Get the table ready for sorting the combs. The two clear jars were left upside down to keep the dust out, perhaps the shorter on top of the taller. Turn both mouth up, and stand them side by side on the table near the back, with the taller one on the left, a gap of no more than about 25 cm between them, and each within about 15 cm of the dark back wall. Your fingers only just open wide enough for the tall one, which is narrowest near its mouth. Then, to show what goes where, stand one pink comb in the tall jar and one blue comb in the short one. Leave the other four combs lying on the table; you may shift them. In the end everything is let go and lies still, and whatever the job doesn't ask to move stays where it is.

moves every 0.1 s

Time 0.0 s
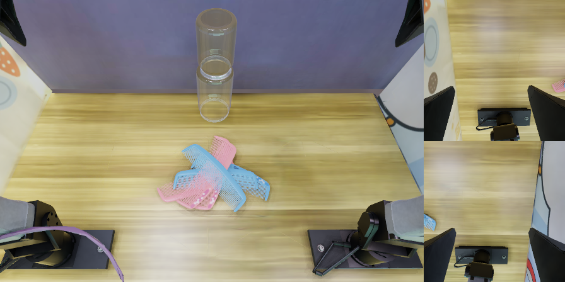C558 R588566338500587549600499503087 L413565337500587550600500500087

L512499501501503500500
L523498502502507500500
L547498506505513500500
L564496509508517500500
L577495508509520498500
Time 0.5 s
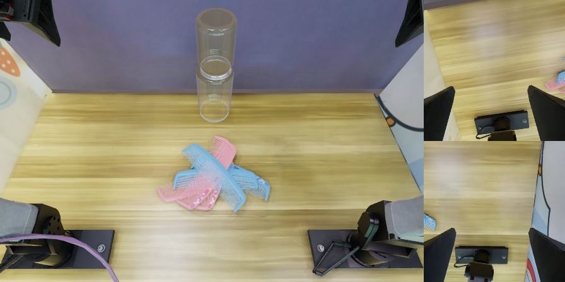C558 R588566338500587549600499503087 L431566341510585552598500481087

L579494507509520498500
L580491508509519497500
L581490510509519496500
L582493514508519495500
L583493516509520495500
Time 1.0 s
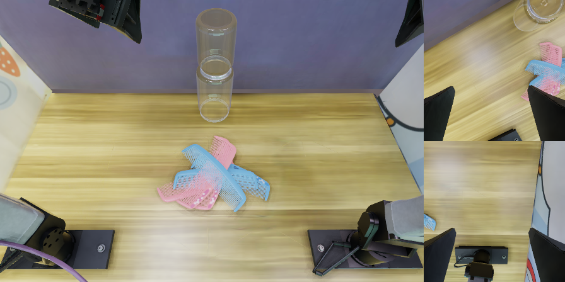C558 R588566338500587549600499503087 L466565345532578554587500450087

L582494515508520494500
L581494515508520494500
L565499514506516495500
L551502512504514497500
L529498506503509498500
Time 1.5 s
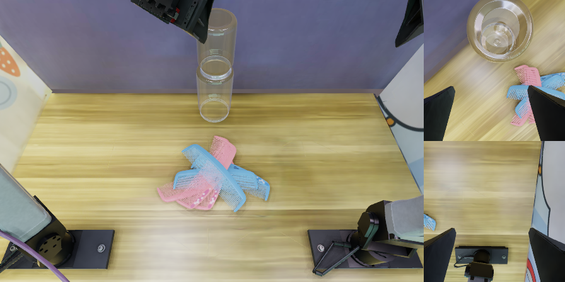C558 R588566338500587549600499503087 L492569351545574550575500434087

L517492503503506497500
L510487500504505496500
L509486500504504496500
L508487500503504497500
L507488499503504497500
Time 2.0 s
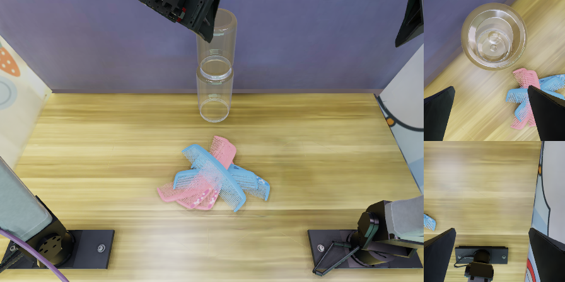C558 R588566338500587549600499503087 L494568352547573550573499432087

L506491499502503498500
L504497499
L503498500
hold
L501502500
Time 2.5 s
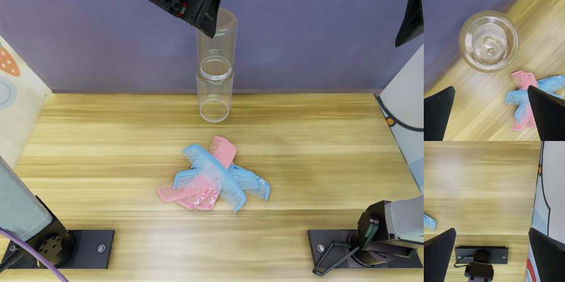C558 R588566338500587549600499503087 L495566352549571550572499430087

hold
hold
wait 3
L503504504
L506508507
L511524513499500501500
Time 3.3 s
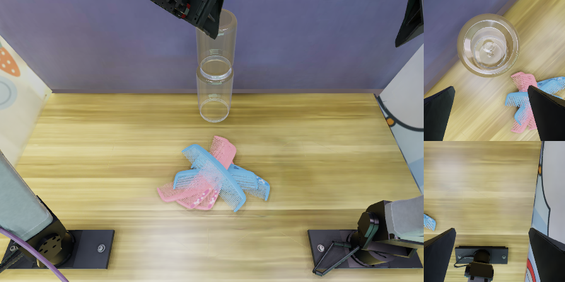C558 R588566338500587549600499503087 L496567353549571550571499430087

L514538516497500503500
R494499499502501502471 L513545515495499504500
R488498498505502504471 L513545514495499505500
R479497496510504509483 L511536511496499503500
R472493495515506513500 L508527509498499502500
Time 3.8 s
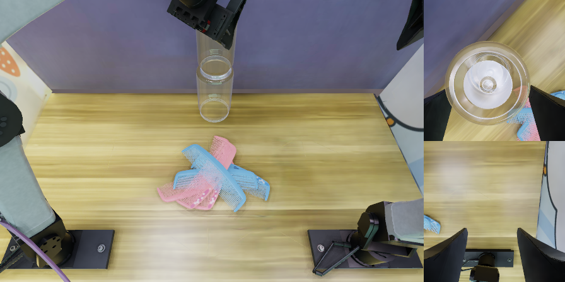C558 R586568338499587550600501500059 L504578360549572549571499429087

R466491492516507518500 L503521505498499502500
R462492492515508522500 L500518502498499502500
R460494493514507524500 L499515500497499502460
R460495493513506526500 L498514500497499502460
R460495492511505527500 L499505501499499501460
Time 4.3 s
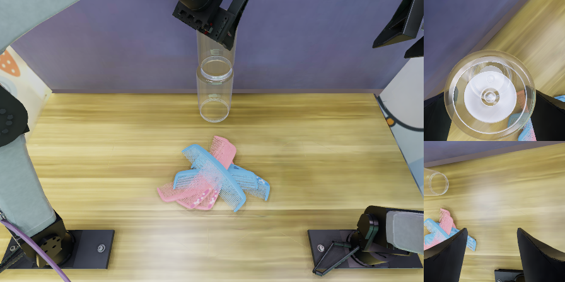C558 R575566336488573568597524492059 L505580362550572549571499429080

R459494491510504528500 L501497503501499500460
R459494492509502528500 L500488502500498499460
R459494491508501529500 L499480501500497498490
R460494491507500529500 L492472499498491489490
R460494490505499530500 L486469498496486480490
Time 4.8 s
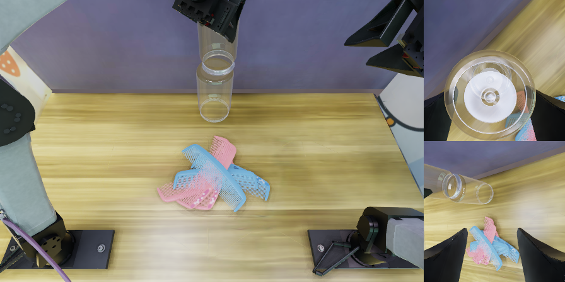C558 R562566335471555578583555492059 L506577362550571550572498430080

R461494489504497530500 L483475490491481470490
R461494489503496530500 L479477482488478463490
R461494488501495530500 L481484474484479458490
R462494487500494530500 L485492470480482457490
R463495487498492529500 L485501468475485456490
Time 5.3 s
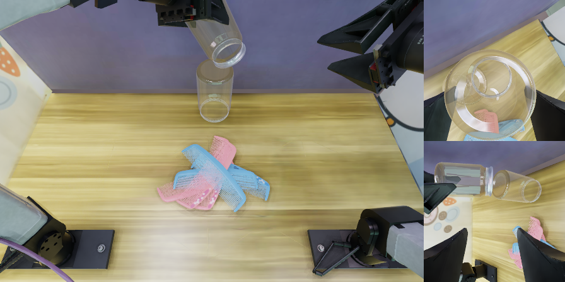C558 R547565332450533580555583500059 L501570359567545560574454451080

R464496487497491529500 L486504469473487456490
R464495487496490529500 L486506468472491455490
R464496486495489528500 L487505467471494455490
R465497486494488527500 L486507465469498455490
R466498487492487526500 L486507465468501456490
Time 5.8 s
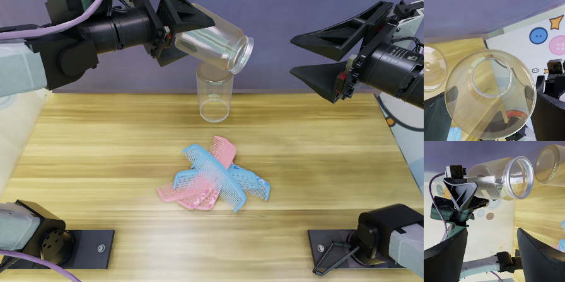C558 R533564330433512573523597505059 L496572350579515560537411473080

R470499488492488523500 L486507468469504461490
R474498489492488520500 L487507471471506466490
R484499492493492514500 L493507476476506477490
R491500496494495508500 L499508480481506486490
R495498496497497505500 L499505487487504493490
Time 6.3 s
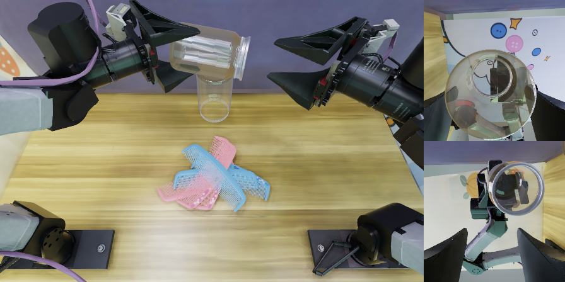C558 R526565328425504566502600497059 L494574342585501553503400497080

R496496495501497503500 L497504492493502496490
R497497495501497502500 L497505494495501498490
R497496495502497501500 L497505495496500498490
R497496496 L497505495497500499490
R498497497 L497506496
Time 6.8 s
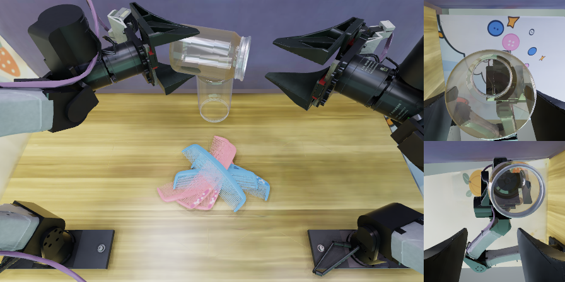C558 R525564328424502565500600497059 L495574341585501552501400500080

R499498498 L497504496
L497500497
L498497498
L498496499
L499497500
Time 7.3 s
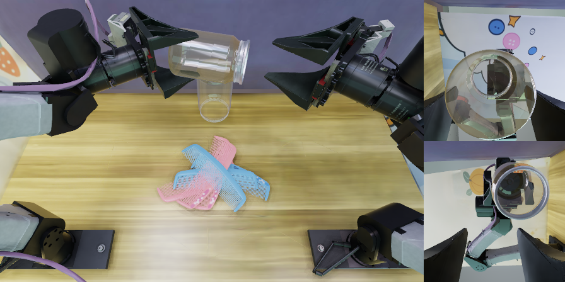C558 R525564327423502564500600497059 L494575340585502552501400502080

hold
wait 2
R498491505502500500500
R496483511504500501500
R489482521504500501500
R484484530503501501500
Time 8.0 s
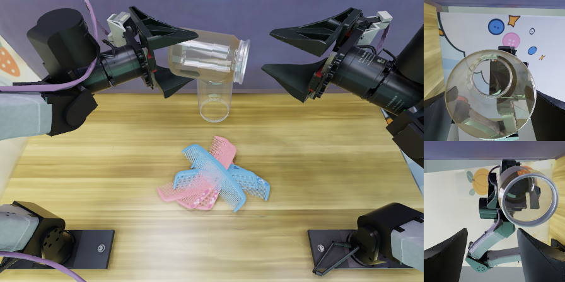C558 R523561330422499563499600500059 L494575340585501552500400502080

R479489528
R478494525
R482499517501504500477
R487506514499505499477
R494504512499505499487
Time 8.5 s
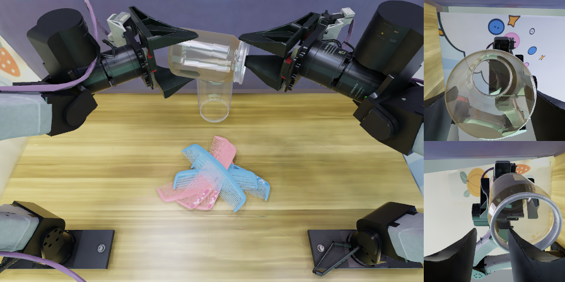C558 R513565335421502561501600497037 L494575340585501552500400502080

R499501511500505499500
R502498509501504500500
R502497508501504500500
R502498507500503500500
R502499507500503500500
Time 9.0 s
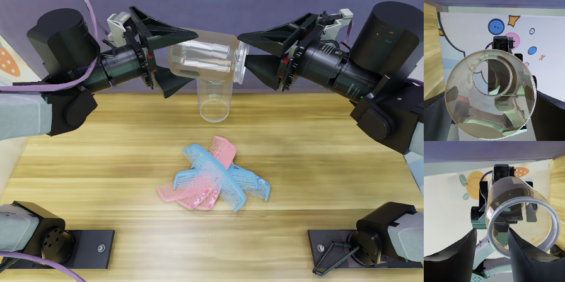C558 R513566337422502562501600497036 L494575340585501552500400502080

R501498506
R501497505
R501496503
R501495502
R500495501
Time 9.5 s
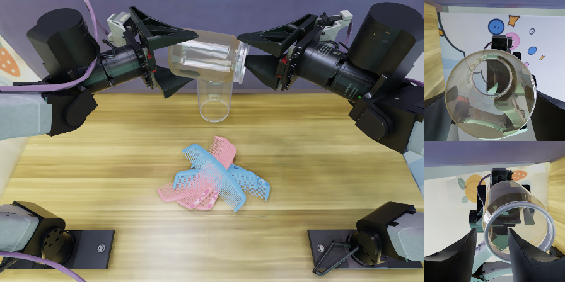C558 R513567338423503564501600497036 L494575340585501552500400502080

R500495501
R500496501
R501498500
hold
hold
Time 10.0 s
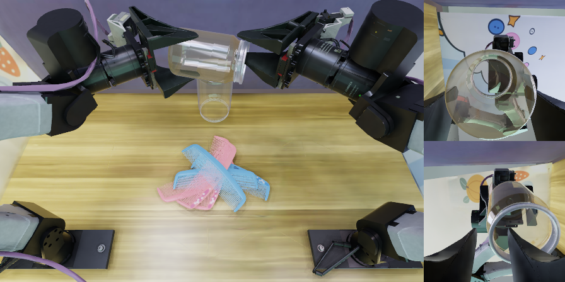C558 R513565338423502564501600498036 L494575340585501552500400502080

R500500499500500500464
R500500499500500500464
R500500500500500500483
R500500500500500500495
R500500500500500500495
R500500500500500500495
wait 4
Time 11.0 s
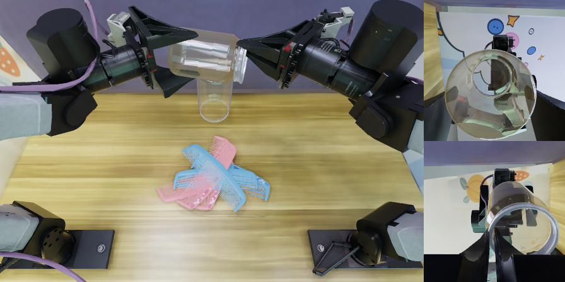C558 R513565338423502564501600498005 L494574340585501552500400502080

L500500500500500500514
L500500500500500500508
L499500499500500500507
L498499499
R507500501500501500497 L489499493
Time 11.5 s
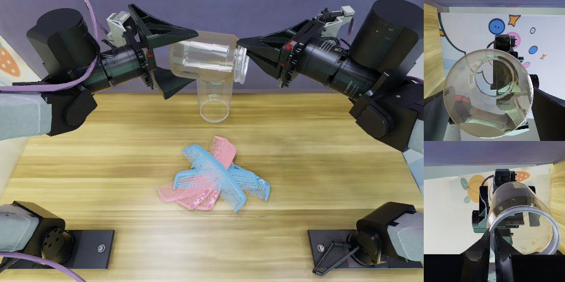C558 R513565338423501564500600498004 L494575340586501552501400501087

R513497502501502500497 L481499488
R523500500502503496497 L473500484499500501500
R530505497503503492497 L472505482500500503500
R534509497507502481497 L485505487507501512500
R535513497510501472497 L500505493513501520500
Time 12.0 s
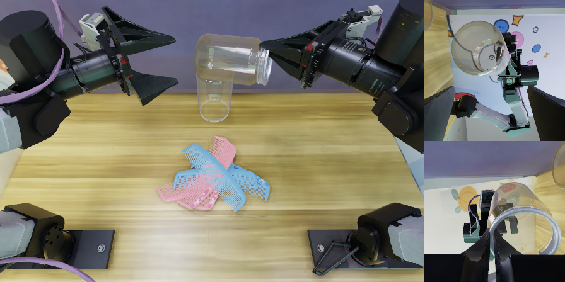C558 R525569340430513570513599495004 L485575335584508554509400499087

R536513501514499463497 L509506504519501529500
R537508504518496458497 L512501512526500534500
R539506505519491454497 L511505517529501538500
R540507507518488453497 L510512522528502540500
R542510509516483452497 L509518525526504542500
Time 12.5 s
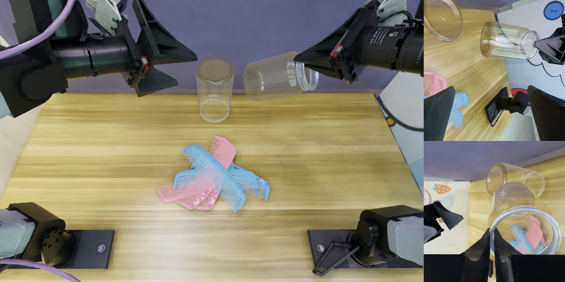C558 R542576342443543570563578503004 L489579336578533553552418475087

R543511510514480453497 L508519525525506542500
R545513511512475454497 L508519525525509542500
R547516512510472455497 L509519525524511542500
R550521513508468457497 L509521525522514542500
R552526513506465459497 L509522525520515541500
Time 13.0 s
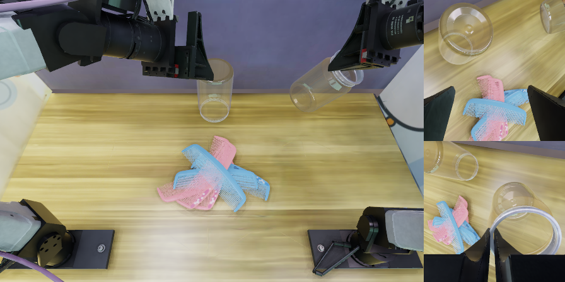C558 R560584344455570555589535529004 L494587342562559552577466447087

R554534514504460463497 L508519523517514535500
R554541513503457467497 L507516520514512529500
R552548513502456473497 L504510515510507519500
R548551511501456478497 L502506510506503511500
R534544508502465485497 L501504506503500505500
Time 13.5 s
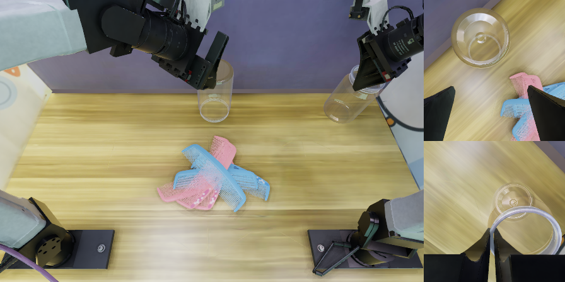C558 R581603348461587531572507569004 L495592347550568554574498433087

R522537506502473490497 L503503504
R510526502503483495497 L499510503498497502500
R504524498500491499497 L494518503496496503500
R497520494497494501497 L494517502496496503500
R492516494497496502497 L495515501496497502500
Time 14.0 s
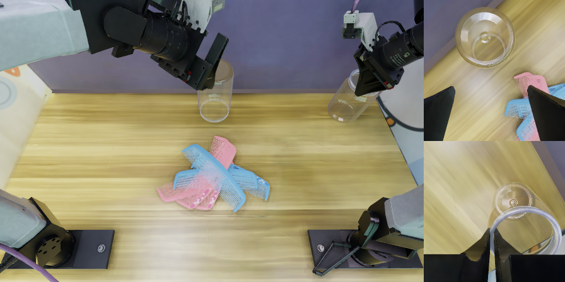C558 R585610350463588528558499581004 L495593348548568554574501433087

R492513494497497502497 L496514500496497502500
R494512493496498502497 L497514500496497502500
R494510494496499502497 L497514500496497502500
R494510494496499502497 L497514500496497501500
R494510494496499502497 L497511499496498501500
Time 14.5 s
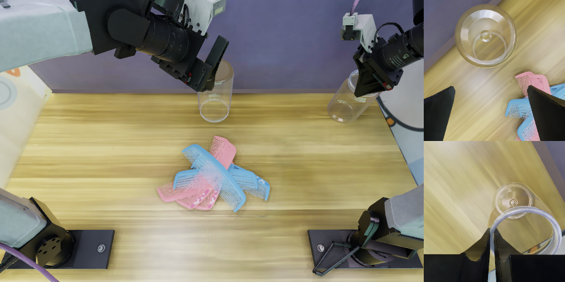C558 R585611350463588528558498582004 L494595348547570554575501433087

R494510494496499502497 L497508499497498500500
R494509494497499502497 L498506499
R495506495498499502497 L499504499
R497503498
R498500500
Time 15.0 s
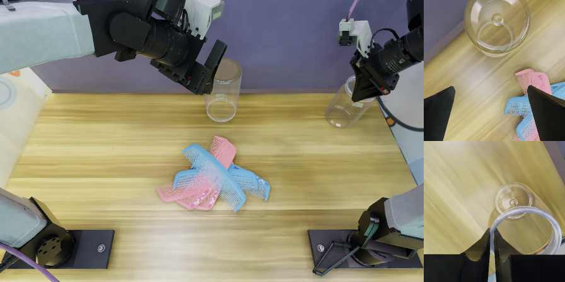C558 R584613348462589525557501582004 L494597347546571553576500435087

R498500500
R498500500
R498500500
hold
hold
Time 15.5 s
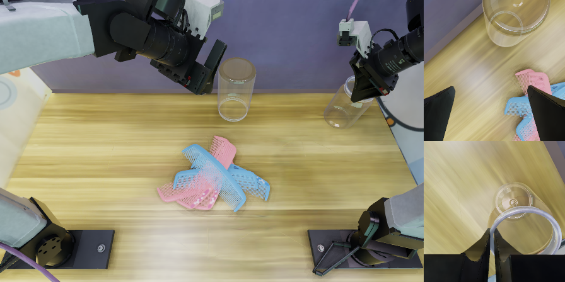C558 R584613348461589525557502582004 L494597347546571553576499435087

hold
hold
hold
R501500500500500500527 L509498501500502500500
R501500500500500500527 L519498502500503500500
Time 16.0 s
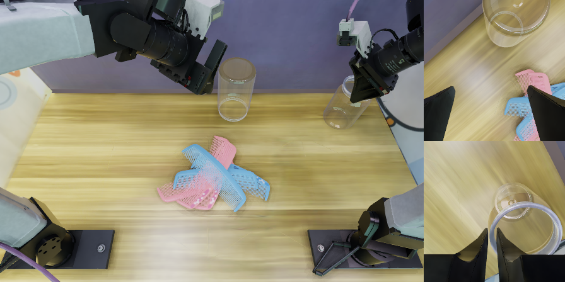C558 R584613348460588525557502582019 L494598348546572553576499435087

R501499500500500500520 L531497505500505500500
L541491507502507499500
R502487504502501499500 L534489505502506498500
R502474509504501499500 L522490502502504499500
R498461506505505502540 L512490501502502499500
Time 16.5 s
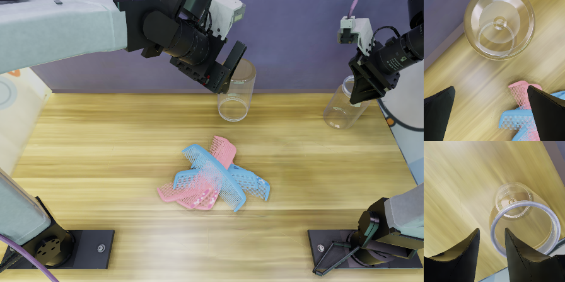C558 R584612348460588525556502583029 L503599350547573550573499432087

R494452503507509504540 L510489500502502499500
R485461489503517511540 L509489499502502499500
R478466481502523516519 L509489499502502499500
R473469477500527521511 L509490498501502499500
R471472477498529524500 L509490498501502499500
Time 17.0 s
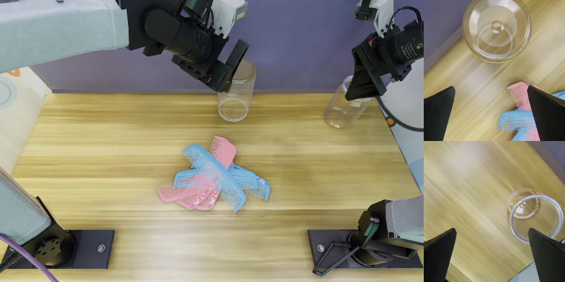C558 R577599344455581538572507569086 L504598351548572550573499431087

R470471479496529527500 L506492498
R470470479496528529500 L503496499
R469469478494526531500
R468468477493524533500
R468468478492523534500
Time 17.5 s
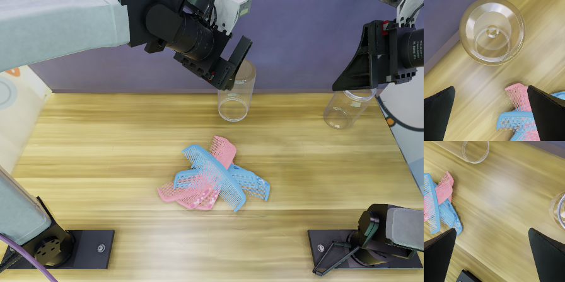C558 R567589338445567551582532547086 L505596350549572550572499431087

R468468477491521535500
R466467475489517536500
R463467474487514536500
R464468475486511536500
R466469475484510535500
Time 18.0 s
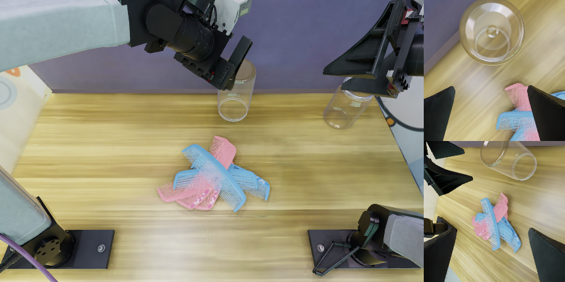C558 R553576329432543560567569526086 L505596350549572550572499431087

R477477481485508528500
R486484488485508522500
R494492495489505514500
R497496497493504508500
R499497498497502504500
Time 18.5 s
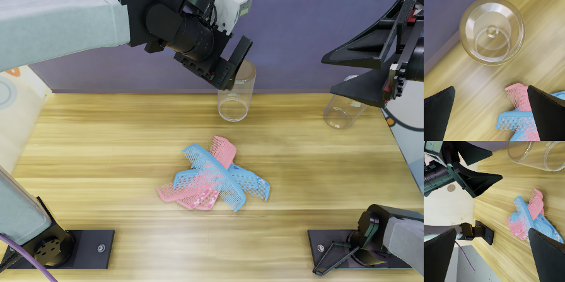C558 R549571326428536559552584513086 L505596350549572550572499431087

R500498499498502502500
R500498499
hold
hold
hold
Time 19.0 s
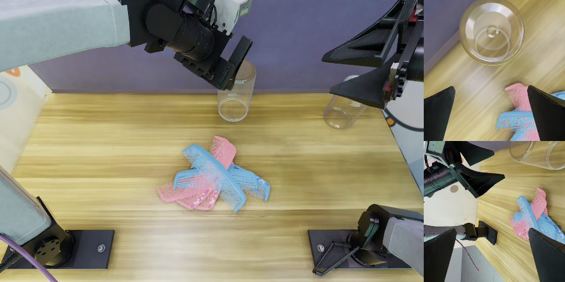C558 R549570326428535559550586511086 L505596350549572550572499431087

hold
hold
hold
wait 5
L503505502
L505511504
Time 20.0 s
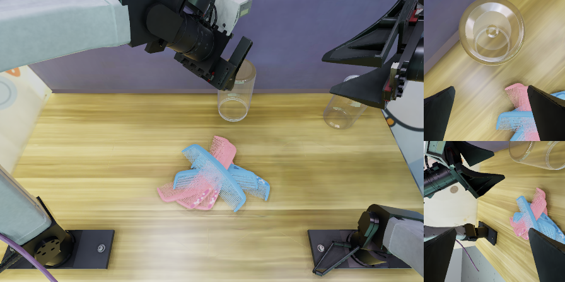C558 R549570326428536560551586510086 L505597350549572550572499430087

L510524509
L514534514501501500500
L514540514
L512544511497502503500
L511534510498502502500
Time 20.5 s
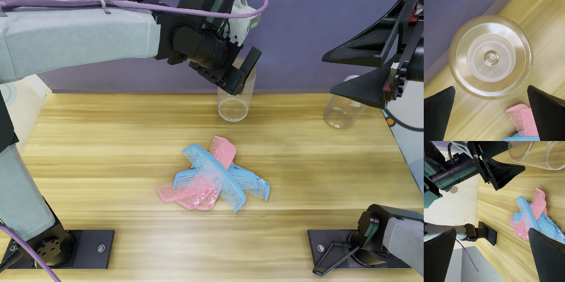C558 R549570326428536560551586510086 L512608357549571550572499430087

L512522512
L511508511
L511500511
L508496508
L505497505
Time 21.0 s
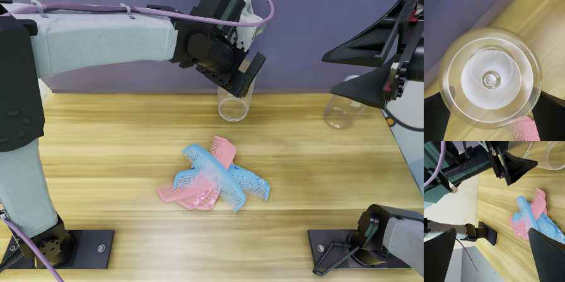C558 R549570326428536560551586510086 L515613360549572550572499430087

L503499503
L502499502
L502499502
L502499502
L502499502
hold
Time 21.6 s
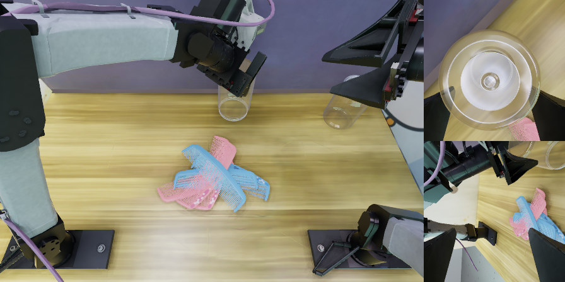C558 R549570326428536560551586510086 L516612361549571550571500430087

hold
hold
hold
hold
L500500500500499500460
L499500499500499500460
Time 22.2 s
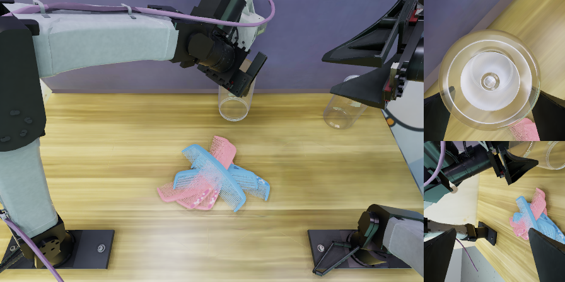C558 R549570326428536560551585510086 L516612361550571550571500429086

L499500500500499500460
R499500500 L499500500500499500460
R494499500499501502472 L499490499500499499460
R490499501498502503472 L499481499
R485500499496503506483 L492466501499495494490
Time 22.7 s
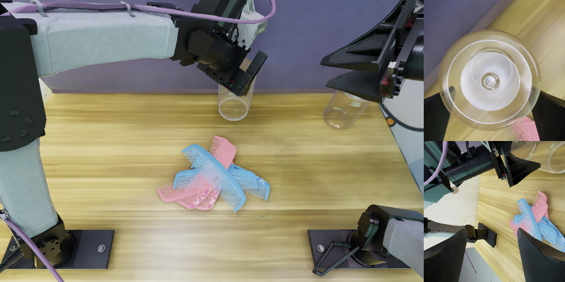C558 R547569326428533560550585513059 L516611361550572549571500429086

R484502500494505508500 L486453503498491488490
R483503500492506509500 L480444495494485477490
R483502501491506510500 L475432490492480468490
R483502502491506512500 L473436480488479461490
R483502503492507513500 L474451474483480458490
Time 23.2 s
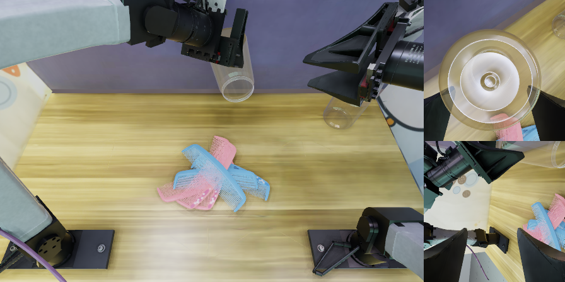C558 R539569326426526562542590512059 L509591360561556557578472444086

R483503502491506514500 L473471470478483457490
R484502502490506515500 L473482468475486457490
R484502503490506516500 L473488465473489457490
R484502503490505516500 L474489464473492456490
R484502503490505517500 L473491463472495455490
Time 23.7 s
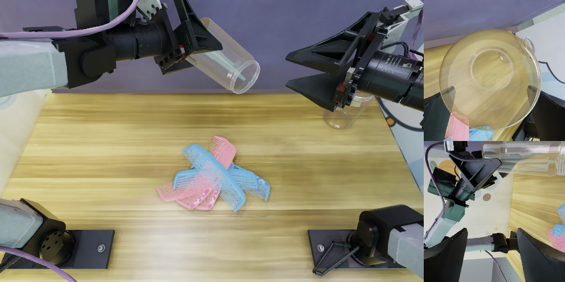C558 R532568326423514563525596508059 L498583353574528561555423467086

R484503504490504518500 L471494462471498455490
R485503504490503518500 L471494461470502457490
R486503504489503518500 L472494460469506460490
R490503504490502514500 L482496464473508469490
R493504505490502511500 L492499468476510478490
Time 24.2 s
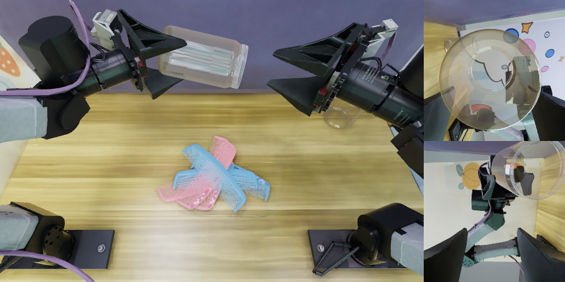C558 R526566325422501563505600505059 L487580343582502557510401490086

R497504505492502507500 L497501477483508487490
R498505504494502504500 L497501485489505493490
R499504503495502502500 L496502490493502496490
R499503502497501502500 L496502492495501498490
R499503502497501501500 L496503493496500498490
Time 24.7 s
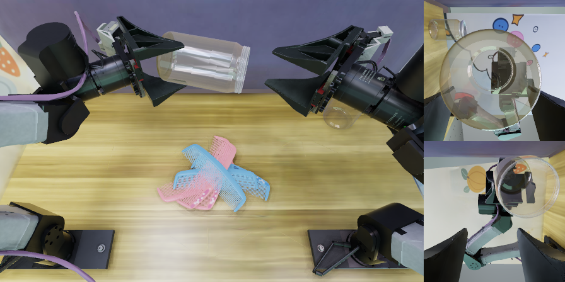C558 R525567326423500563501600501059 L488580339586501552501400500086

R499503502497501501500 L495503494
R499503501 L496502496
R500503501 L498499498
R500503501 L499498498
hold
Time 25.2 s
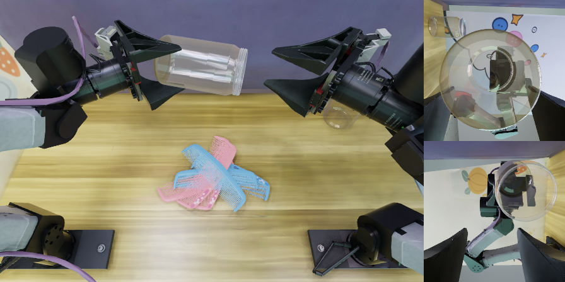C558 R525567326423500564500600499059 L487580338586501552500400503086

hold
hold
hold
R497491505502500500500
R495482511504500501500
R489481522505500501500
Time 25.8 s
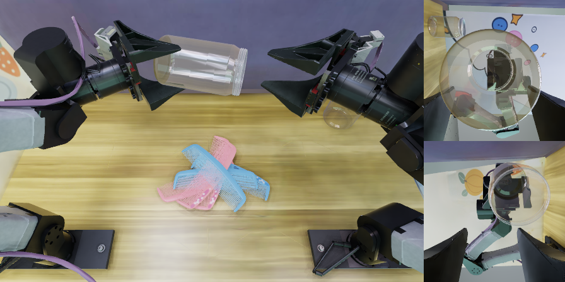C558 R524569329423503564501600497059 L487580338586501552500400502086

R484476529506500502500
R479481526506500502500
R477487521504500502500
R481493512503501501477
R485500509501502500477
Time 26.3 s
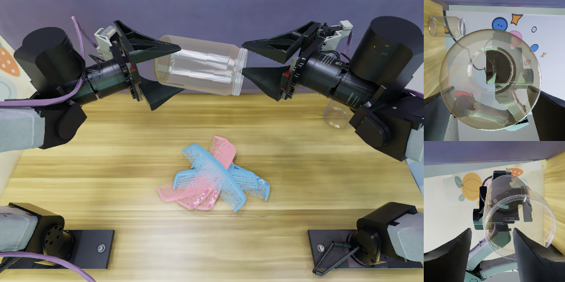C558 R515571337422504562502600495043 L487580338586501552500400502086

R492496506502502501487
R497492505503502501500
R500489504503502501500
R500489502503501501500
R500489502503501501500
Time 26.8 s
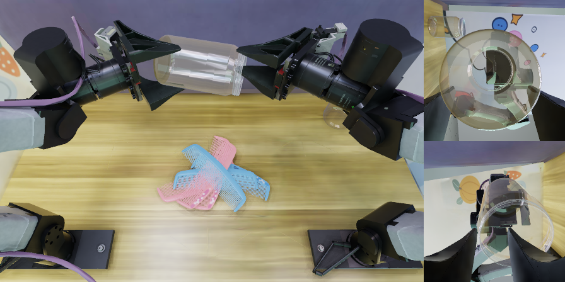C558 R514573338423505564502600495037 L487580338586501552500400502086

R500489501503500501500
R500489501503500501500
R499489501503500501500
R499490501503500501500
R500493500
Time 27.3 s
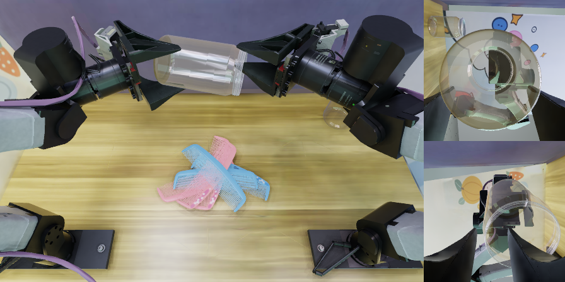C558 R514571338423503564501600496037 L487580338586501552500400502086

R500496500
R500497500
R500498500
hold
hold
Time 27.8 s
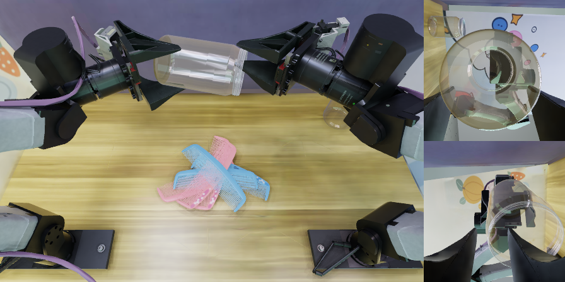C558 R514570338423502564501600497037 L487580338586501552500400502086

hold
R500500500500500500464
R500500500500500500464
R500500500500500500483
R500502500
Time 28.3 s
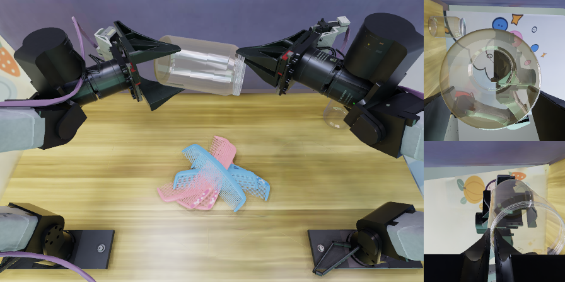C558 R514569338423502564500600498004 L487580338585501552500400502085

R500502500
R500502500
R500502500
R500502500
R500502500
R500502500
R500502500
R500502500
hold
hold
R500502500
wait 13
R500501500 L500500500500500500514
R501500501
R501500501 L499500499
L498500498
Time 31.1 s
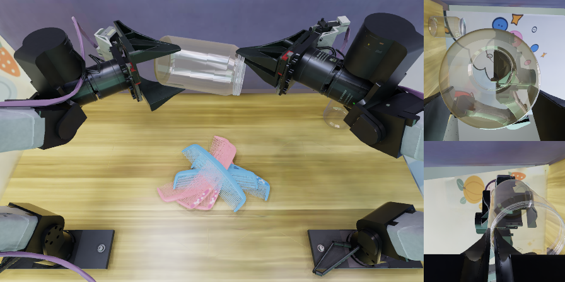C558 R514569338423502564501600498004 L487580338585501552500400502087

R507497502500501501497 L489500493
R513495503501503501497 L481500488
R521497500502502497497 L470500482501499501500
R528500499503502493497 L466502477500499503500
R528504498507500483497 L465501478502495509479
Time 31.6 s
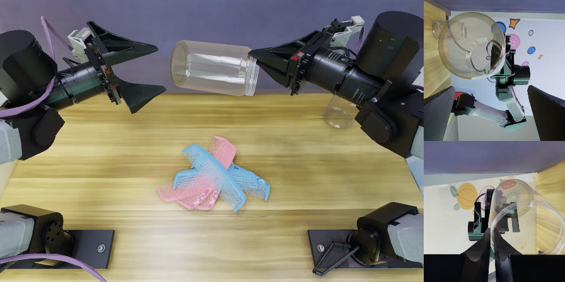C558 R519572340427507568506600497004 L478578335583501556500400502087

R525504498511498474497 L467497480504493515479
R522502503515495466497 L468497484507490522488
R521495508520492463497 L468494489511489527500
R521494511521488460497 L468495494512490531500
R522500513520485459497 L466499498510491534500
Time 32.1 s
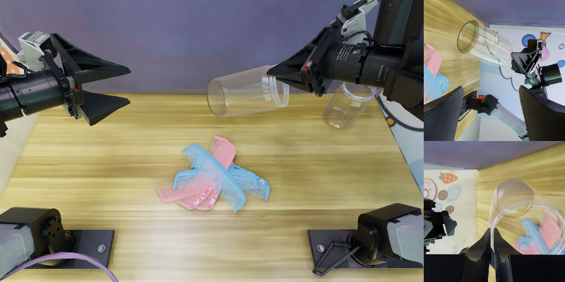C558 R530583340434541563556583504003 L463580326569529566529405511066

R523502515519482459497 L466502500508493536500
R524502517519480459497 L465504500507495537500
R525504518517477460497 L465505501504498538500
R527506519516474461497 L464508502501499538500
R527509520514471464497 L466509502499503538500
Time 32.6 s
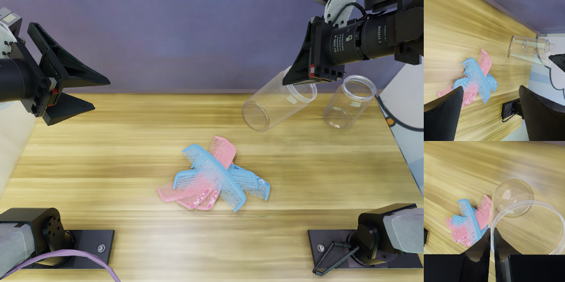C558 R537590341444566550583547531003 L452580322550553568563424513066

R527510521512469466497 L469510500497506538500
R527513521510466468497 L469509499495509537500
R527515521508464470497 L469509499494510537500
R524516519507467476497 L467509499493511535500
R521516519507471481497 L467508499491512534500
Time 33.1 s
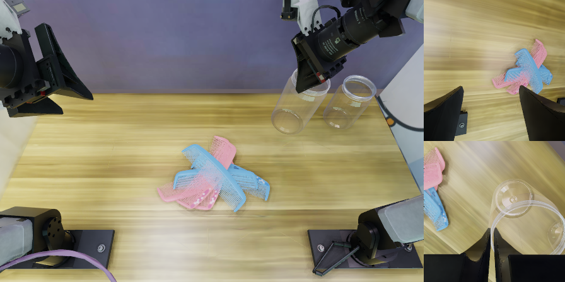C558 R547601344459587527568510572003 L441584320525580555592463512066

R515514515506481489497 L471507499492512530500
R509512512505489494497 L475506500493511526500
R502508508503495498497 L480510497493507518500
R497509504502497500497 L483512496493503512500
R497510500 L489510496495501507500
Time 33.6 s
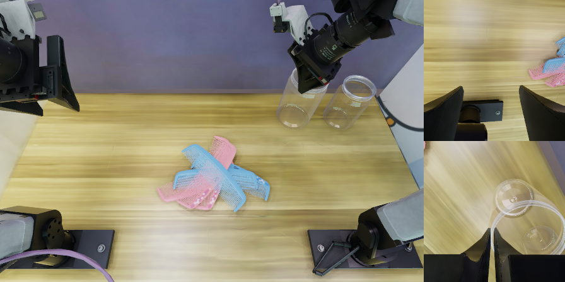C558 R550604347462589525556500583003 L434587319509589545599487505066

R498508500 L494508497496500504500
R498504500499503501497 L496507497496500503500
R498503501499503502497 L497507496496500502500
R498503501499503502497 L497507497496500502500
R497503501498503502497 L498507496496500501500
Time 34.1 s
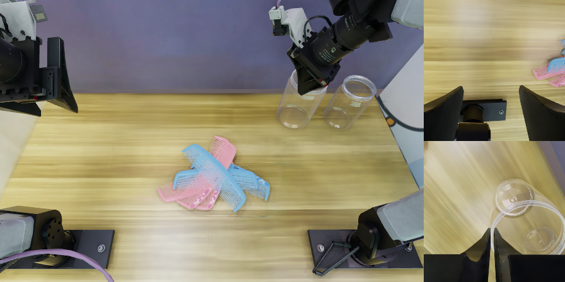C558 R550606347462589525555500584003 L433587319507590544599490504066

R498503499498503502497 L498506497497500501500
R498502499498503502497 L499505498
R498501499 L499504498
R498500499 L499503499
hold
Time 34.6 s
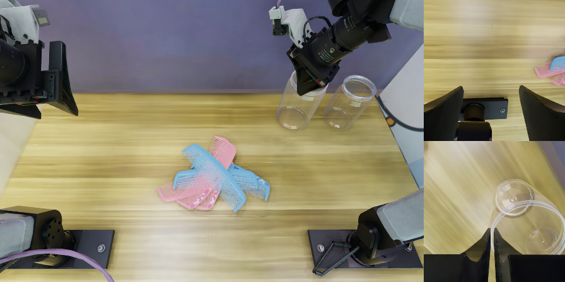C558 R550606347462589525557501582003 L432589319507591542599491504066

hold
hold
hold
R500500500500500500527
R501500501500500500527
R501500501500500499520
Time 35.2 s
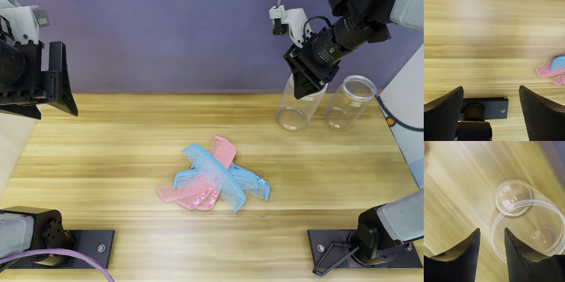C558 R550606347462589525557502582029 L432589318507591542599491504066

R501499501
R500486505502500500500
R499472508505500500500
R483461503501500499537
R467456497498500499537
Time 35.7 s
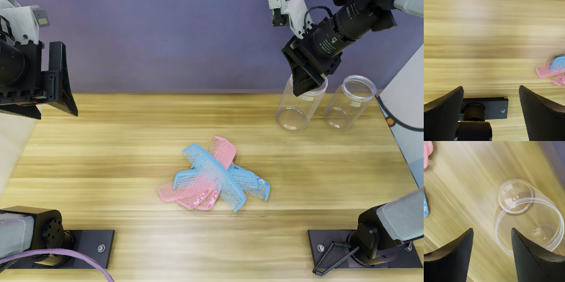C558 R546600346461589522556504582055 L432589318507591542599491504066

R446468487491503495521
R437480482486508491500
R432495479485512487500
R432505480487516485500
R435517481490517483500
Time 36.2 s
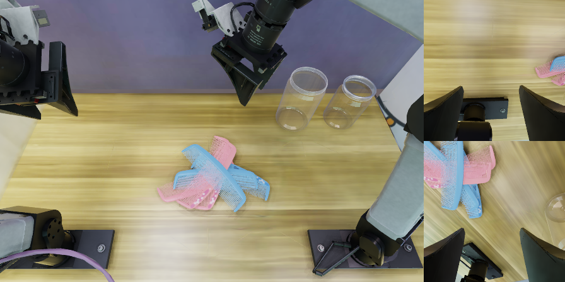C558 R517597334474596500559516579066 L432589318507591542599491504066

R437526483493517482500
R442537485497516482500
R445545487500515482500
R456542490503513484500
R464539494505511486500
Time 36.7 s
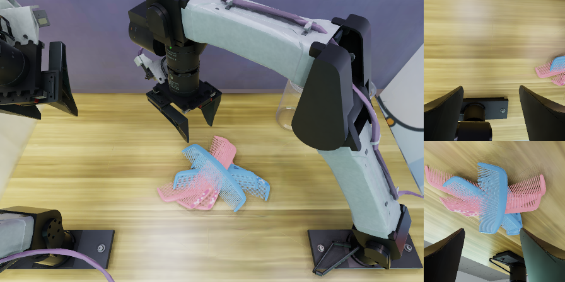C558 R493614324493599492570510570066 L432589318507591542599491504066

R486526502505509489500
R502516509505508491500
R508504512505505494500
R507499512505503496500
R506499511504501497500
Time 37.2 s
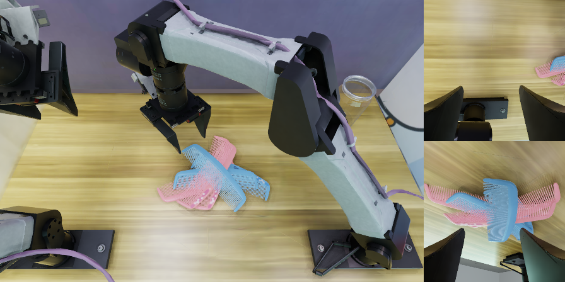C558 R489622322502600492576504565066 L432589318507591542599491504066

R505499511504501497500
R505498511505501497500
R505498511505500498500
R504498510504500498500
R504498507
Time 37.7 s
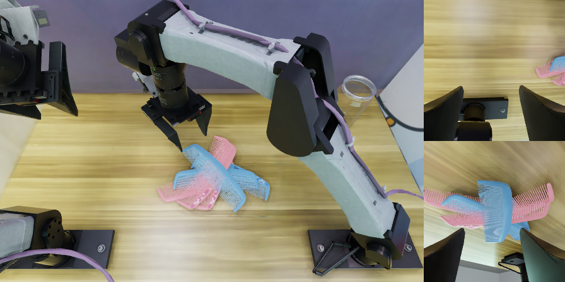C558 R489622323504600494576501565066 L432589318507591542599491504066

R502499505
R501500502
hold
hold
hold
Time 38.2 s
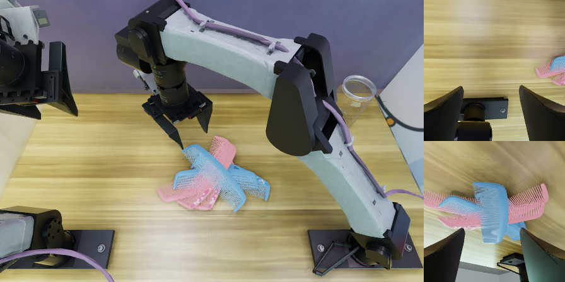C558 R490622325505600496576499564066 L432589318507591542599491504066

R500506500
R499510502500500500500
R499523501
R499535501
R502538498498501498500
R503535497498501498500
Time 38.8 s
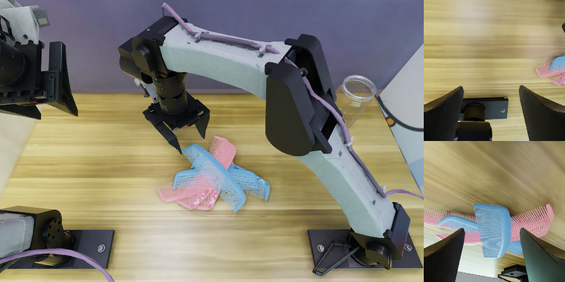C558 R488630326503600497576500564066 L432589318507591542599491504066

R504528497498501498500
R504522496498501498500
R504515496
R504511497
R503508497
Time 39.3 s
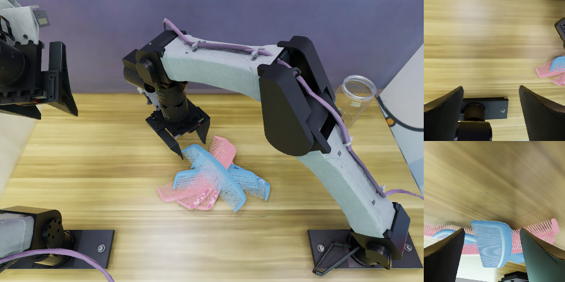C558 R488636326504600496576499564066 L432589318507591542599491504066

R503507497
R503507497
R503507497
R503506497
R501503498
hold
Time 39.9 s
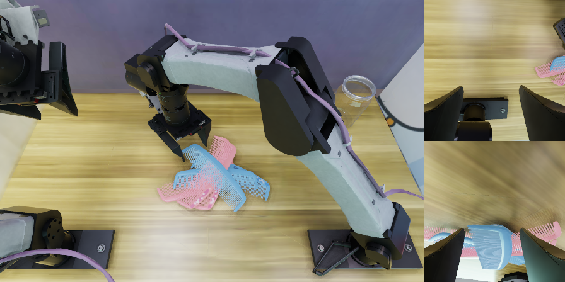C558 R489638325505600495577499564066 L432589318507591542599491504066

hold
hold
R500500500500500500460
R501500501500500500460
R501500501500500500460
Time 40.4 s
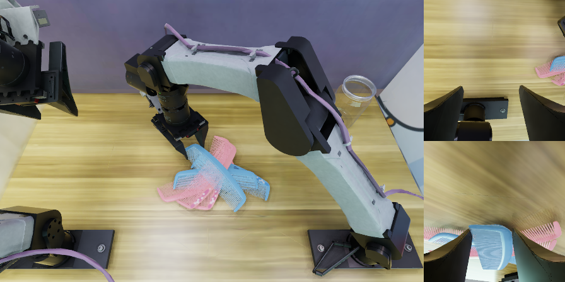C558 R489638325505600495577499564047 L432589318507591542599491504066

R500500501500500500460
R496492503501500502460 L503501500
R492485505502500503460 L505502500499501500500
R503471508503502504490 L522508502496505500500
R515459510503505506490 L540514504493509500500
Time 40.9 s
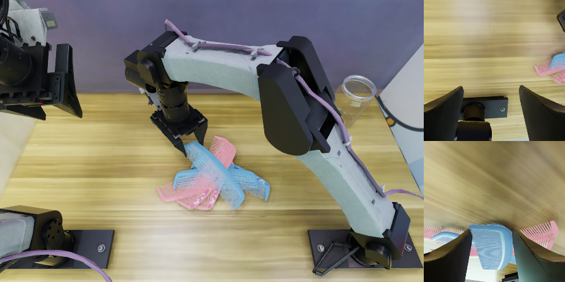C558 R490637327505600496578499563047 L436590319508592538600491499066

R533442511505509512490 L560521506490512501500
R542424511509512519490 L570524508489513501500
R546414510515514525490 L576524509489513502500
R549415506517514527490 L578519512491512503500
R553423501517514525490 L581516514492513503500
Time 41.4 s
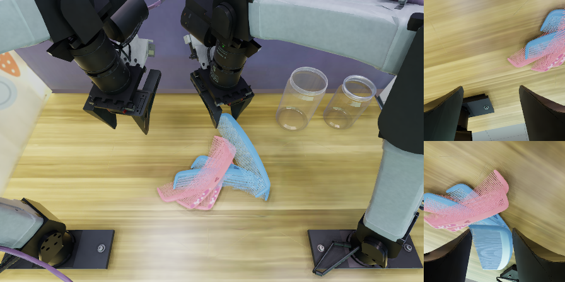C558 R510612333482598512587510547047 L465603321510598516597494475066

R556430499517513524490 L582517514493513503500
R558435499520513522490 L582521513493514504500
R558436498523512521490 L581523509492515505500
R560438498526511518490 L579525507492515506500
R561440499528510515490 L578527507492516506500
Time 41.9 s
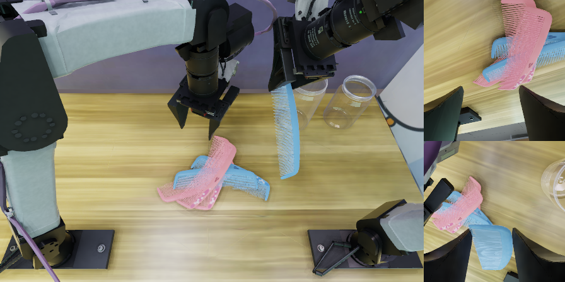C558 R537586336464580548592524530047 L497616326500600501589500455066

R563445502530510511490 L565523505494513504500
R563448504532509507490 L553519504496511502500
R564453507533508502490 L532508501499507499500
R563456510533507499490 L520501501501505497500
R561461516532506494490 L510496498501503497500
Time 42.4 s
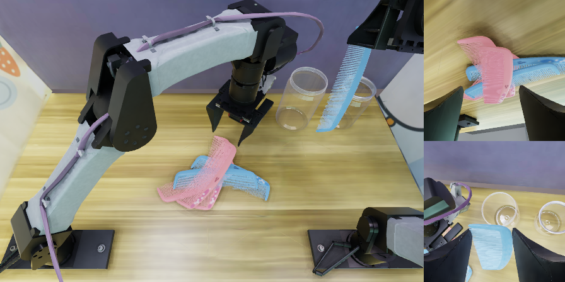C558 R568565344475545586596521517047 L512623329495600496584502445066

R559465520532506491490 L508496498500502498500
R552474524527505489490 L506498497
R547482526523504488490 L506498497
R526489520515500491490 L505500496
R510497513508498494490 L504500496
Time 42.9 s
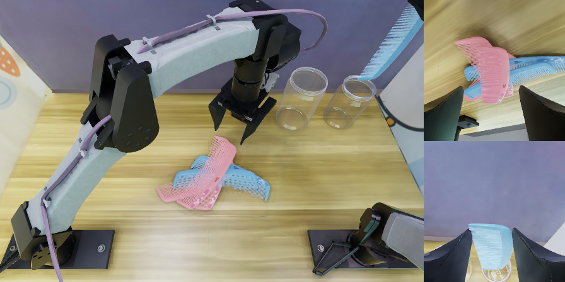C558 R591556357491514599600505508047 L513622329497600496583501445066

R497498504504496496490 L502500498
R496495500503497497490
R495495498502497497490
R496495497502497497490
R496494497502498497490
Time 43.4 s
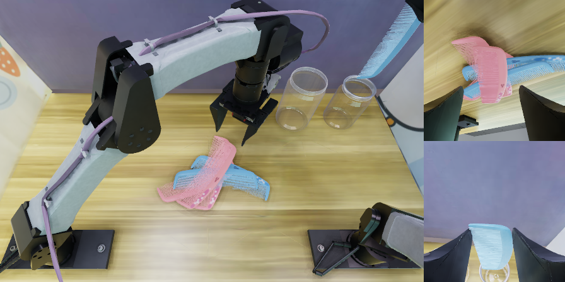C558 R591556359490513599599504510047 L514622328497600496583500444066

R496494497502498498490
R496494497502498498490
R497494497
R497495497
R498495498
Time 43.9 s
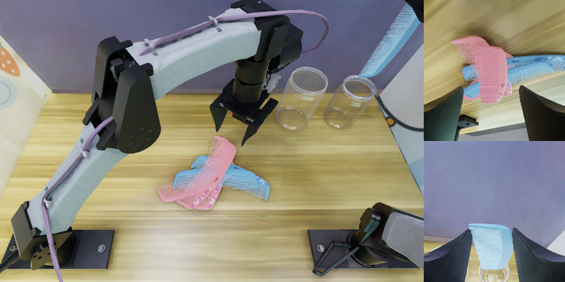C558 R590556358488511599599502512047 L514622328497600496583500444066

R500497499
hold
hold
R500503501 L500503500501500499500
R501507501 L500505500
R500516501501501499490 L498517499500501499500
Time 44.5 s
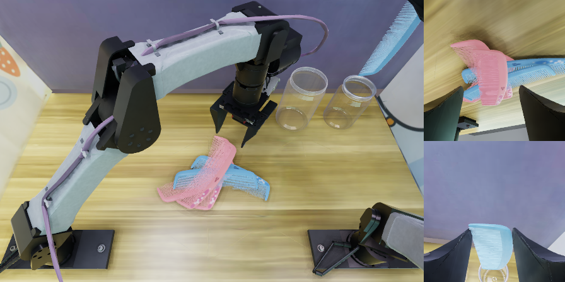C558 R590555358488509599599500512047 L514625328496600495583501444066

R499525500500501499490 L498523499501502499500
R496537500499499499490 L496522498
R493543501 L496515498
R493554501 L498505500502501497500
R495560501 L499499500502501497500
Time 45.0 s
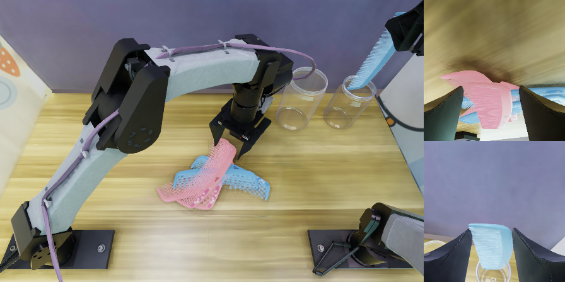C558 R589570358486507599599498514047 L513638327494600494582501443066

R499565501496500501490 L500492501503501497500
R499567502495500502490 L500489501503500497500
R499558502495500502490 L500487501503500497500
R499550500494501502490 L500487501503500497500
R503532499496502501490 L500489501502500497500
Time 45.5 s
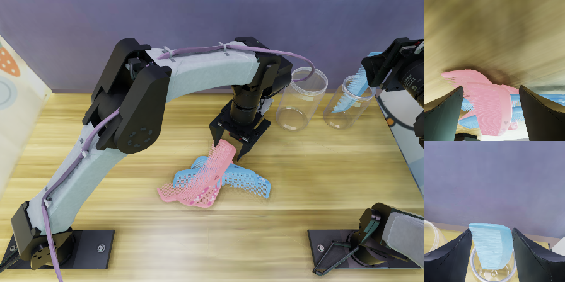C558 R589590358486509599599499514047 L513639327494600494582501442066

R507520499497503501490 L499492500
R506513499498503501490 L500493500
R504511499498502501490 L500494500
R504510499497502501490 L500493500
R504510500497502501490 L500493501
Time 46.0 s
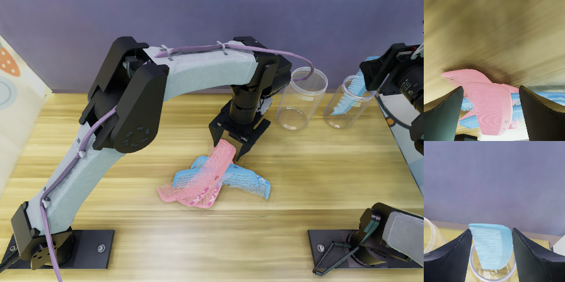C558 R589592358486508599599499514047 L513639327495600495582501442066

R504510500497502501490 L500493501
R504509500497502501490 L500493500
R503508499 L500493501
R501506499 L501495501
R501505499 L500498501
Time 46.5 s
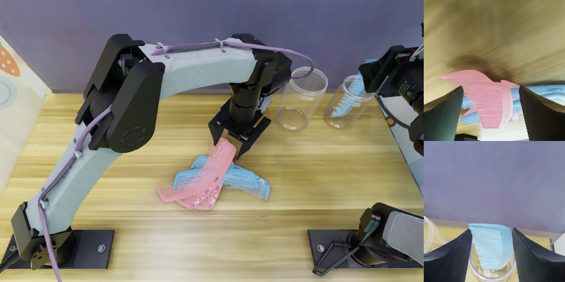C558 R590594358487510599599500513047 L513638327497600496582500442066

R501503500
hold
hold
hold
hold
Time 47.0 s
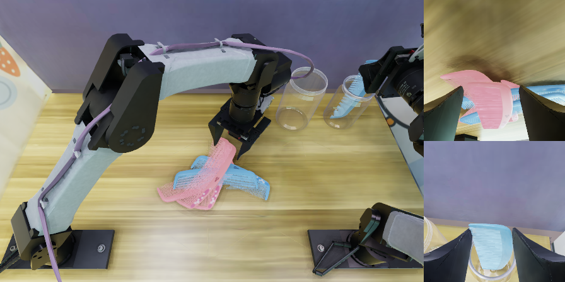C558 R590594358487511599599500513047 L513638327497600496582500442066

hold
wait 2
R500499500500500500532 L500500499500500500460
R500499500500500500532 L500501499500500500460
R500498500501500500527 L500500500500500500460
R500498500 L500500500500500500460
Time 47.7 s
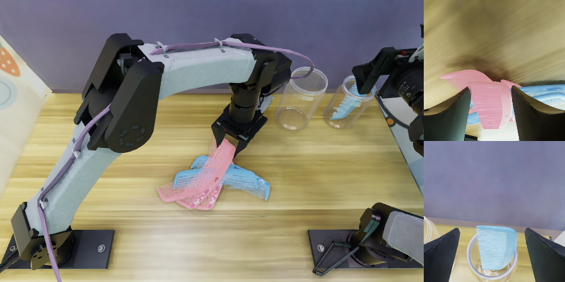C558 R590594358488511599599500512078 L513637327497600496582500442048

R505483495503501499500 L504493503501500499460
R510468490506502498500 L508485505502500497460
R510458482505504497500 L511469504504501494490
R507453479503504497500 L512456501505501493490
R504451483499507498500 L518437495509503488490
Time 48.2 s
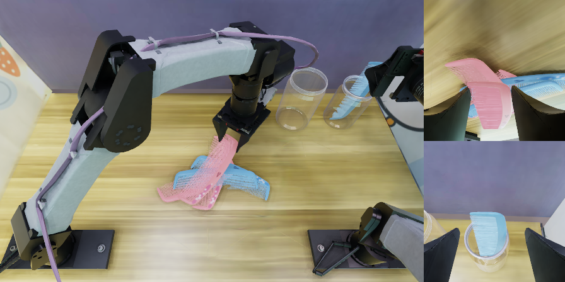C558 R593590351494517598600502505078 L514630328501600499581498442048

R504452488496510498500 L527423491514505482490
R511456492493515499500 L532413488517507478490
R516460494491519499500 L534410489519507476490
R517462493490520499500 L534413495520506476490
R515463492489520499500 L533416500521506476490
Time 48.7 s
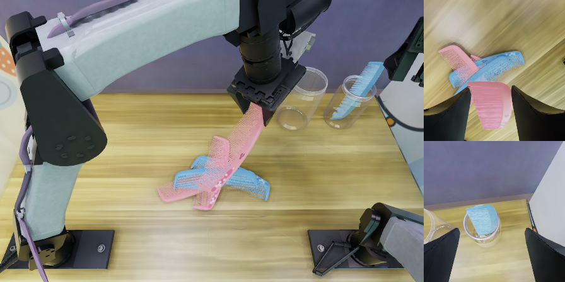C558 R596582346509535593599502489078 L525598324529594516574488434048

R498467487488511499509 L533419507523506476490
R483469483488502500509 L533419511524506476490
R465471479488491500506 L534420519526505475490
R453474478488484501500 L535421525528505474490
R450477480489482501500 L532439540529504477490
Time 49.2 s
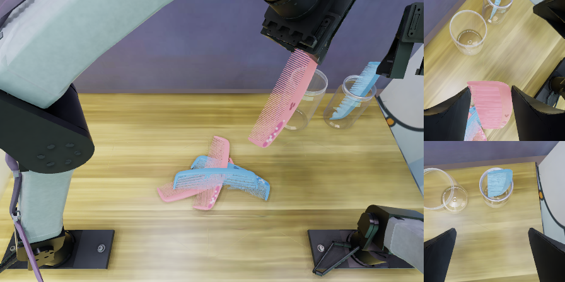C558 R584577334505563577600499495086 L543562331568560542562485423048

R453478482491482501500 L529454552530502479490
R467481489495488501500 L527473559529501480490
R479483495499494501500 L525490565528500482490
R490493498500498501500 L524507547521502489490
R495501499499500501500 L525516527515504494490
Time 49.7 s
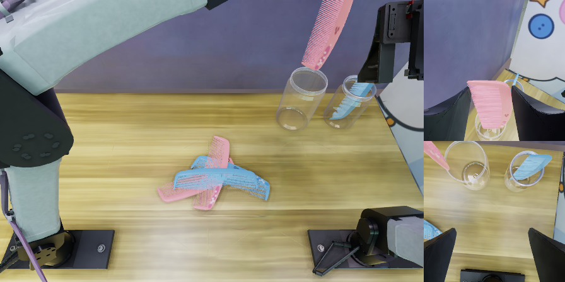C558 R574575329494571570600499510086 L555545354581510557558496418047

R497501499 L520518511508504499490
R497500499 L516526505502504503490
R497500499 L513531505499502506490
R496500499 L512529505498501505490
R496500499 L511527506498501505490
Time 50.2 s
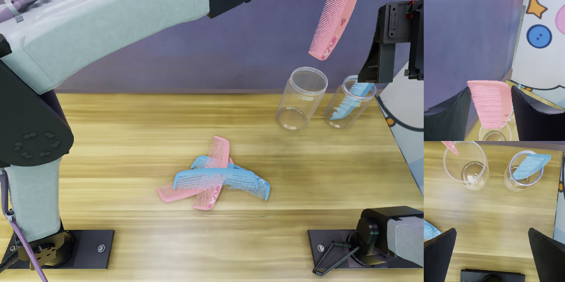C558 R574575329494571570600499509086 L557544355583504555555500417047

R497500499 L511527506498501504490
R498500500 L510523505498501504490
L505512502
hold
L499495499
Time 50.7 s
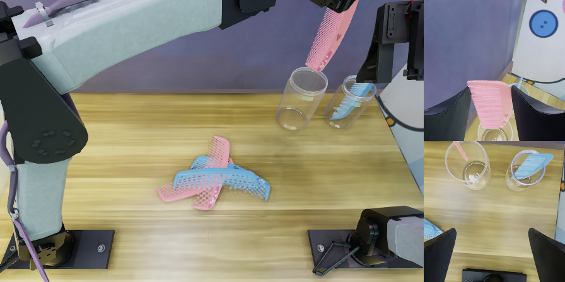C558 R573575329494572570600500509086 L559552356583509554555500416047

L499494499
L499494499
L499494499
L499493500
L499494500
L500496500
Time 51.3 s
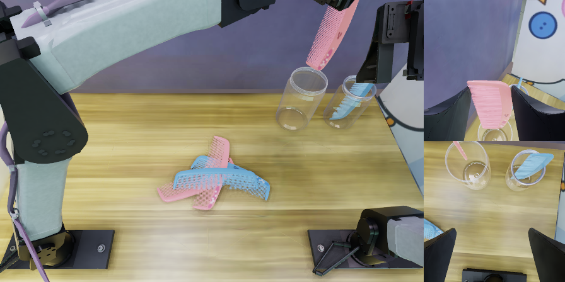C558 R573575329494572570600500509086 L559551356583509554555500416047

hold
hold
hold
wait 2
L498501498501500499490
L497501496
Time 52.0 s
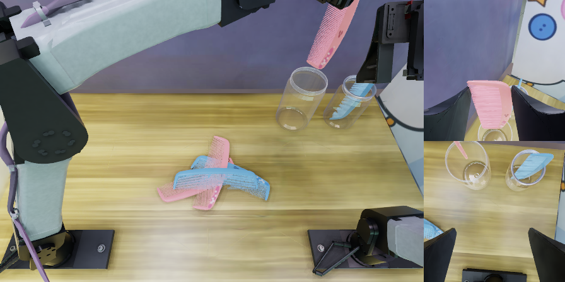C558 R573575329494572570600500509086 L559550356583508554555500416047

L496513496
L495521494501500499490
L494529494
L493533493
L494545494
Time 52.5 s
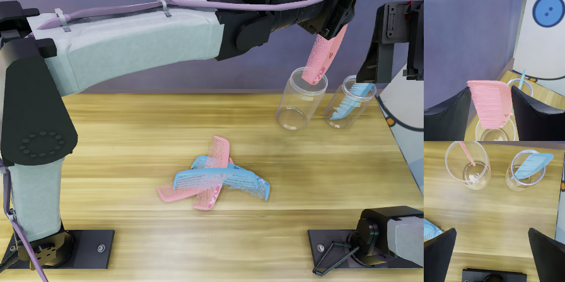C558 R573575329494572570600500509086 L560564357584506555555500416047

L495556494499500501490
L495561494
L495561494
L497558495
L498562496498500503490
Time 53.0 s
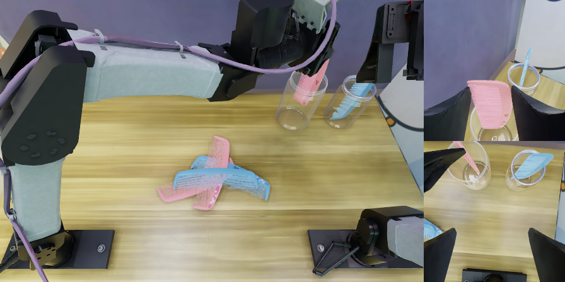C558 R573575329494572570600500509086 L559583356584503555555500416047

L499556497497500504490
L498547496497500505490
L498531496498500503490
L498520496
L498517496499500502531
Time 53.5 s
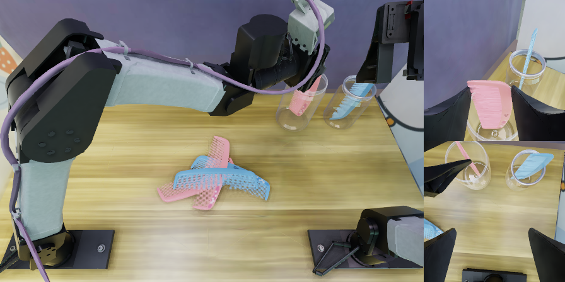C558 R573575329494572570600500509086 L559592356584505555555500416049

L498519496498500503531
L498519496498500503527
L498516497498500503500
L499511497
L500505498
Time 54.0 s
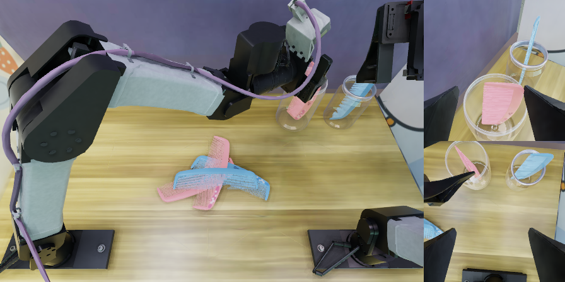C558 R573575329494572570600500509086 L558596355584508554555500416077

L501502498
L500500499
hold
L493491496501500499500
L487482492
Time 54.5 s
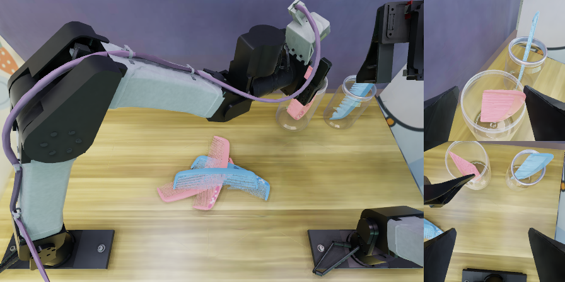C558 R573575329494572570600500509086 L557598354584509554554500416077

L478470488499499501500
L471454486498499503500
L469436488496498505500
L470422492496498506500
L473420496495497506500
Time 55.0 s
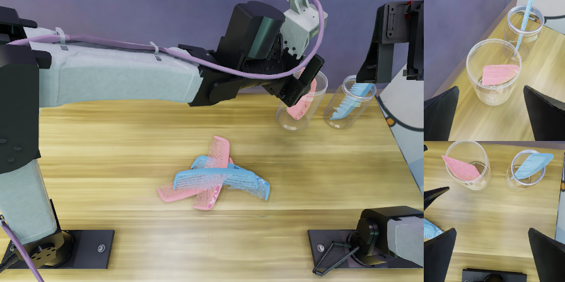C558 R573575329494572570600500509086 L547593347579533551554500416077

L474419500496497504500
L478444501497497503500
L482470504497497503500
L488481505
L493479506501498497500
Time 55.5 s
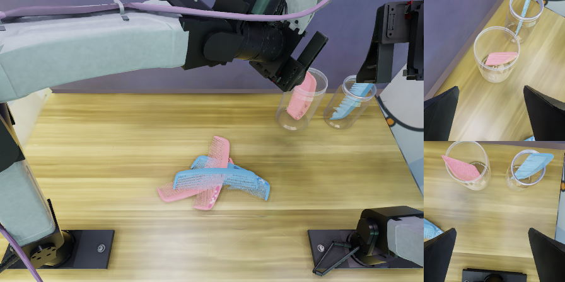C558 R573575329494572570600500509086 L541586345574547548555500416077

L496474507503498495500
L496475507503498495500
L496475507503498495500
L496475507502498495500
L497475506502498495500
L497478504502499496500
L498485500
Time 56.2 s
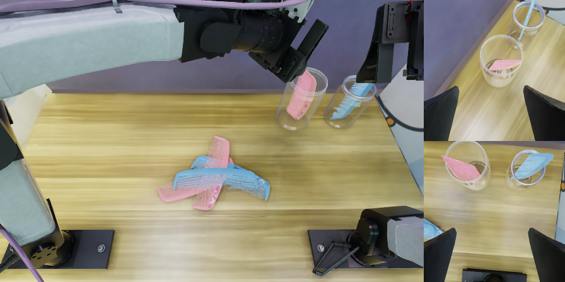C558 R573575329494572570600500509086 L540582347574544550556500417077

L498491499
L499497499
hold
L499502500
hold
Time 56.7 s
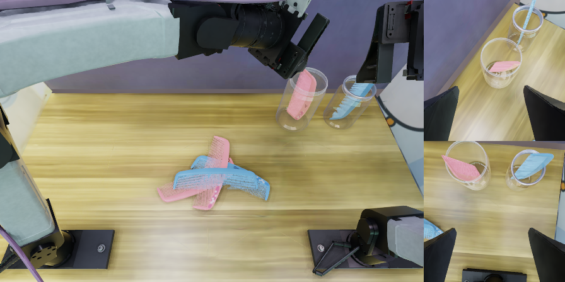C558 R573575329494572570600500509086 L540579347575543551556500417077

hold
hold
hold
hold
hold
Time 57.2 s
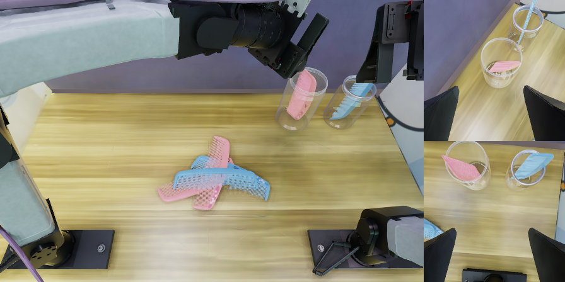C558 R573575329494572570600500509086 L540579347575543551556500417077

hold
hold
hold
hold
hold
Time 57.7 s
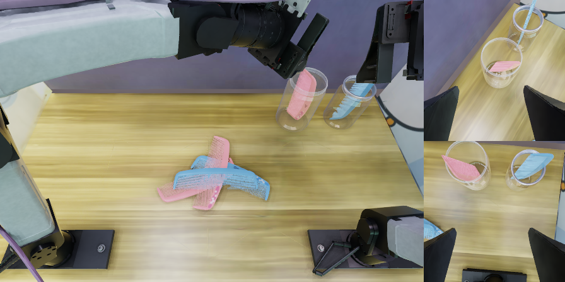C558 R573575329494572570600500509086 L540579347575543551556500417077

done
